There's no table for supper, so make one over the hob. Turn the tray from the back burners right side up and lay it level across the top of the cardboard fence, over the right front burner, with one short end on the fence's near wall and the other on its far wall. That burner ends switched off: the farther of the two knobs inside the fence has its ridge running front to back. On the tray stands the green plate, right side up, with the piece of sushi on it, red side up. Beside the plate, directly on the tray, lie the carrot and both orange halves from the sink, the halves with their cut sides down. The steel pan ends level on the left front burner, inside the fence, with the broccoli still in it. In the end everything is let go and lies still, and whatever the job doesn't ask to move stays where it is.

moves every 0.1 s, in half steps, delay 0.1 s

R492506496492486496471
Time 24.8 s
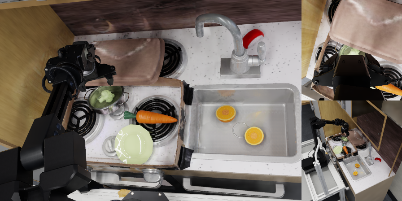C562 R429647331478596517404482479053

R492508491484470491471
R489510491480464492484
R489512491480466492500
R492510491483468492500
R492510491483468492500
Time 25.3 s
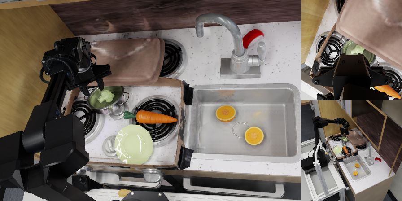C562 R426649329479598498410480461025

R493510493482470491500
R492510491482470491500
R490510492483468492500
R491508494483468492500
R493510493482468491500
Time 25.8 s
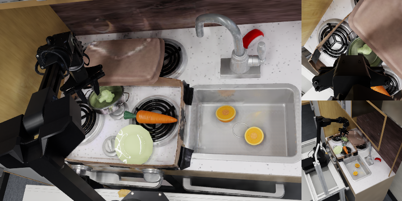C562 R423652327488597478422477442025

R494510492483470492500
R497506495489480495500
R501506497495488496500
R502506496495488496500
R503508493494486495500
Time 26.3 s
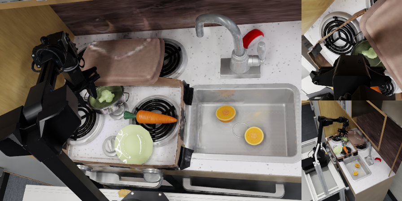C562 R421654325495594466433472432025

R502510492494486495500
R501508494495488496500
R503502498498492497500
R506498501
R507496500
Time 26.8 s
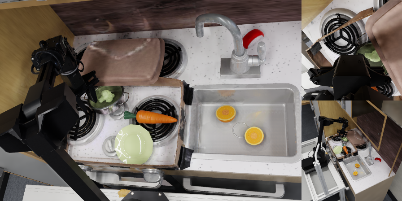C562 R420657324500593462437470428025

R506496501
R506496501
R506496501
R506496501
R503496501
hold
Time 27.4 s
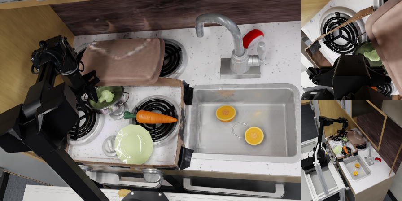C562 R421657324501592462438471427025

hold
R501510497
R500518493
R500518490
R500518490
R499518491498502501500
R498520489
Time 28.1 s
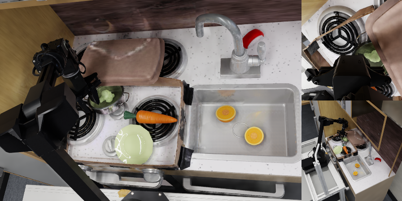C562 R421659323501593463438471427025

R498520489
R499516491
R498510494
R499506496
R499506496
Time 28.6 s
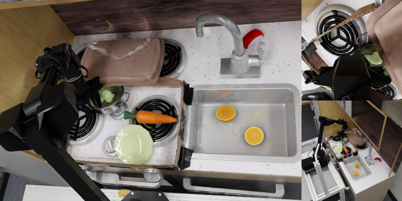C562 R421661322501593462437471427025

R499506496
R498506497
R498504497
hold
hold
hold
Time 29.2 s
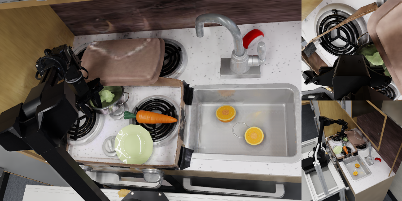C562 R421662322501593462438471427025

hold
R500500500501500502475
R500500500501500502475
R501498502500500500489
R499500498500500500491
R499500498500500500491
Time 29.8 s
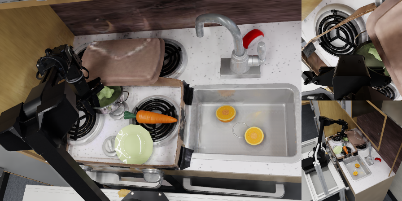C562 R421662322501593463438471427010

R499500498500500500491
R501480473500504500491
R504460449502506499491
R500468461
R499484491
R502496503
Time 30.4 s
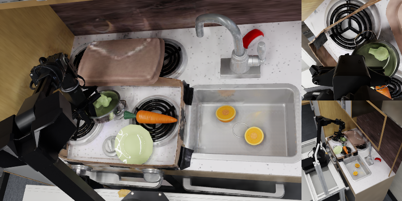C562 R421658315501593462438471427010

R503496505
R502496503
R502496503
R502496503
R502496503
hold
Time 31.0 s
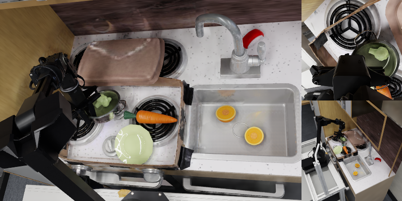C562 R421658315501593463437471428010

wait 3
R505496497501484502491
R508490497503466505491
R507490496506458508491
R505492494506460508491
R503494493506458508491
R503496493503458508491
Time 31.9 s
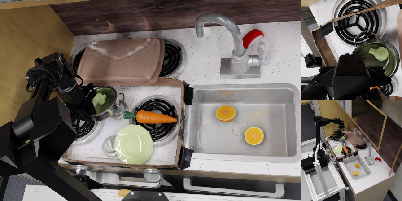C562 R423656314505594466460471413010

R502498496506458508491
R503500498506458508491
R503500498506458508491
R502500499506458508491
R501502502506458508491
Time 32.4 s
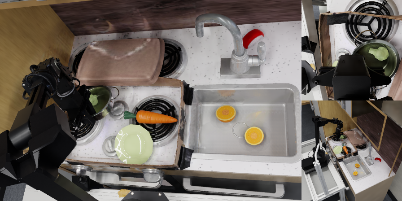C562 R424655314509596472495472404010

R501502502506458508491
R501502502506458508491
R501502504506458508491
R501500504506458508491
R502500506507458507491
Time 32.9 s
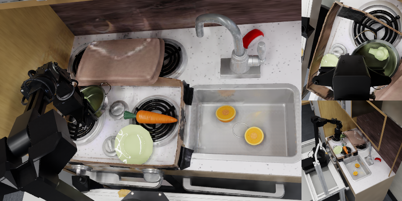C562 R425655315510597480532478408010

R504500507507458507491
R504500507507458510491
R505498504507458510491
R505498504506460508491
R502498503506460508491
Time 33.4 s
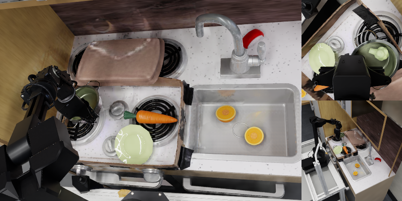C562 R425655316508599489566486426010

R501498504507460510491
R499500503507460510491
R502502503507460510491
R502508503506462508491
R502512503506462508491
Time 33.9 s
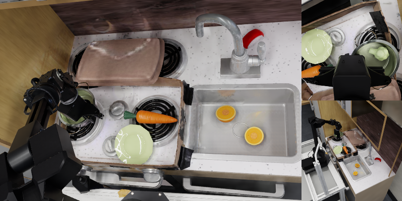C562 R425655318503600496589495455010

R501522502503470508491
R503528501502482506491
R502528499499486503491
R503524498498488501491
R502522499499490503491
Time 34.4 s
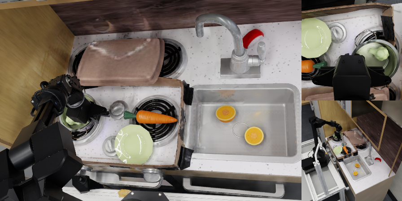C562 R425659318499600500597501474010

R502520499501490502491
R502520499500494500491
R502518499
R503518501
R502512499
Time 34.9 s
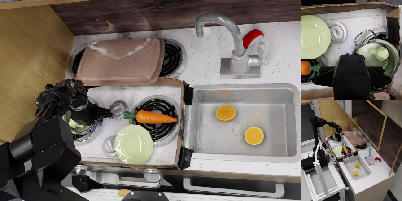C562 R425662318498600500598502478010

R502508499
R500506500
R500504500
R500504500
R501504502
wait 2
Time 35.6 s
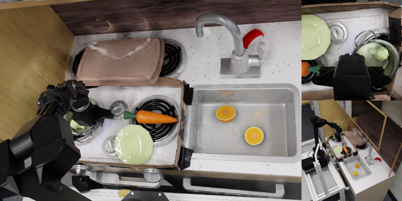C562 R425663318498600500598502479010

hold
hold
R500502500500500500514
R500500500500500500511
R502500499500500500507
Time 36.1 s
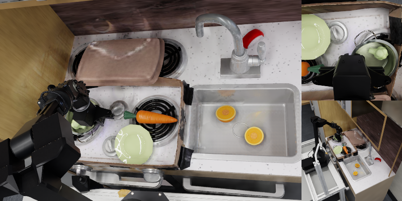C562 R425664318498600500598502479016

hold
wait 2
R499468503500502500500
R502434506502506499500
R502450506
R498478508
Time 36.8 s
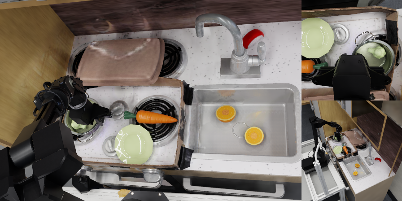C562 R425658318498600499598502478020

R499496503
hold
hold
hold
hold
hold
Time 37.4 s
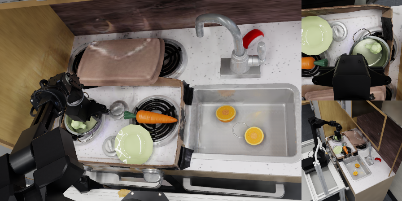C562 R425656319497600500597503477020

hold
R511492495497514499520
R522484490496528501520
R529484493497536502511
R531486496499540503500
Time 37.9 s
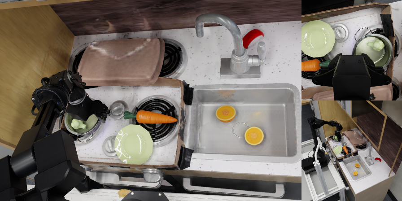C562 R428654318498600499594502465039

R534492494498540501500
R534496494497542502500
R534498494497542502500
R534500494497540502500
R533500492497540502500
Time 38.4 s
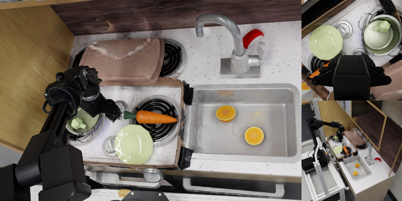C562 R437652318497600499575502434040

R534500494498542501500
R533500492498542501500
R533500495498540501500
R533500495498540504500
R533500492498542504500
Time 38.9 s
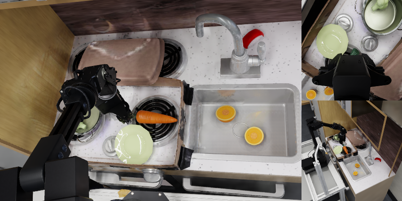C562 R446652317496600499546501411040

R533498492498542501500
R533496492498540501500
R534498494497540502500
R534502494497542502500
R529508497499540503500
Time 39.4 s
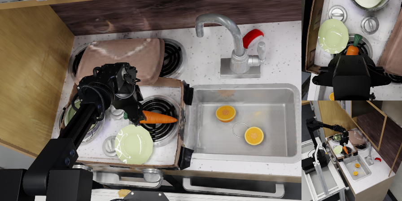C562 R455651315494600499510500401040

R525514498499534503500
R519514497498526501500
R512518499500518500500
R506520498498512501500
R504520495497510502500
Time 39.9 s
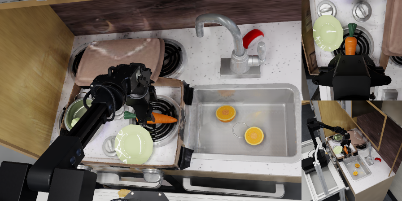C562 R460653315494600501487500401040

R505518497498510501500
R505518497500510500500
R504518495499510503500
R502512496498506501500
R501508497
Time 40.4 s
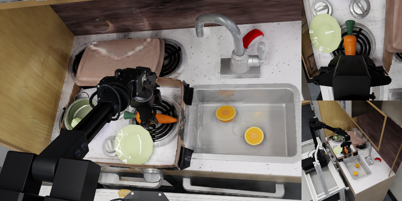C562 R461656314493600501480499402040

R499506498
R499506498
R499504498
R498504497
hold
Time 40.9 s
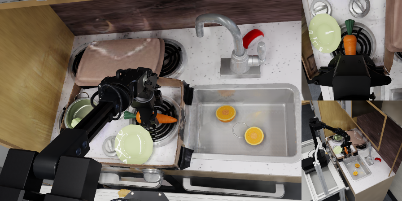C562 R461657314493600501479499402040

hold
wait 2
R499514498
R497524499500498500500
R496528498498496501500
R496522498
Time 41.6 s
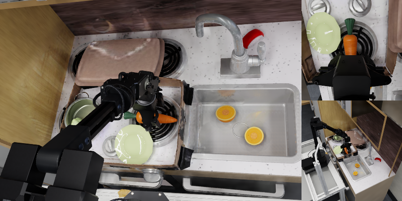C562 R461660314494600501478499403040

R496518498500496500500
R494516499500494500500
R494514499498494501500
R494514499499494503500
R496514501501494502500
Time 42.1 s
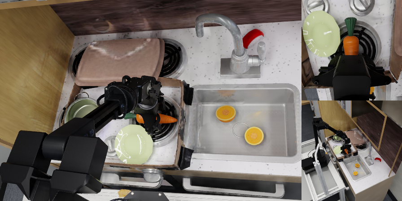C562 R461665314493600500478499402040

R497508499
hold
hold
hold
R498500501500496500460
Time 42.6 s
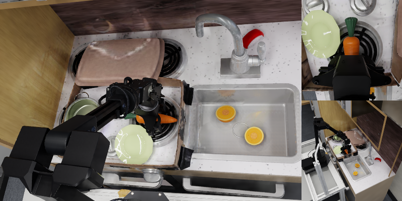C562 R461666314493600500479499402040

R498500501500498500460
R498500501500498500475
R498500501500498500478
R500500500500500500479
R500500500500500500479
R504454502500504500490
R507408503501506497490
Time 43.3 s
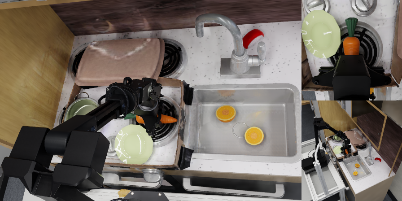C562 R460666313492600499481497402022

R507428510505506497490
R507472510508504497490
R506496501
R503496501
R503498501
R504498502
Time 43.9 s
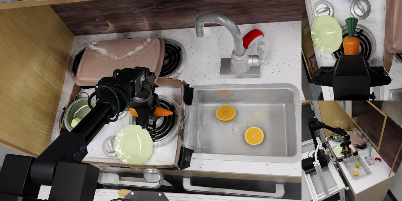C562 R460656314493600501480499402022

R504500499
hold
R531500503500506500490
R561504504501512502490
R563504503501510502490
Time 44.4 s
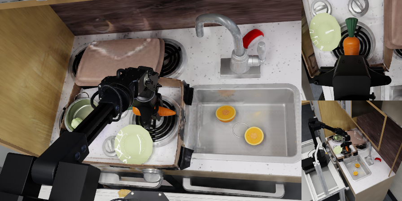C562 R464655314493600502476500403022

R563506503500512500490
R568504504500512500490
R574504503499512498490
R574506503499514498490
R574506503500516500490
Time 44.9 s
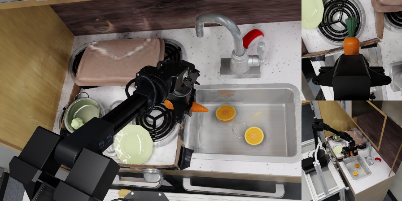C562 R481656315494600503464501407022

R572506502500514500490
R572506502498514501490
R574508503498516501490
R573510501500516500490
R572510499498516501490
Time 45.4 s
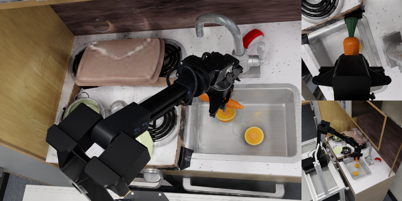C562 R499658316495600504450501413022

R573510501499520503490
R572510502499522503490
R572508502499520503490
R574508505499518503490
R572508507499518503490
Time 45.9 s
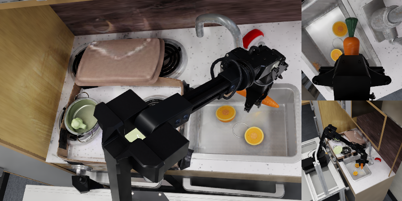C562 R517659317494600504438499422022

R571510508500518500490
R571510512500518500490
R569508513501518502490
R568514514501518502490
R562518516498518501490
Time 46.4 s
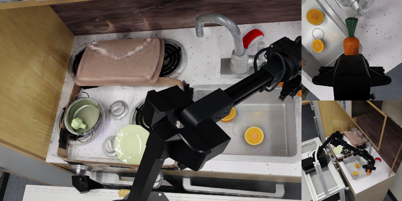C562 R534661320494600505426499432022

R551518518498514501490
R532516512500508500490
R522520507500506500490
R516522506
R515524504498504501490
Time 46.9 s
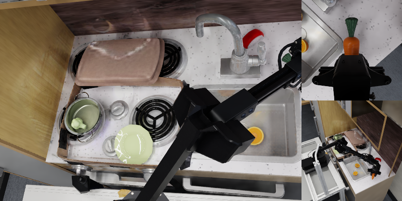C562 R544665324494600506420499440022

R508516502
R506512501
R503512501503500501490
R500518500
R499518498501498502490
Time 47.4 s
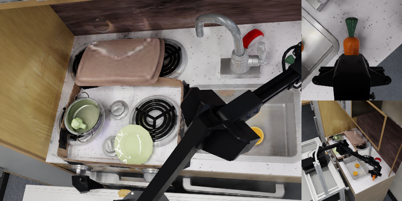C562 R545668325494600505419498441022

R500518500
R500516500503496501490
R500510500
R499506498
R500504500
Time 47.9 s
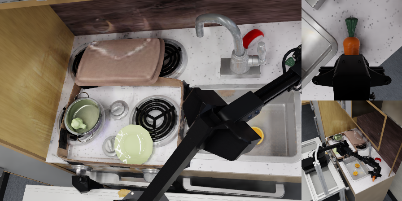C562 R545670325494600506420499440022

R500504500
hold
hold
hold
hold
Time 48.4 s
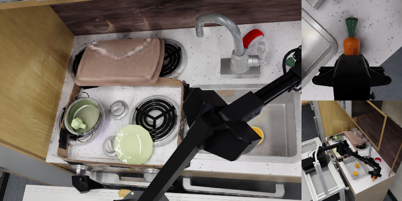C562 R545670325494600506420499440022

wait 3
R500500500498500501514
R500500500500500500513
R502502499500500500510
hold
hold
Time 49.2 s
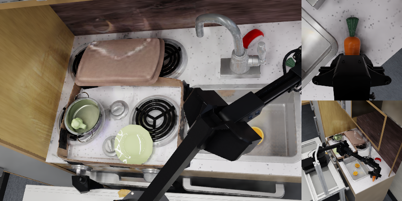C562 R545671325494600506420499440033

hold
R502460496499504498500
R505422494496506498500
R507440496498506497500
R510468500501504494500
R504490499
R502498496
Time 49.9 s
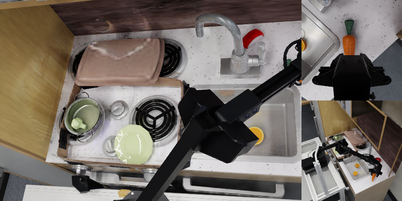C562 R546662325494600506420499440033

R502498496
hold
hold
hold
hold
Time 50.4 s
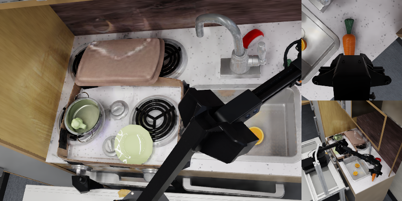C562 R546662324494600506419499441033

R476494507503508501491
R452488515504516502491
R434482513502520503494
R425478515502522503500
R427482511501520504500
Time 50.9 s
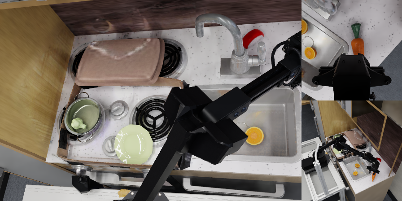C562 R537661324493600505411496454024

R430486507501522504500
R427488506502524503500
R430488507502522503500
R428488508501522504500
R424490506501524504500
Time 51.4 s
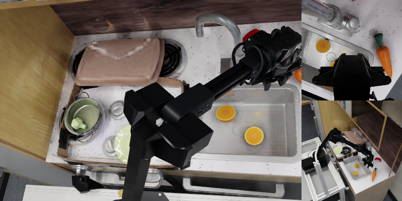C562 R520658324490599506403492476024

R427492506501522504500
R427492506501520504500
R424494506501524504500
R426492505502522503500
R427494503502520503500
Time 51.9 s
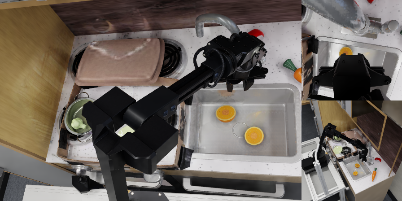C562 R502657324487599507401487500024

R425496503501524504500
R427496503501522504500
R427496503498520504500
R425496503499524506500
R427498503501520504500
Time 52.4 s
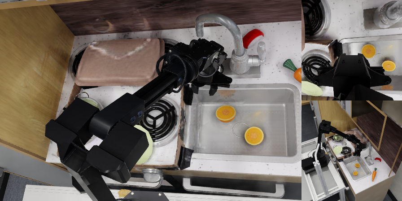C562 R485656324485599508404484524024

R428498501501520504500
R423496501499524506500
R428496501499520506500
R428498501501520504500
R424498498498524504500
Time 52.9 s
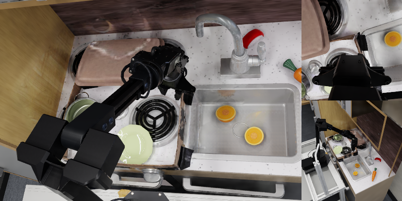C562 R466656325483598510415481548024

R428498498498520504500
R428500501501520504500
R425504500499524506500
R431504498499520506500
R434510499499518506500
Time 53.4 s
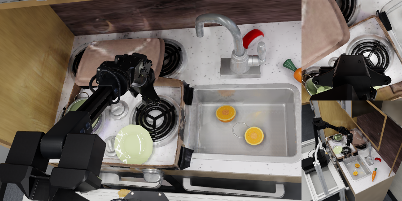C562 R450657325482598510427480566024

R440514497499518506500
R446516498498514504500
R457514498497512502500
R471510496497506502500
R479512497499504503500
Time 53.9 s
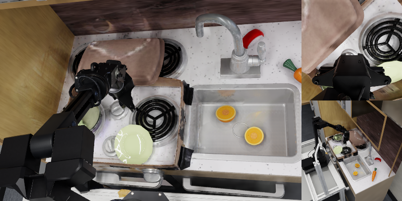C562 R438659325481597512439479576024

R480514499499506503500
R482516498
R482514498498504501500
R483512497
R483512497501504502500
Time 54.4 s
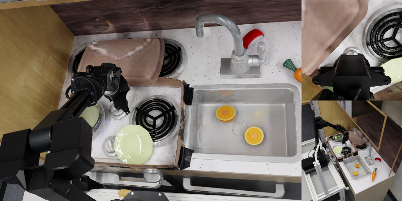C562 R434661325480597512443478579024

R483514497499504503500
R488510496
R492506498
R494502499
R494502499
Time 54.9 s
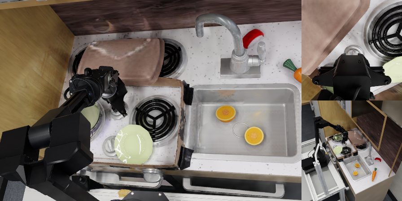C562 R432663325480597512444478580024

R494502499
R496502498
hold
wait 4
R498508501
R497514502
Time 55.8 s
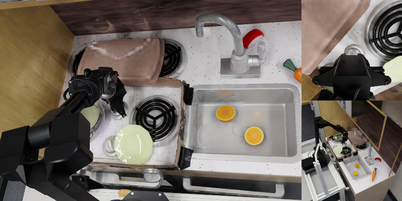C562 R432663325479597513445478580024

R497516499499496498500
R497516499
R497514499
R497514499500494500500
R497510499
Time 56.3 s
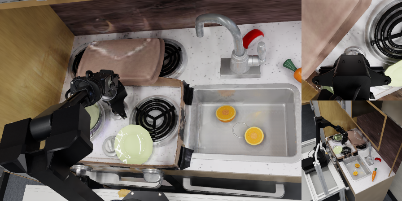C562 R431667326480597513445478581024

R497504499
hold
hold
hold
R500500500502498499476
R500500500502498499476
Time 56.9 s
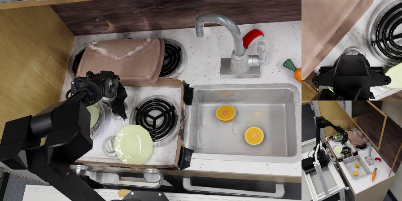C562 R431668325480597512444478580017

R500500500500498500490
R499498503502498499493
R498500501502500499493
R500500500500500500493
R502498503500484500493
R505496504498470501493
R505496504498468501493
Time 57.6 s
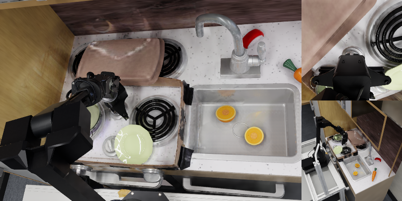C562 R431668325480597511436479574007

R503498505499468503493
R504498502500466500493
R507498503500466500493
R507498503500464500493
R505498504500466500493
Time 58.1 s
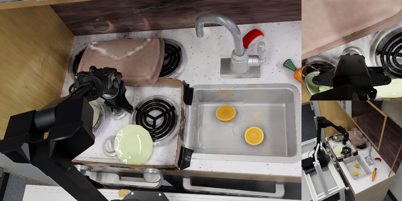C562 R431668324477597503415479548007

R504498502500466500493
R503498501500466500493
R504498502500466500493
R504498502498464501493
R502498503498480501493
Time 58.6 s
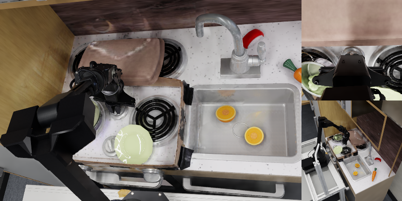C562 R432668324477597495404478518007

R504498502
R504498502
R504498502
R504498502
R504498502
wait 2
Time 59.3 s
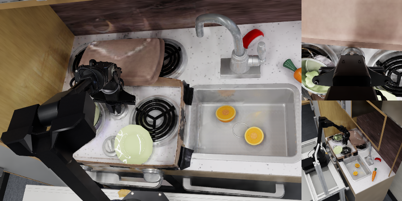C562 R432668324478597493403478512007

R501500502500500500514
R501500502500500500511
R500500500500502500508
hold
hold
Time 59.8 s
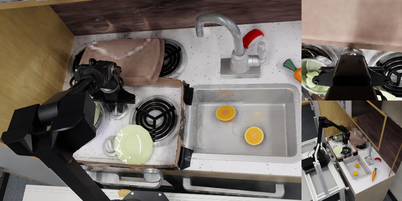C562 R432668324477597494403478512018

hold
R509460503502504499500
R519418506502506499500
R514436510504506499500
R505474511506504501500
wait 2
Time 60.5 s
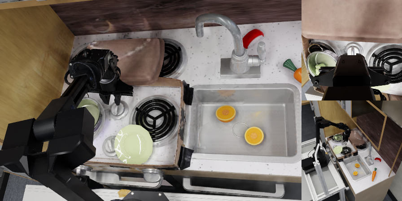C562 R434658325477597494403478514018

hold
R501490497494510492500
R500482493490518482500
R500488493491520480500
R500494493488522479500
R503496493487524477500
R503500493490524478500
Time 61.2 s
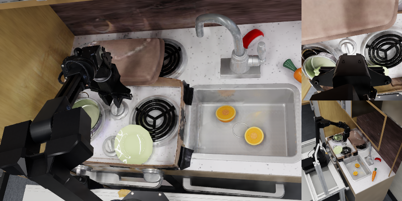C562 R436656323492599486408498538018

R500504490488524479500
R500504490487524477500
R500504493487524477500
R500504493487524477500
R502506492487524477500
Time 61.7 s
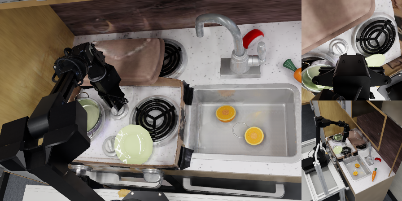C562 R437656321506597476420519557018

R500506493487522477500
R500506493487524477500
R500506490487524477500
R500504490487524477500
R500504490487524477500
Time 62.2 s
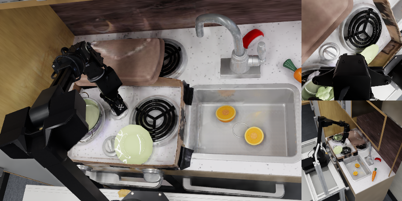C562 R437657318517590461442541570018

R500506490489524476500
R501506487487524477500
R503506486487526480500
R504506488487530480500
R503506491487530480500
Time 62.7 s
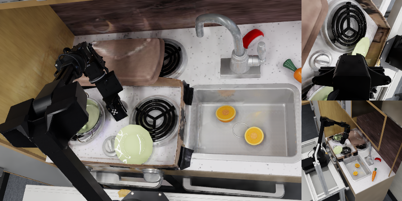C562 R438658315523580445471559575018

R503508493487526477500
R504512495489524481500
R505514497489522483500
R505510497492516488500
R502506499497508495500
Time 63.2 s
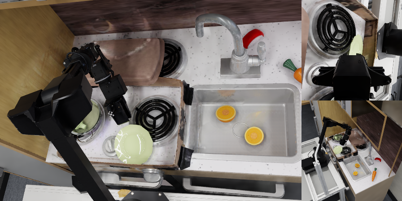C562 R440661314524570433498570572018

hold
hold
hold
R501508494
R502512489
R504514488501500502500
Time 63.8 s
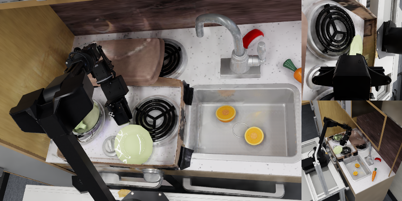C562 R440661313523569431500570571018

R504514488
R502512489
R502512489
R503512486
R502508492
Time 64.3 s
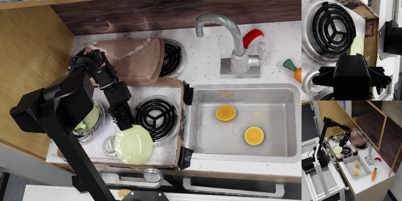C562 R440664311523569432500570571018

R501504497
hold
hold
R501502497503500501482
R501502497503500501482
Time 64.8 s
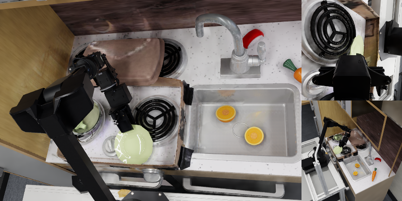C562 R441665310523569432500570571012

R501500497500500500495
hold
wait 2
R499460498499498503497
R499418498496496505497
R498436501
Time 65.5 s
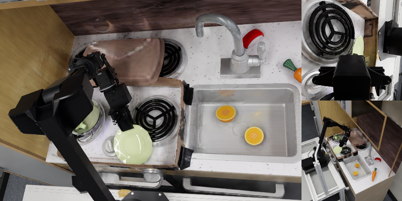C562 R441661309523569431500571571003

R499478506503496505497
R499496503
hold
hold
hold
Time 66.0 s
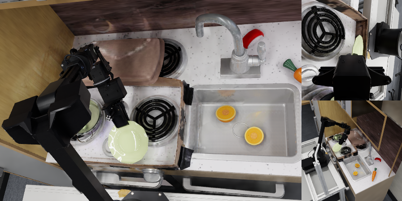C562 R441656309523569431499571571003

hold
R529490500497492495498
R557480495495486489498
R572476492494486487498
R544482494497494492498
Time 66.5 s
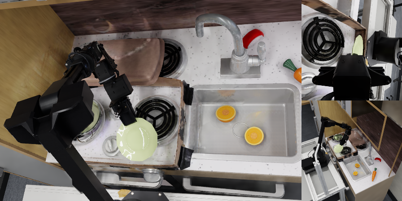C562 R447654309529567432496572569003

R544492494500494493498
R562494492500488490498
R574494488500488490498
R546496493501492494498
R546500493498490494498
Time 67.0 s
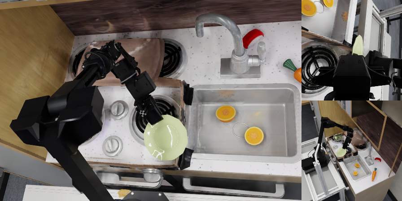C562 R462651307539563433496573568003

R564502491499482491498
R573502487498484489498
R548500489498492494498
R545508491493482497498
R560514493488468496498
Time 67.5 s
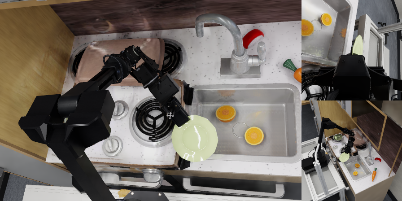C562 R476652306551560438492575566003

R543512492491480497498
R538512491490480500498
R549516493486468500498
R559518487482466502498
R562518484482466502498
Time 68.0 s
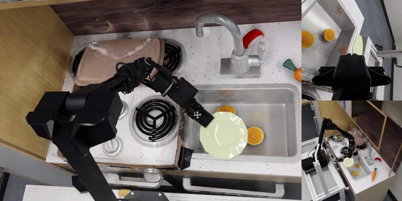C562 R489655305567554449477580555003

R564514481483470500498
R567514478482472502498
R554512480485480503498
R553512478488482501498
R561514480487476502498
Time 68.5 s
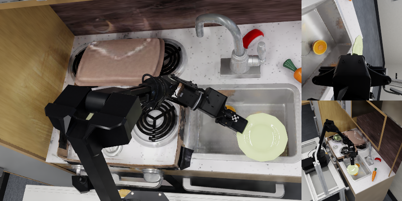C562 R505658301578549461465586537003

R564514476485480503498
R561518476485480503498
R554522480487478502498
R545522481488482503498
R529516485492490503498
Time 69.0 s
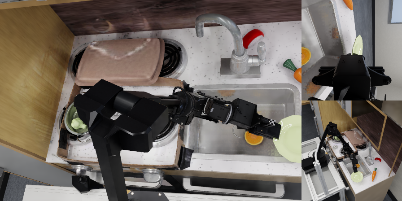C562 R521661297585545473459589518003

R520518491497494502498
R516524499500492500498
R515524497
R512518499501496502498
R508512502
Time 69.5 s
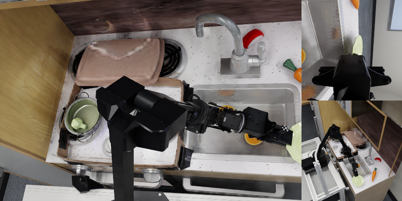C562 R526665295586545476457589512003

R506512501
R503516501501500497498
R503516501
R503516501
R501508502
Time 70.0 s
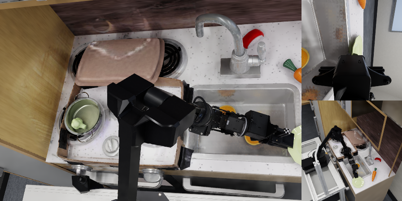C562 R527669295586545477456589512003

R498506501
hold
hold
R500504500
R500504500
hold
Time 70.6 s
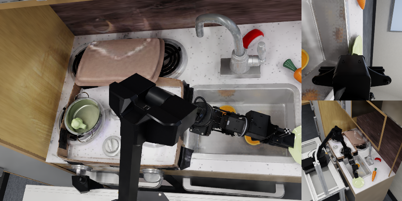C562 R527669295587544477457590512003

hold
hold
R500500500502500499514
R500500500502500499510
R500500500499500498506
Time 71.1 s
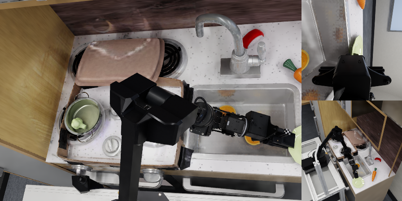C562 R527669295587544477458590513009

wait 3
R483492504498498501500
R470488506495498503500
R472488505494498502500
R480468509497496502500
R485450506499498503500
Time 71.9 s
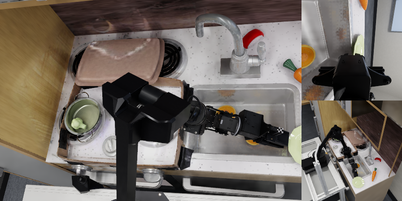C562 R523668295586545477456589511013

R492462506
R495486503
R494500499
R494502499
R496502501
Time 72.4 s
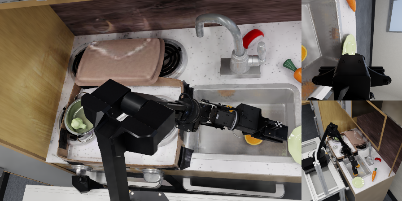C562 R523661296587544478457590512013

hold
hold
hold
R481484511507488496515
R460470523515476490515
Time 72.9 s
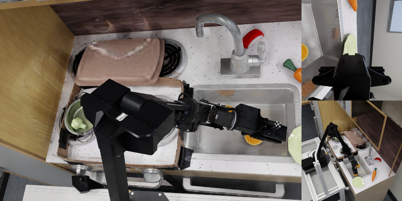C562 R521662296587545478456589510016

R445466533520468487508
R440470533520466487500
R441474530518464488500
R441474530518464488500
R441474530518466488500
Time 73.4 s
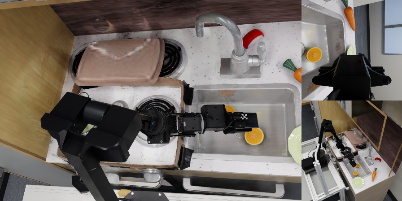C562 R508656303592538510461591512027

R441474530518464488500
R442474532517462489500
R441476530515462490500
R441476530513462491500
R441478530510460493500
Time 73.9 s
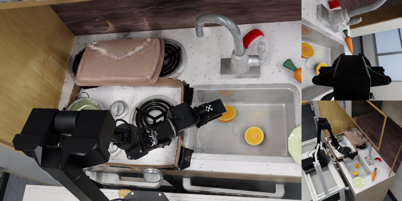C562 R494651310586527543466593511027

R443478529510460493500
R441480528507460493500
R438484526500460490500
R438488526499462488500
R435494522498460487500
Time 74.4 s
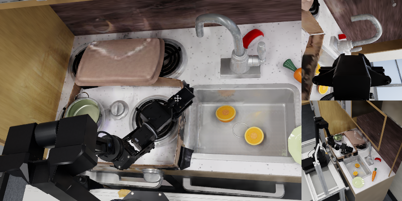C562 R479647318568520571470595502027

R431500520495460486500
R429508517493460486500
R426512516493460486500
R429518519494462487500
R429520524497464488500
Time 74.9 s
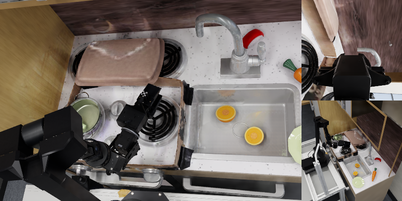C562 R461648323539518590484598488027

R450514519497476492500
R456518520498480494500
R456522520498480494500
R457524519498480494500
R465516516499484496500
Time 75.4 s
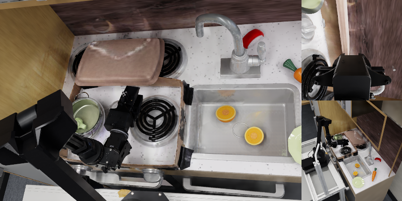C562 R450653327524520595493598482027

R476510514501488497500
R484510516499492498500
R490510517
R491510516500496500500
R493510514
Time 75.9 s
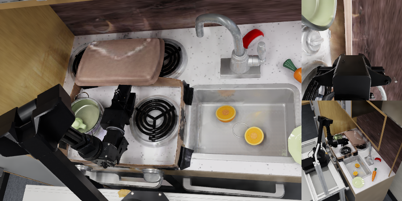C562 R446656330517520597496598480027

R493508514500496500500
R493508514
R495510513499496498500
R498508508
R502502506
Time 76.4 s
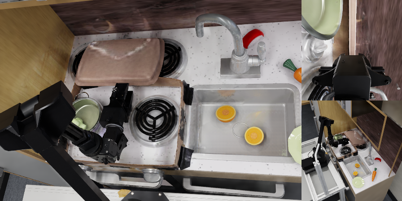C562 R444658333513521597498598479027

R501500504
R501500504
R501500504
R501500504
hold
hold
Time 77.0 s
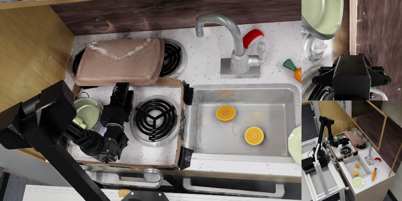C562 R444658333513521597498598479027

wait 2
R501502512
R501502519
R503502519
R504502517
R501502516
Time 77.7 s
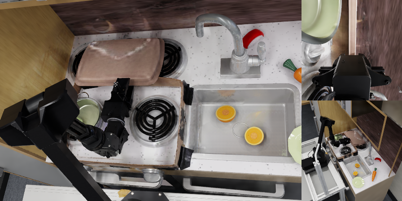C562 R444659336513521597498598479027

R501502516
R502502513
R503502512
R503502508
hold
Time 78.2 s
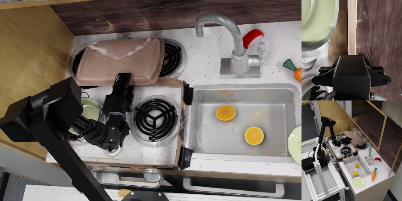C562 R444659340513521597498598479027

hold
hold
hold
R498500501502500499473
R499500498500500500473
R499500498500500500486
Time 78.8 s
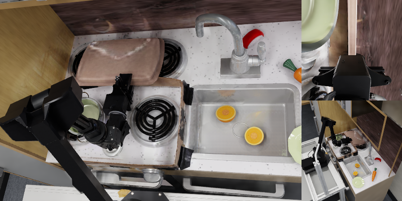C562 R444659340513520597498598480015

R500500500500500500486
R499502498500500500486
R498456487
R499410477
R499426484
R496458498511502505490
R496488501
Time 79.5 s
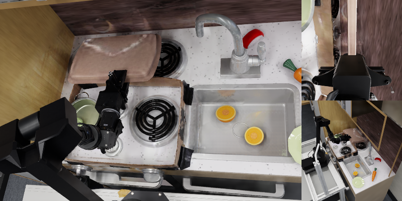C562 R445650337513523596499597477015

R497494499
R498494501
R498494501
R498494501
R499494503
R500496500
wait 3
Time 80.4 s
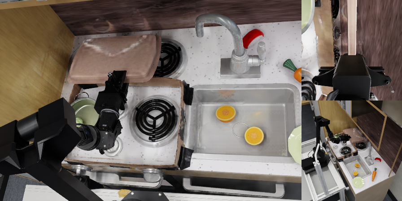C562 R444650337513523596498597477015

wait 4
R501476502487504502490
R501450504476510504490
R499436506475514510490
R498444504475514512490
R501452502474514515490
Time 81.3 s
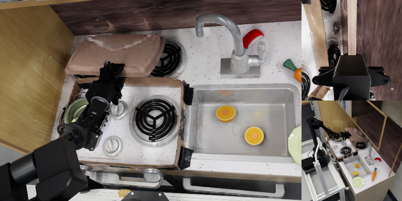C562 R446642337522541589493591460015

R504454502475516517490
R506454498477518520490
R503456498479518522490
R505460497481518525490
R507464496482518527490
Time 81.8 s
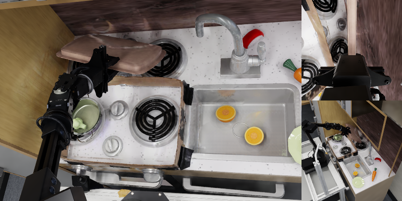C562 R445633335525566571472575441015

R511466495482518527490
R512470497482518527490
R514474495484518526490
R514478493484518526490
R519486492482516527490
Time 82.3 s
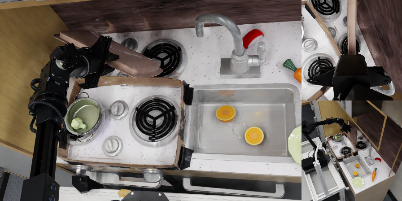C562 R447627332518584552445552434015

R521494495479514526490
R523498494478514525490
R523502494476512526490
R524506493475510524490
R527508494475510524490
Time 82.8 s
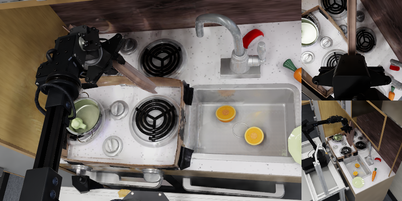C562 R450625328500595531429522433015

R527512494474510525490
R527514494475510527490
R528518491476508526490
R529520490476508526490
R527520489476508529490
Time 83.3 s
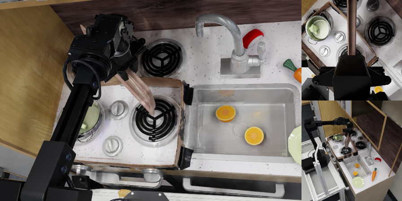C562 R455628324478597508424488436015

R527520489476510529490
R527522486479510529490
R527522486480510531490
R525524483481512532490
R524524481482514534490
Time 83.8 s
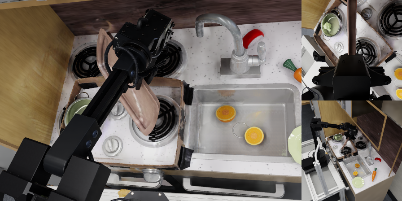C562 R460632319453588492427456447015

R524524479484516533490
R521524478485516535490
R520524477486518536490
R520522477488518535490
R519524475488518535490
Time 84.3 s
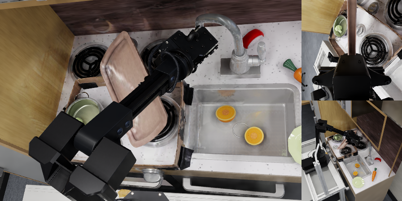C562 R464635315428569490439430463015

R516524477488520535490
R516524477489520534490
R516524477490520536490
R516526477489520537490
R516528477488520535490
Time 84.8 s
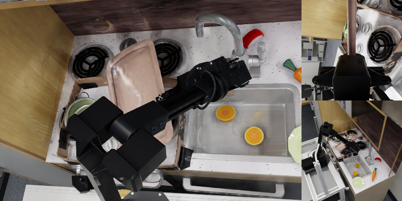C562 R468640309410544497458412478015

R515530475489520537490
R515530475489518537490
R513534477487518538490
R511532480488516535490
R507524486491510523490
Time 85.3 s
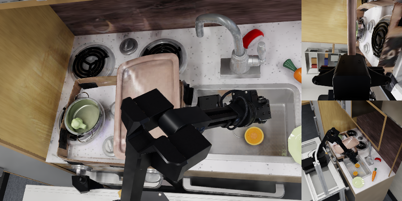C562 R471646304402516508484402493015

R503522491496506515490
R502522492496504512490
R503520491495502511490
R504518492497502509490
R504516492498502508490
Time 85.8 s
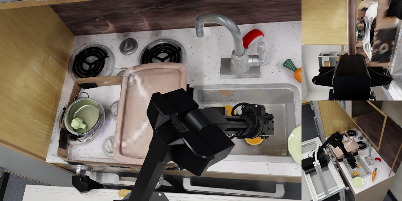C562 R471651302401505511495400498015

R504516492498502508490
R504518492497502507490
R503514493499502506490
R502508496
R502504496
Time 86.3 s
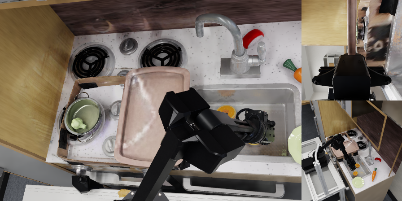C562 R472653301401500512500400500015

R501504497
R501504497
R502504496
R501504497
hold
hold
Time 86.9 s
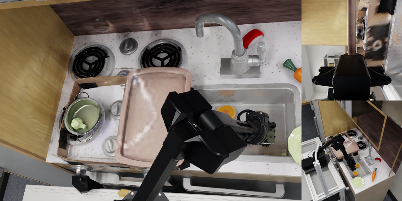C562 R472654301401499513501400500015

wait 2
R500508500
R502512499
R500516500
R500518500
R500518500498500497490
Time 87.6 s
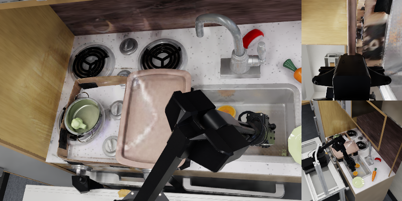C562 R472656301401498512502400499015

R500516500
R500510500
R500504500
hold
hold
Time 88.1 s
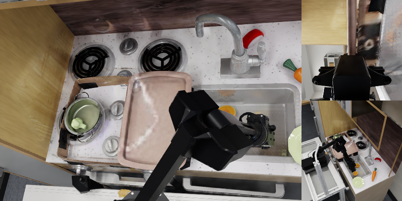C562 R472658300401499512501400500015

hold
hold
R500502500499500498522
R500502500500500500522
R500502500500500500516
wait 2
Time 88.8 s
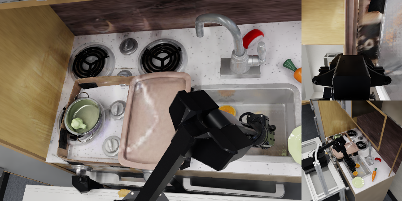C562 R472658300401499512501400500035

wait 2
R526492499496500501500
R547486497494500502500
R545486498
R522492514
R504494527
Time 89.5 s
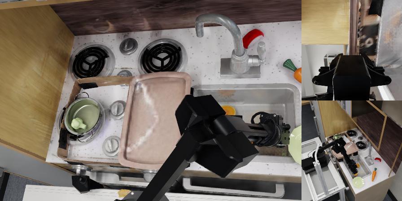C562 R479656300401500513500400500035

R499496527
R496494527
R497496521
R498496518
R498496518
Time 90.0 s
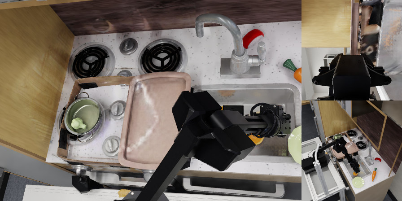C562 R480656305401500513500400501035

R498496518
R497496517
R496498512
R497498507
R498498504
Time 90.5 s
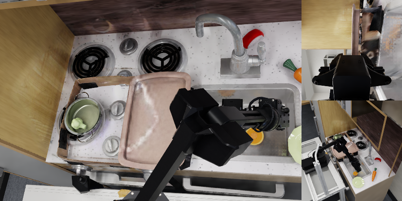C562 R480655308401500513500400501035

R498498504
R498498504
R498498504
hold
hold
hold
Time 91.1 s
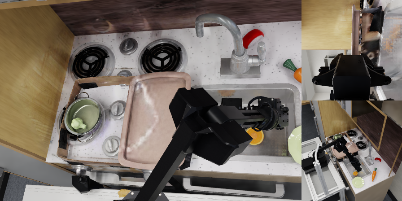C562 R479655309401500513501400501035

hold
R500500500501500502465
R500500500501500502465
R500500500500500500480
hold
hold
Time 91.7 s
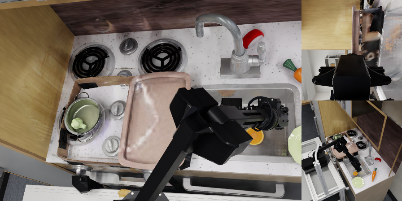C562 R479655309401499513501400502000

hold
R486502500
R475506502502500499500
R473504504
R477504501504500499500
R481504501
R481504501
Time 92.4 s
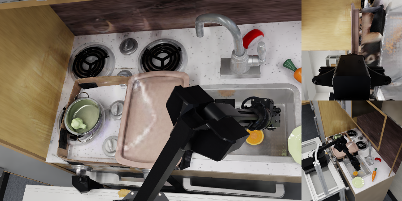C562 R476656309401498513503400501000

R479504502503500498500
R478506500
R481504501
R488500501
R493500500
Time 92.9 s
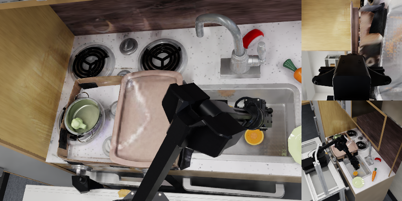C562 R472657310401498513502400501000

R494500499
R494500499
R497500499
hold
hold
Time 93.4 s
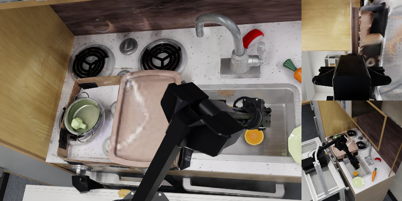C562 R472657310401498513502400500000

hold
R522506497488500489540
R549510493474500479540
R557510495469502473540
R555514499473506470520
R550512500474504472507
R549510501475504471500
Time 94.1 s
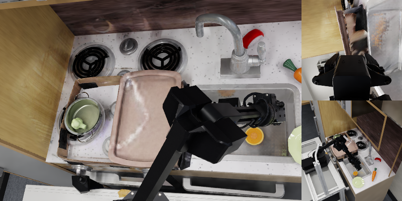C562 R480659309402518510484404521051

R547510502475504471500
R547510502474504472500
R544512501474504472500
R543512502475502471500
R541512504474502472500
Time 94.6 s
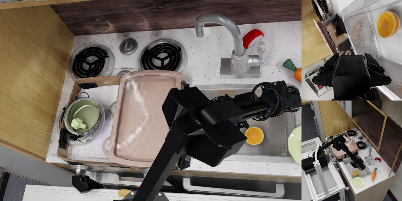C562 R489663310410543503462418542051

R542514501474504472500
R543514500474504472500
R542514501474502472500
R543512502474502472500
R543512502474504472500
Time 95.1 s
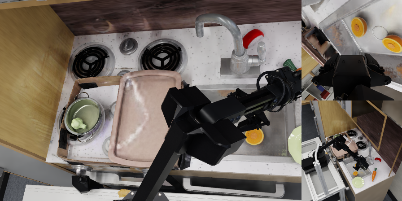C562 R499665310423564491445441559051

R543512502474504472500
R543512502474504472500
R542514501474504472500
R539516500474504472500
R535520498475502474500
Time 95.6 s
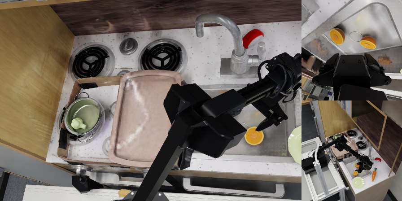C562 R508668310440576475435472571051

R528520498477502477500
R521518498484504484500
R511516495490504490500
R506516491492504491500
R503516491491502494500
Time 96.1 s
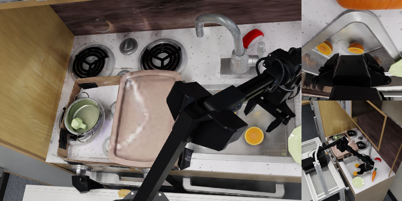C562 R513672310452581465433492574051

R503516491491502494500
R503518491491504494500
R502518492492504496500
R503512493495502496500
R501506494
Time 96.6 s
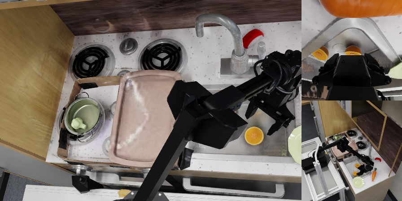C562 R513675309456581461433499574051

R502504496
R504502495
R503502498
R503502498
R503502498
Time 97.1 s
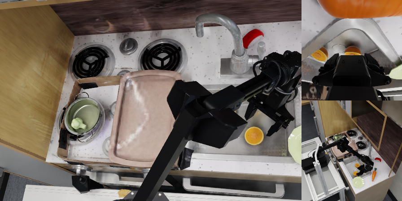C562 R513675309456581460433500574051

R503502498
hold
hold
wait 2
R493512493
R488522486
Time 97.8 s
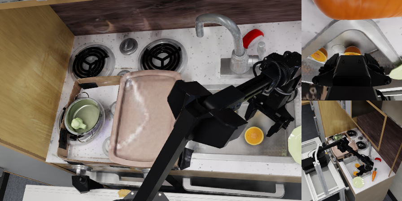C562 R513676308456581460433500574051

R485524486
R488520489
R490514490
R490514490
R492514491
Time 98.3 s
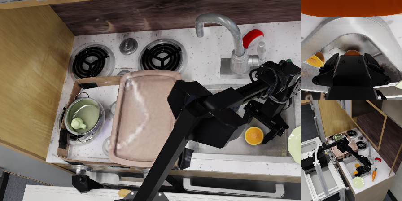C562 R510681306457581460433500574051

R491512494
R491512494
R494510495
R497504495
R498502497
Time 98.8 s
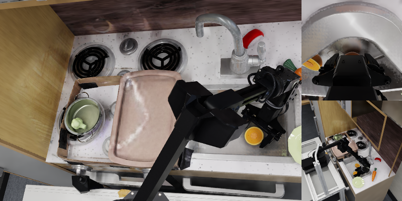C562 R509684305457581460433501574051

hold
hold
R497502499500500500460
R497502499500500500460
R499500498500500500460
R499500498501500502460
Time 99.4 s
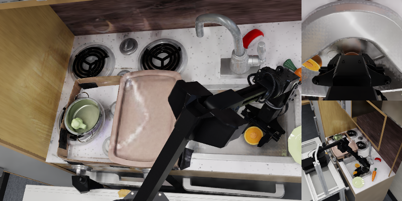C562 R509684305457581460433501574041

R500500500501500502460
R502462499
R502424496502496503490
R502404496
R507400500
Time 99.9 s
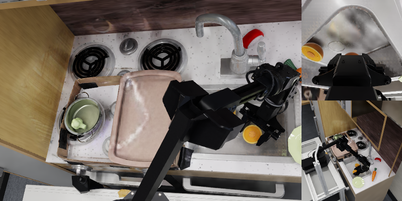C562 R508676304456580460433500574041

R504404499504500499490
R506406501
R506440501
R506478501
R504492499
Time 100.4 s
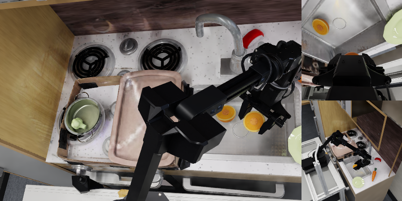C562 R508658304456581461433500574041

R503494501
R503494501
R503494501
R503496501
hold
hold
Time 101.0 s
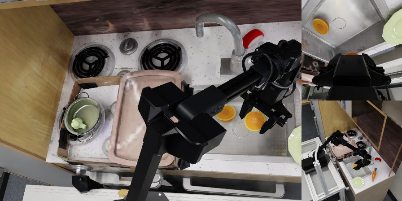C562 R509657304456581461433499574041

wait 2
R500500500520462518490
R500500500540424538490
R500500500544416543490
R498500501544416543490
R498500501545416542490
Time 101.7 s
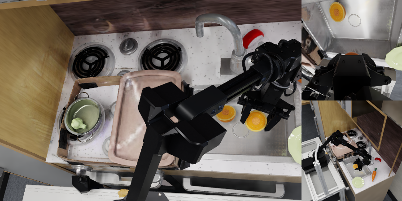C562 R510657303456580460410462524041

R497500499545416542490
R497500499543416541490
R500498500544416540490
R498500501545416542490
R497500499545414542490
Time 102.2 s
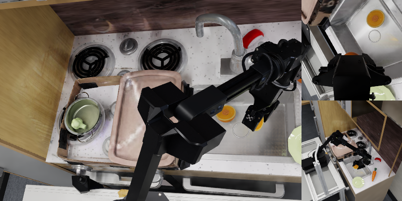C562 R511658304456581460450441437041

R472494497533454538490
R444488497516492535490
R433484494515498536490
R435484493514498534490
R435484496514498534490
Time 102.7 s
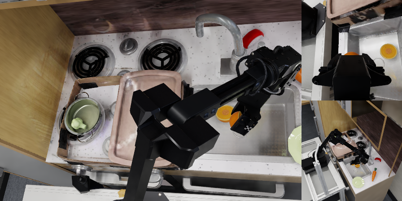C562 R502656303442574465491452413041

R435484496514496534490
R433484494514498534490
R435484493514500534490
R435484493515500533490
R432486493515500533490
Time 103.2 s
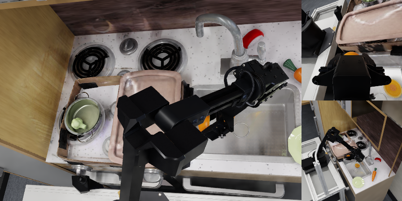C562 R486652302422557475504464407041

R429486492514502534490
R429486492514502534490
R429486492515502533490
R429486492514504531490
R429488492514506531490
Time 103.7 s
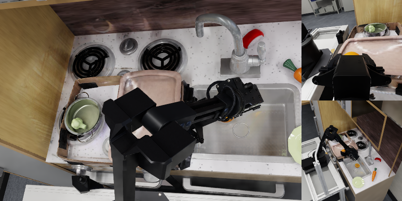C562 R469649300407534484510481402041

R429492492514506531490
R434500492513506530490
R444506492511506527490
R455506494506504520490
R468516495502502513490
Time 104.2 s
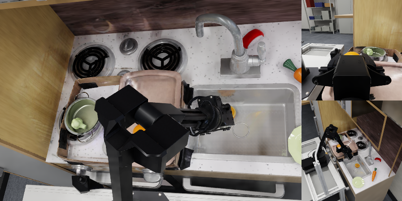C562 R453647299401510493507498400041

R478522496501502509490
R483520497500502507490
R486516497499502506490
R491516497
R495516496498498501490
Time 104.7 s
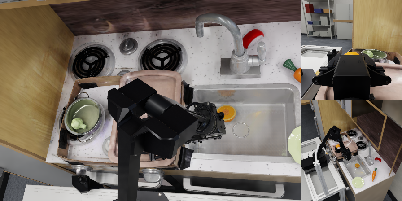C562 R450651299400504495505501400041

R496516498
R496518498
R498514497497498499490
R496508498
R497504499
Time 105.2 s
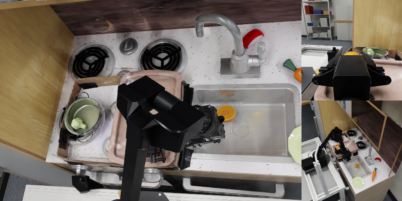C562 R449654298400502495505500400041

R497504499
R497504499
R497504499
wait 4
R500500500500498500514
R500500500500500500512
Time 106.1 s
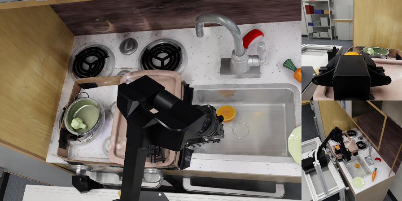C562 R449655298400503494506500400042

R500500500500500500510
hold
hold
hold
R516470502497502499500
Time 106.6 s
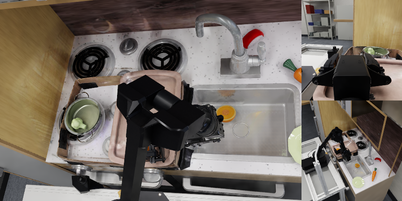C562 R449655298400503494506500400052

R530440501494502499500
R524456500
R511486502
R503496501
hold
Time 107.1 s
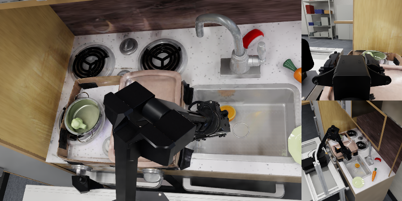C562 R452648299400504494506499400052

hold
hold
hold
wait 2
R518498502496510493500
R535498505492520488500
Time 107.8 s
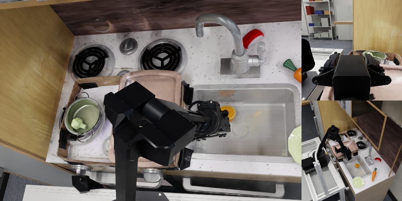C562 R452648299400504495505497400052

R549500512492530484500
R552502516490536482500
R553506515489536481500
R552508513489534481500
R548512513489534481500
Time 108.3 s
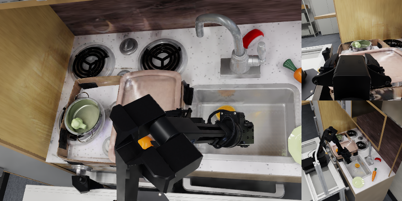C562 R464648301403517518479487403052

R546516515488534482500
R546520515488534482500
R545522516489534481500
R542528515488534482500
R541532514487534485500
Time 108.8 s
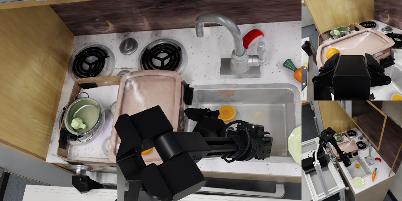C562 R476654304416535542450481415052

R539534512485534486500
R538534510485534486500
R541534511486532483500
R546536510486532483500
R546538510487532485500
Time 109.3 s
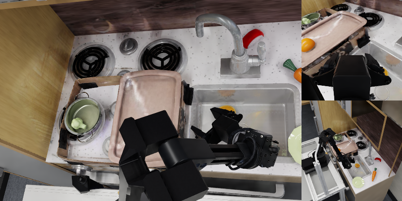C562 R487662307438554558425483436052

R546540510485534486500
R538540513485530486500
R526536516489522488500
R518530516492518491500
R508520512495510496500
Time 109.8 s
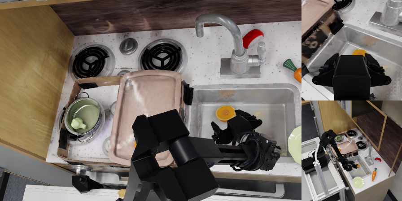C562 R497671310462567564409487460052

R502516511497504495500
R503518512497504495500
R502518513497502495500
R501516512498502494500
R500516510498502494500
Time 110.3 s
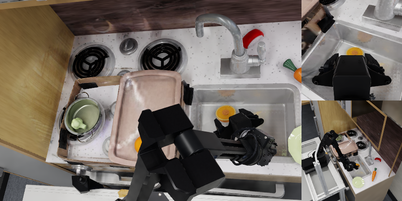C562 R498674312468570564407489466052

R500516510498502494500
R500516510
R499512506
R499506503
R499504503
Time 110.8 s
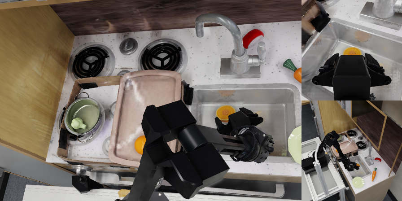C562 R498677314471571564406490468052

R499504503
hold
hold
hold
hold
hold
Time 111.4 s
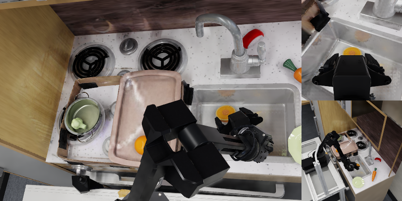C562 R499677314471571564406491468052

hold
R495512511
R492522520
R489524520
R490520517
R493516512
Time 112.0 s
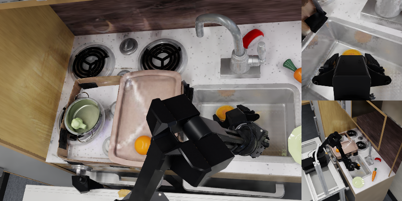C562 R497681317472571564406491468052

R495512511
R496510508
R497510509
R495512511
R496510508
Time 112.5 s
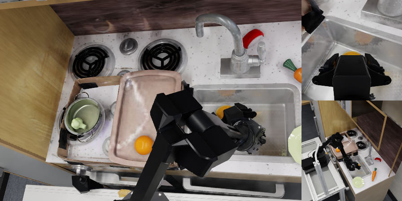C562 R496684320472571564406491468052

R498504504
hold
hold
hold
hold
R499500498500502500460
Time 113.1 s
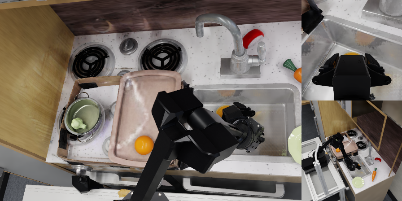C562 R496685321471571564406491468052

R499500498500502500460
R497500499500500500460
R498500501499500498460
R500500500500500500460
R501462497498502501490
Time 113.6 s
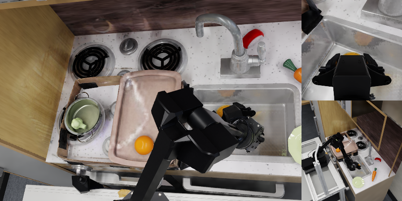C562 R496685321472571564406492468047

R500424493498504504490
R502404496
R503406498
R502408499
R504408499
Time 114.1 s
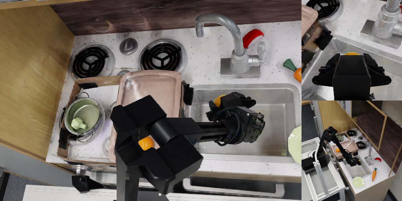C562 R496668321472572563405490469047

R504444499
R504480499
R503494498
hold
hold
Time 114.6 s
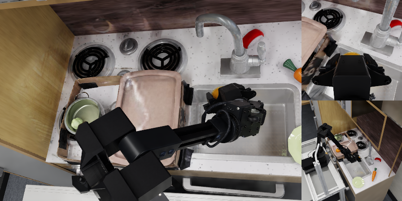C562 R496658320472572564405491469047

hold
hold
R501498502486534529490
R500500500473566560490
R500500500472572565490
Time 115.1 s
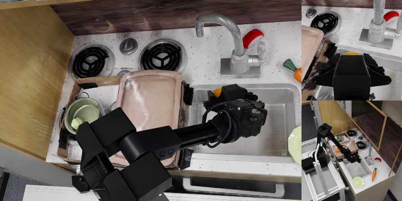C562 R496658320472572564404473489047

R498500501472574565490
R499500503472574565490
R498500501473574567490
R500500500473576567490
R500502500471576568490
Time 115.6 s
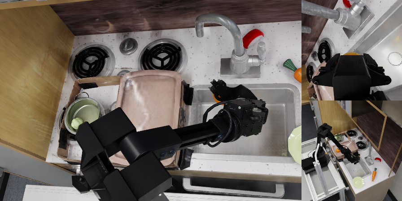C562 R495657321473571564457431558047

R479498495472536548490
R462492490477498530490
R457488490480488528490
R456486492480488528490
R457488490477488527490
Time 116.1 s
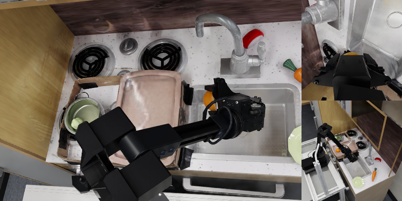C562 R488655319457572554499440580047

R458490488477488527490
R460486491480488528490
R462484490479488529490
R462484490479488526490
R461486488479488526490
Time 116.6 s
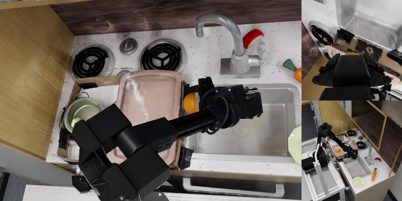C562 R478650315434567535505457590046

R461488488479486529490
R463492489479488529490
R459498486477488530490
R457502483477488530490
R457502486477490530490
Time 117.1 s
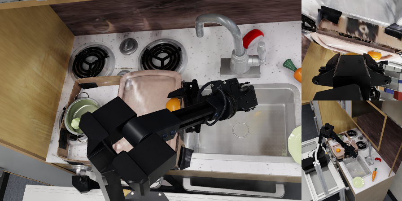C562 R469647312416551516505477597046

R457504490478492532490
R456508489478490532490
R458508488477490530490
R471504493485494520490
R481512496492494513490
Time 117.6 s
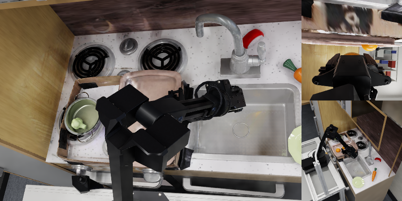C562 R461648309405532501499495600046

R482518495496496512490
R482518495496496512490
R486510497498496508490
R492510498
R496512498503498501490
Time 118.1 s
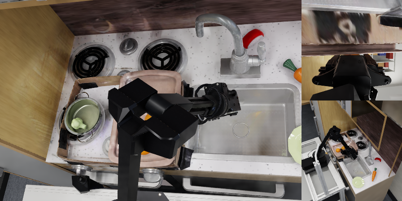C562 R458651308403525497497501600046

R497516499
R497516499
R497514499502498499490
R497510499
R497506499
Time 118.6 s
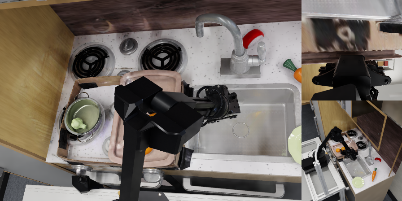C562 R458654308403523496497501600046

R497504499
R497504499
R497504499
hold
hold
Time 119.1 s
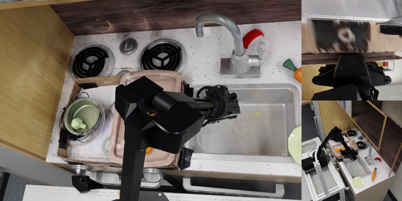C562 R458654308403523497496500600046

hold
hold
hold
R500500500500500500514
R500500500500500500507
R500500500500500500506
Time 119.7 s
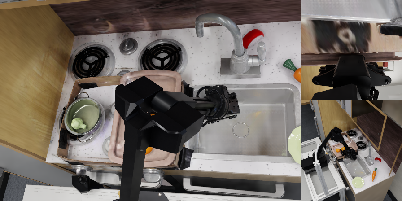C562 R458654308403524496496500600049

hold
hold
hold
R513470501497502499500
R527440501494502499500
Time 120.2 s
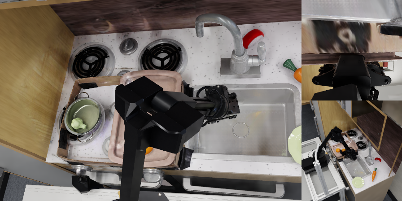C562 R458654308403523496496500600052

R523454501
R513482501
R504494499
R503496501
R503496501
R503496498
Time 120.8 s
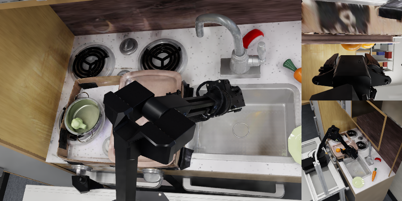C562 R460648308403524496496501600052

hold
hold
hold
hold
R521496505496506493487
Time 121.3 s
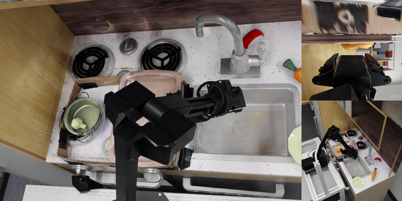C562 R461648308403524496496502600052

R543490510493514486487
R562494516493518478493
R570500518492520474500
R551502514497516481500
R552506513495516482500
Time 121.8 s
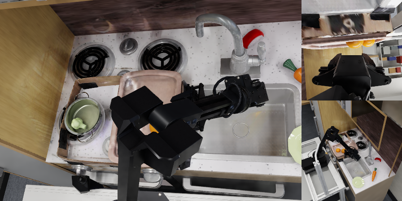C562 R472646311407536505509509599040

R563510515489520476500
R549508512492516481500
R551508511495514482500
R563512515490518478500
R549510512493514483500
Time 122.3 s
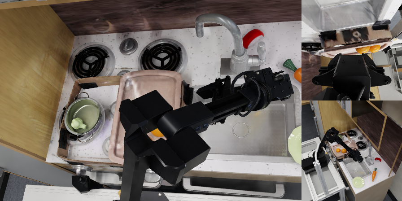C562 R486647315416553513524514596040

R551510511495516482500
R563514515489520476500
R549510512493514483500
R549510512495514482500
R563514515489518476500
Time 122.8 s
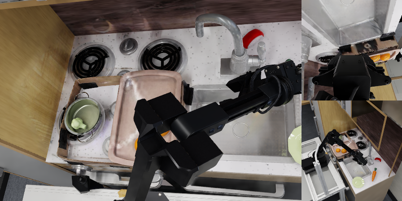C562 R499649318429567520540515590040

R548510511493514483500
R550508510495514482500
R563512515490518478500
R549508512493514483500
R551508511495514482500
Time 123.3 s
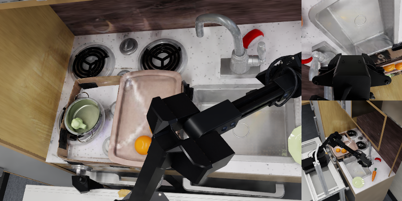C562 R513651321445580523555514582040

R565510514491520477500
R551508511493514483500
R551510511493514483500
R561512514490518478500
R547510512495514482500
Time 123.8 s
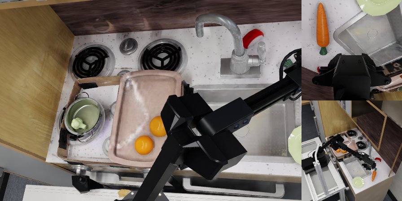C562 R527653324463590523568510572040

R536516514494510485500
R537520516493510483500
R532520519494508485500
R523518516495508489500
R512510514498504494500
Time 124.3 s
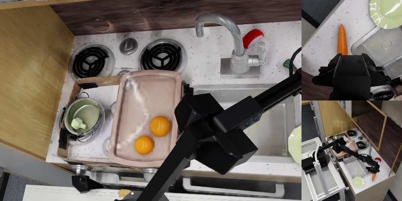C562 R538656326478596520577504563040

R505512511499500496500
R506516508499502496500
R506518508499502496500
R504518509499502496500
R505516511497502495500
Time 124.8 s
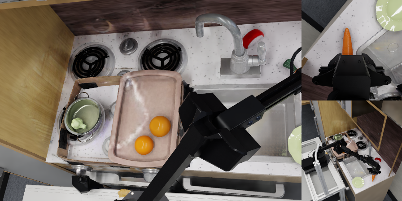C562 R540659328483597520579502561040

R505516511497502495500
R501512509
R500508507
R501506504
R499504506
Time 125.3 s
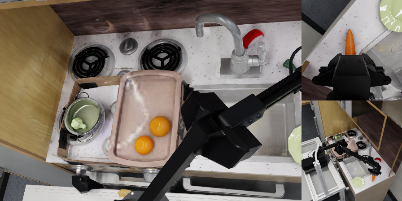C562 R541661329485597518580501560040

R498504504
R498504504
R499502503
R497502502
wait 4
R498514504502498499500
R496524508
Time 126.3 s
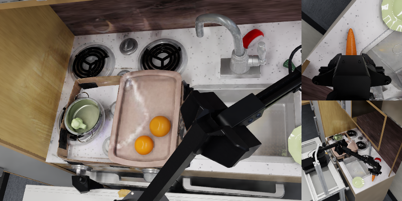C562 R541661329487597519580499560040

R490526507501498502500
R489526505
R493520504499496503500
R495516503
R493516504
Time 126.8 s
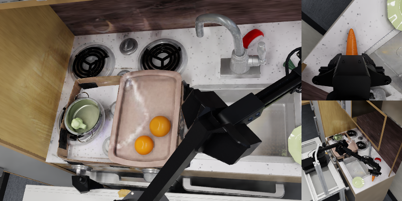C562 R540667331486597518580500560040

R493516504503496501500
R495514506
R494510502
R496506501
R496502501
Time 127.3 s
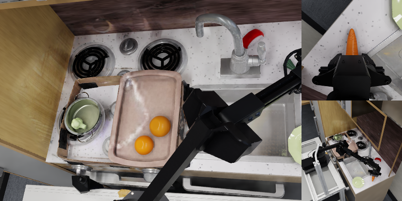C562 R540669331487597519580499560040

R496502501
hold
hold
hold
hold
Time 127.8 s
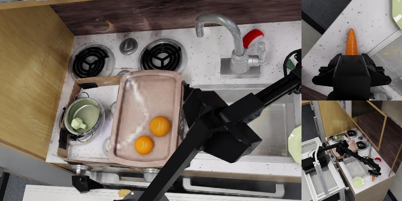C562 R540670331486597519579499561040

hold
R501500502500498500460
R500500500501500502460
R498500501500500500474
R500502500498500501475
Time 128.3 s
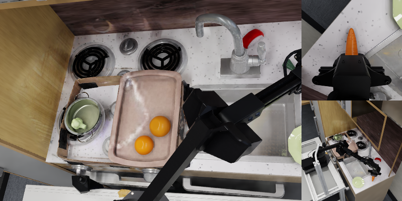C562 R539670332486597520579499561026

R502500499500500500475
R502500499500500500476
R505456494497504499490
R512410489496508498490
R513430494499506496490
R512460499503504493490
R505488497
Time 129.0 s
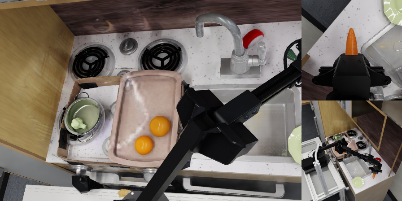C562 R540659332486597519579499561025

R502498496
R502498496
R501498494
R502498496
R502498496
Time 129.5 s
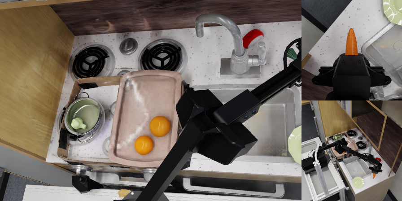C562 R540659332487597519580499560025

hold
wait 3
R473496496503482501490
R448496492504466502490
R443488491506458501490
R448480492506458501490
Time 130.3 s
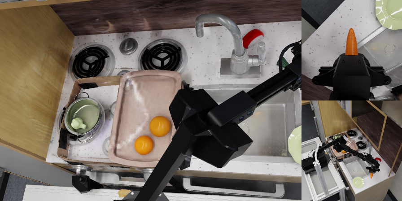C562 R534659328482597516571501570025

R448480494503458501490
R449484493501458502490
R452484497501456502490
R452486501503456501490
R451488502502456503490
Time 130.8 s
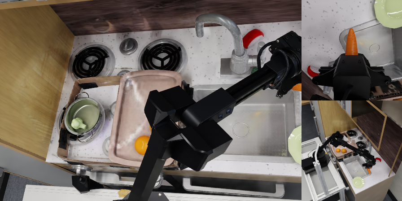C562 R523656325476596512542499591025

R452488504502456503490
R452490501504458502490
R451490499503458501490
R451492499503456501490
R451494499504458499490
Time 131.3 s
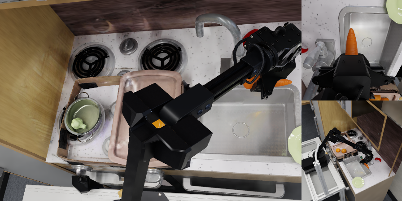C562 R511654324472596504507498600025

R449496496503458501490
R448496494503458501490
R447496493503458501490
R444496492503458501490
R443496491504458499490
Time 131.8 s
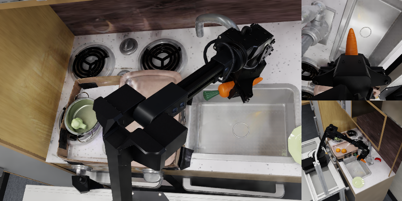C562 R498653321470595494472497596025

R443496491504458499490
R439494488503458501490
R439492488504456499490
R438492487504456499490
R436490488504458499490
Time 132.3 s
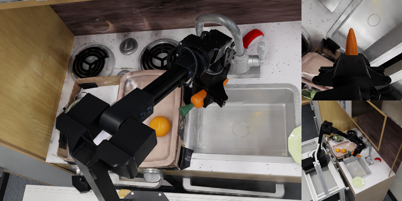C562 R484652317473595486440495580025

R435490486503458501490
R433488487504456499490
R433488487506456501490
R433488487506456501490
R435492486506458501490
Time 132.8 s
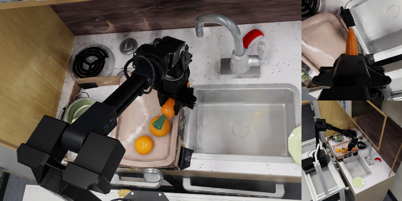C562 R468649313478595479416493554025

R435494486506456501490
R437498485503456501490
R437500485504456502490
R438508487504456502490
R446512488506460501490
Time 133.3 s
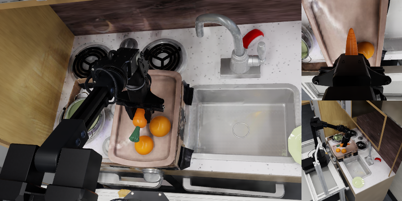C562 R453649309486596475403491522025

R464510493503472501490
R477516494501480502490
R483524497501484502490
R484524494500484500490
R487522495500486500490
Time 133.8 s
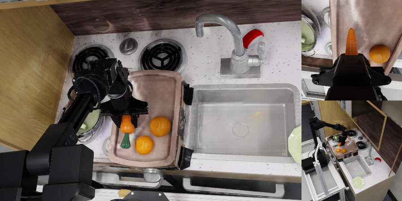C562 R445652307490596475401491504025

R491514497501490502490
R493514497
R494516499499498503490
R494518499
R494518499
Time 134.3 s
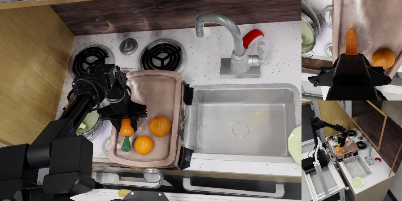C562 R444656307491596475400491501025

R496514498
R494508499
R496504498
R496504498
R494504499
R494504499
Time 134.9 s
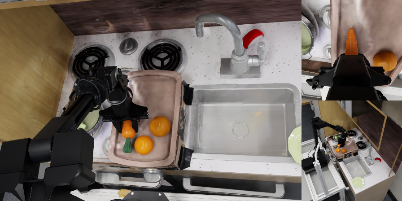C562 R444658307491596474400491500025

R496502498
hold
hold
hold
R500500500501500502514
R500500500501500502510
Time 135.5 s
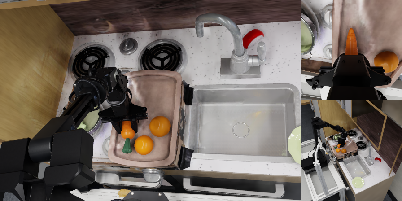C562 R444658307491596474400490499026

R500500500500500500507
hold
hold
hold
R508464512501504497500
R515430519499508496500
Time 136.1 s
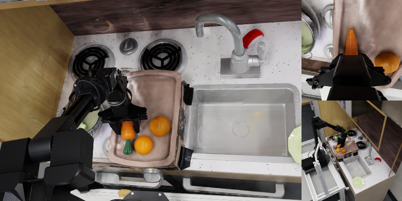C562 R444658306491596473401490499035

R512448521505506497500
R508480512506504498500
R506496501
R504496502
R504496502
R504498502
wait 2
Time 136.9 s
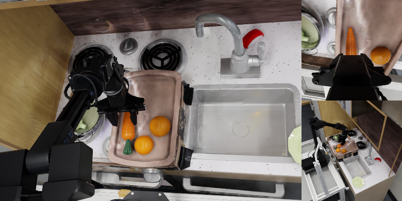C562 R445650309490596474400490501035

hold
hold
hold
R519490499500504490482
R538482499502508482482
R555488496504510473491
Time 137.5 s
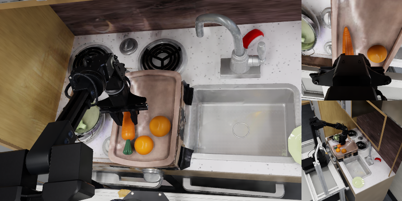C562 R447650308495596474400496503022

R566494494505510468500
R543498492502506482500
R544504490500508483500
R561510487500508471500
R548510489500508478500
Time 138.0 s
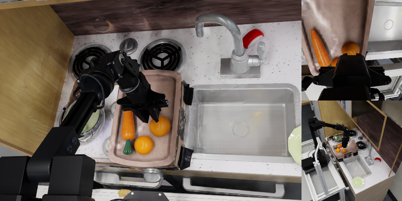C562 R462648308516596475402519510017

R547512490499506481500
R563514489501506473500
R551514487500508478500
R550516488497508481500
R563518489498506475500
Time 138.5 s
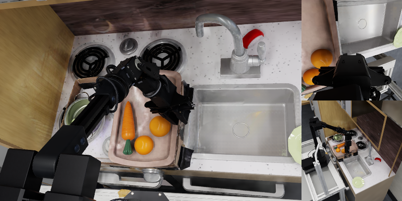C562 R476650306535590475410540517017

R553518486498506479500
R551520487497504481500
R560524488495504475500
R553524486495506479500
R553526488495504482500
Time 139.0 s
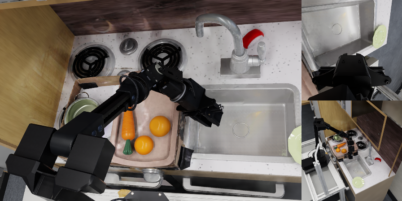C562 R492653304554579472423560522017

R562526492496504476500
R558526492495504479500
R555528489494504480500
R560528488494504477500
R559530487494504480500
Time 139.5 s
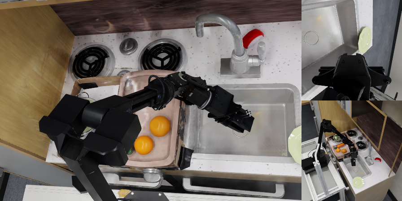C562 R507658301569564467439577522017

R534522489495504489500
R525520490497502492500
R529520493497500492500
R529520490497502495500
R523518491499502496500
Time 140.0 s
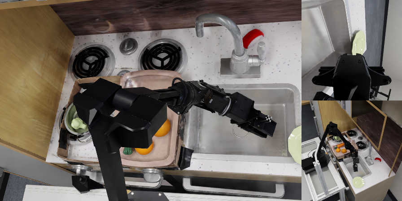C562 R517663299575555464449583521017

R518514495499500496500
R514512495498500497500
R512512497
R512512497499500498500
R511510495498500497500
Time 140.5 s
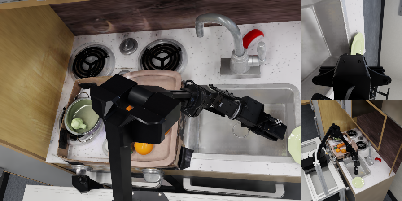C562 R522666298577552464453586521017

R511510495
R506508498
R502506499
hold
hold
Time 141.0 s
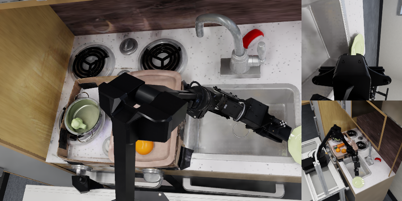C562 R524667298578550463454586520017

hold
R505508497
R511510495
R513512494
R512510492
R510510493
R511510495
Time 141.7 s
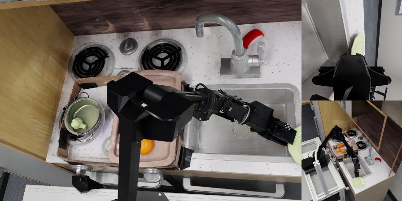C562 R526669296578549462455587519017

R509510496
R506506498
hold
hold
hold
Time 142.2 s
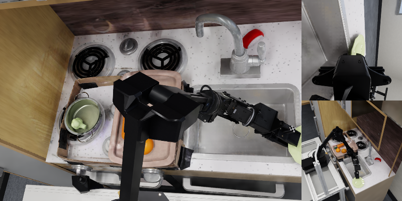C562 R528670295578549462455587520017

hold
hold
hold
hold
R498500501503500501483
R498500501503500501483
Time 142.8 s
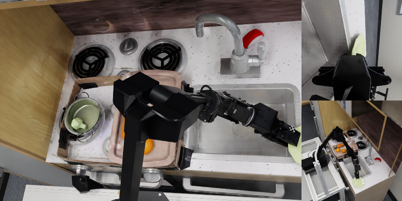C562 R528670296578550463454587520012

R500500500500500500495
R498504497
R499502498
R497460495498502504496
R494418492495500503496
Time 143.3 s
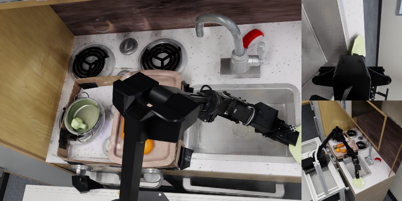C562 R528669296578550463454587519005

R498434497
R499472498
R498496497
R497498495
R497498495
R499496496
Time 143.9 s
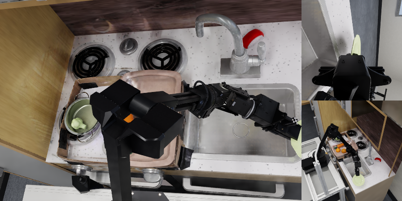C562 R528660296578551464454586520004

hold
hold
R476490514505508497497
R453478530510514493497
R443472544513510491497
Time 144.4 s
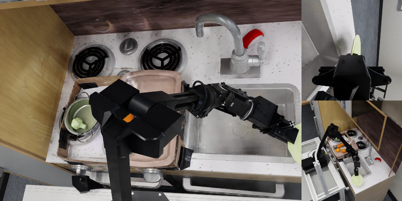C562 R525660295576551459454586522004

R461478536512504492497
R461480531510508493497
R448478533510514493497
R439474542512510492497
R458480534510506493497
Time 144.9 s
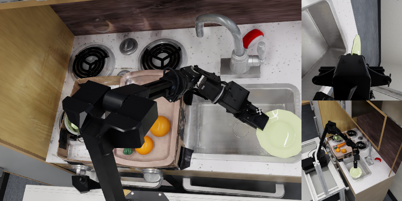C562 R512655302573550454460586531004

R458484531509508496497
R445482533509512496497
R436480541509512496497
R456486532508506497497
R457488529508506497497
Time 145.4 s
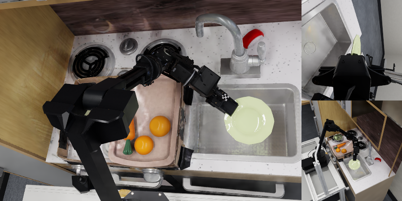C562 R498651309570551450465585539004

R444488531506512498497
R435484539508510497497
R455490530506506498497
R456494528506506501497
R441492530504510502497
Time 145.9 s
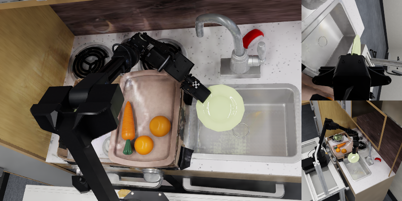C562 R486648316565554446469584545003

R433488536504510502497
R453492527504506499497
R456496528504506499497
R441496530502510503497
R433496536503508505497
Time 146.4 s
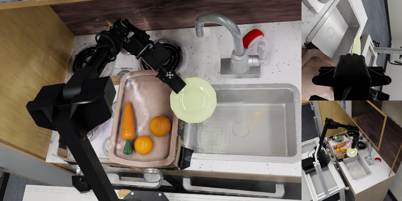C562 R473646322558556441470582549003

R453496527
R455502526501506502497
R446504527501510504497
R447506529501506504497
R454504521499504503497
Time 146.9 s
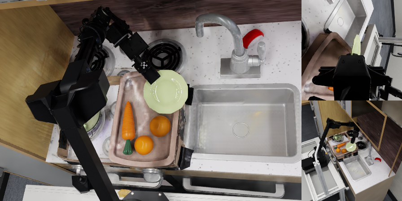C562 R460646329551559438469580551003

R465512516
R477520513503504501497
R481520511
R487512506
R492512503
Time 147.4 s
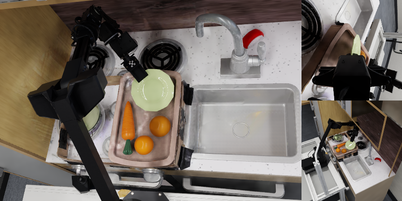C562 R453649332548560436468580551003

R497512502
R497516502
R497516502
R497518502
R498512501
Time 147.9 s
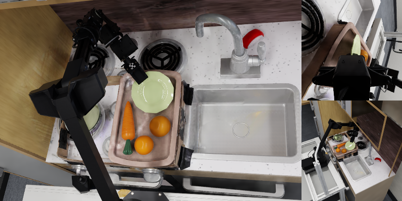C562 R453652332548560436469580551003

R498506501
R497502502
R497502502
R497502502
R497502502
R497502499
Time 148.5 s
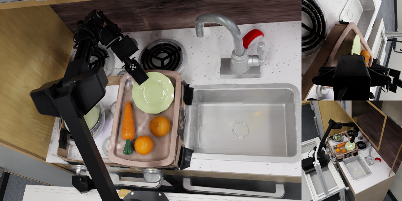C562 R453653332548560436469580551003

hold
hold
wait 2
R500500500499500503514
R501500502501500502509
R500500500500500500505
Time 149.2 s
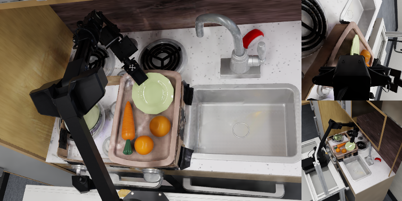C562 R452653333548560436469580552010

hold
hold
hold
R491488511497498502500
R483476521496496505500
R487454521499496503500
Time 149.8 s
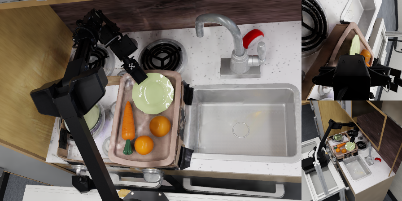C562 R452652334548561436469579552012

R495436513502496499500
R499458506
R501482504
R501494502
hold
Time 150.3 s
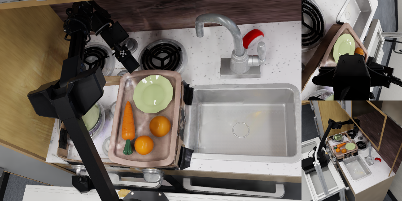C562 R450644336548561437467579552012

hold
hold
hold
hold
hold
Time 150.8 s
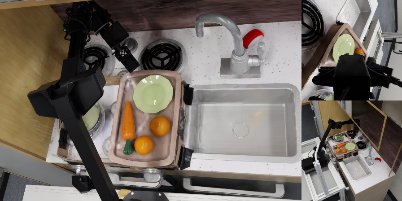C562 R450644336548561437467579551012

R518492495505500504540
R538488491510500508540
R557480488516498513526
R574480484517500515507
R571482483517502515500
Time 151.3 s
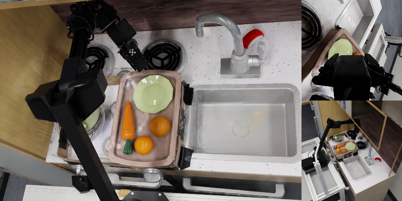C562 R457641335545568443460573556052

R570484486516502516500
R572486485517500518500
R571488483517502518500
R571488483517502518500
R570490486518502516500
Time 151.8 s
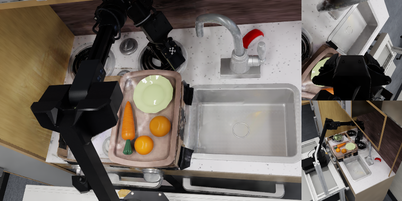C562 R475637332536581454450558564052

R572490485517502515500
R545494489511504509500
R544494487513504508500
R557492488516500513500
R571486483519502514500
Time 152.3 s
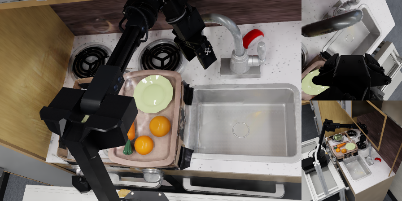C562 R488635330526590465443544569052

R550490485513504508500
R547494490513502508500
R557498495519498514500
R575498490522502514500
R581504498522506514500
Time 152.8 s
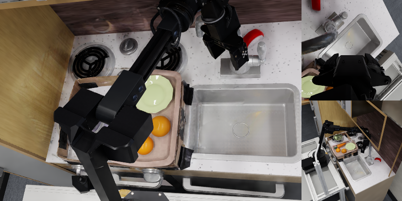C562 R502633327516596477437528573052

R575514514523504516500
R553514515515502512500
R542522527512504511500
R542528544516502516500
R538532542515500514500
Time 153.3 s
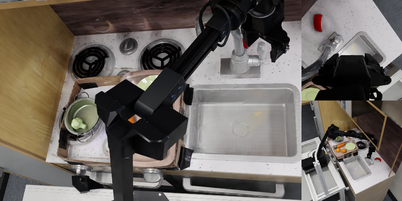C562 R517635332505600494436508577052

R528540541512502514500
R519542550515502514500
R515548558516502513500
R508532533508500509500
R495534532508502509500
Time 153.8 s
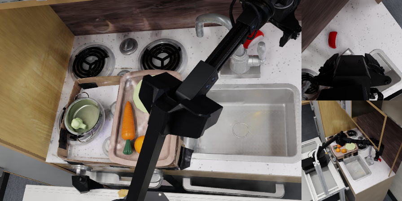C562 R523644345494600506437491577052

R487542545513504513500
R485546549515506512500
R485544539511506509500
R485536527507502507500
R487532521506502505500
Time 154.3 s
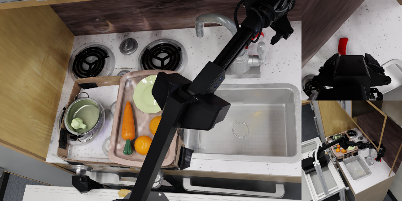C562 R520653353486598515438479576052

R490530517506500505500
R489528512504500507500
R491524511503502505500
R493522507
R493520507502500503500
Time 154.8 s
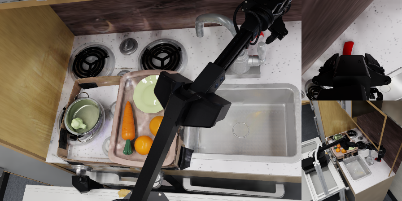C562 R519657357483597520439474575052

R491520508
R493520507503500505500
R492518506
R495514503
R496508501
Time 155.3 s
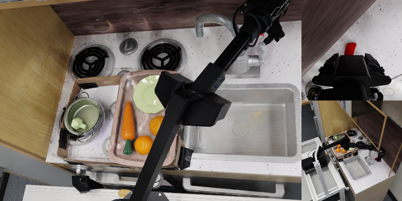C562 R518660358481596522440472575052

R497506502
R497504502
R497504502
R497504502
R497502502
hold
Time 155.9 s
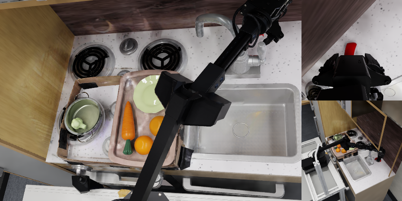C562 R517661358481596522440471575052

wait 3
R499514503
R496524505
R492526503
R492522503
R493518504
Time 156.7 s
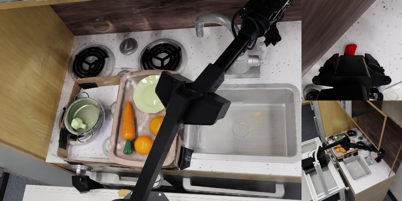C562 R516665359481596522440471575052

R495516503
R495516503
R495516503
R497512502
R498506501
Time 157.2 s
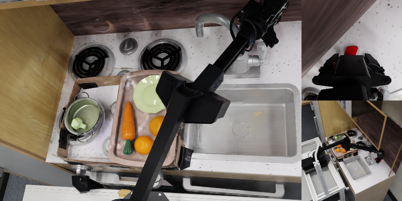C562 R515668360481596522440471575052

hold
hold
hold
R500500500500498500460
R500500500500500500460
R500502500500500500462
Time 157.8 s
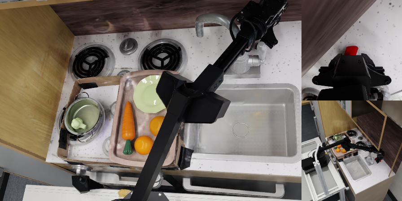C562 R515669360481596522440471574033

R500500500500500500474
R500498500500500500474
R500500500500500500474
R500466500499502498490
R504430499498506497490
R503446501
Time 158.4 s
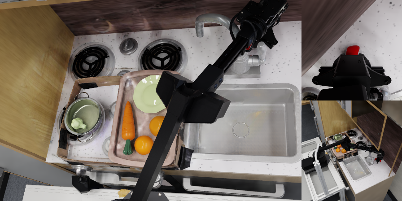C562 R515668360479596521441471575026

R505466504
R502492499
hold
R502496499
hold
hold
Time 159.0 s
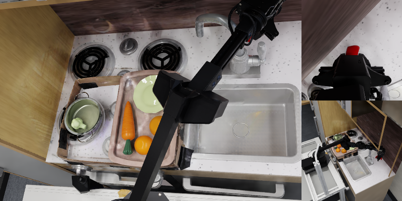C562 R515661360481596522441471575026

hold
R517460486499502498490
R534420472501506497490
R541402460504504495490
R545400445504502492490
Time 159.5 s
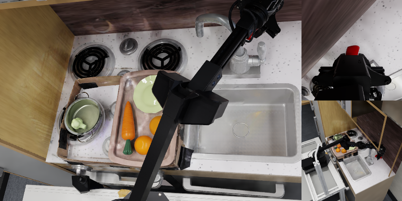C562 R516654357481596520441472576026

R527424433503502493490
R504442427501502494490
R482462430
R469474436501500497490
R467480440
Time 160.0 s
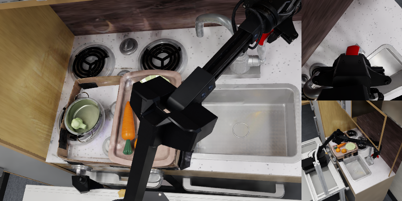C562 R518638342485597521443474578026

R457488452499502498490
R447494461498504497490
R436498466499504498490
R458496480
R454500490499502498490
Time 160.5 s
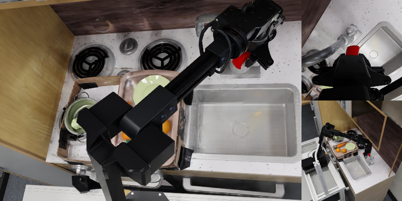C562 R506637330486597519444476580026

R443506491
R428510486
R452502494
R453504495501500497490
R440512497
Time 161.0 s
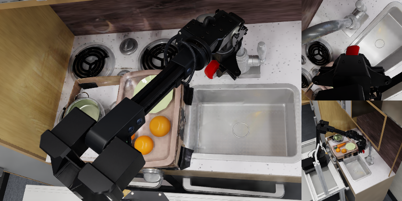C562 R493639328487597518446478581026

R426514497499498498490
R453508498
R456508499
R441514499501502497490
R428518498
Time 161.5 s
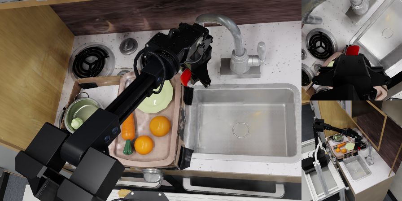C562 R479642327488598517447479582026

R452510501
R456512499
R446516498501502497490
R437516497
R451512499
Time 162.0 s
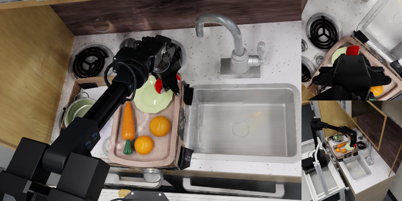C562 R465646327489598516448481583026

R466516499499498498490
R476518500
R480520499
R484518498
R489514498
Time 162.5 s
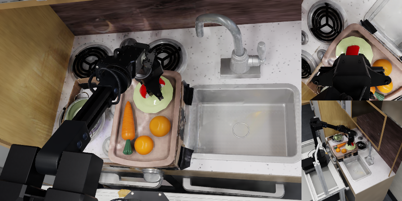C562 R457649327490598516447481582026

R493514497
R499516498498498501490
R499518498
R500520500501498502490
R498516501
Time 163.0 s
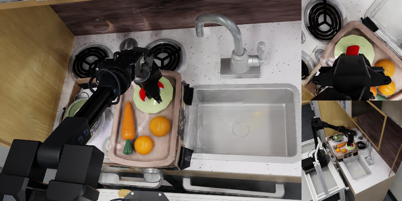C562 R456653327490598516446482582026

R499510498
R500504500
hold
hold
hold
hold
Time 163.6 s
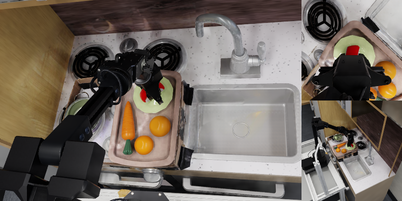C562 R456654327490598516446481582026

hold
hold
hold
R500500500500498500514
R499500498500498500511
R500500500500500500508
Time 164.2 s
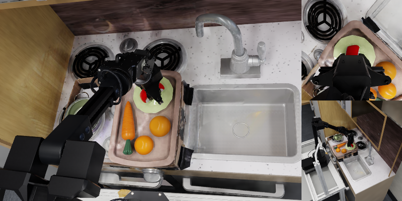C562 R456654327490598516445481581032

hold
hold
hold
R504450499499504498500
R511402498499508498500
R511372505505506497500
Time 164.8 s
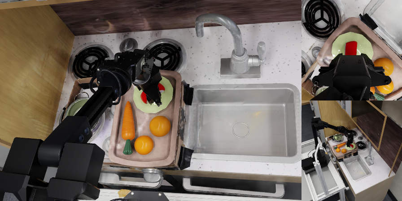C562 R456650325488599512446484582036

R509368506508504497500
R505422504
R505472504
R503494498
R503498498
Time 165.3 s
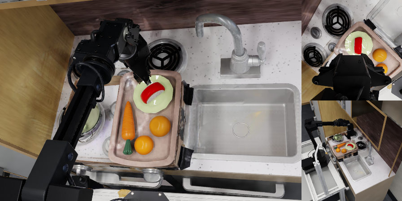C562 R456630327489598517446480582036

R503498498
R503498498
hold
hold
hold
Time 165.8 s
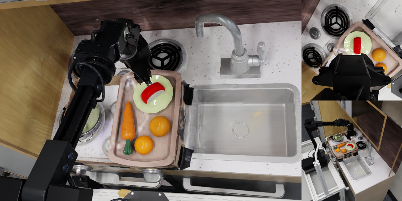C562 R456630326490598516447481583036

hold
hold
hold
hold
hold
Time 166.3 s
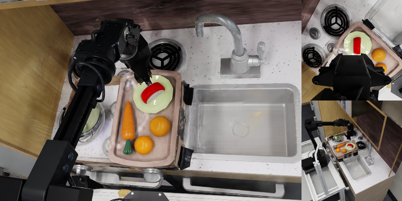C562 R457630326490598516447481583036

hold
hold
hold
hold
hold
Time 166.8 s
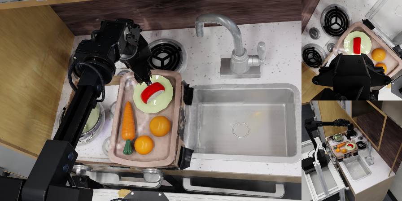C562 R457630326490598516447481583036

done
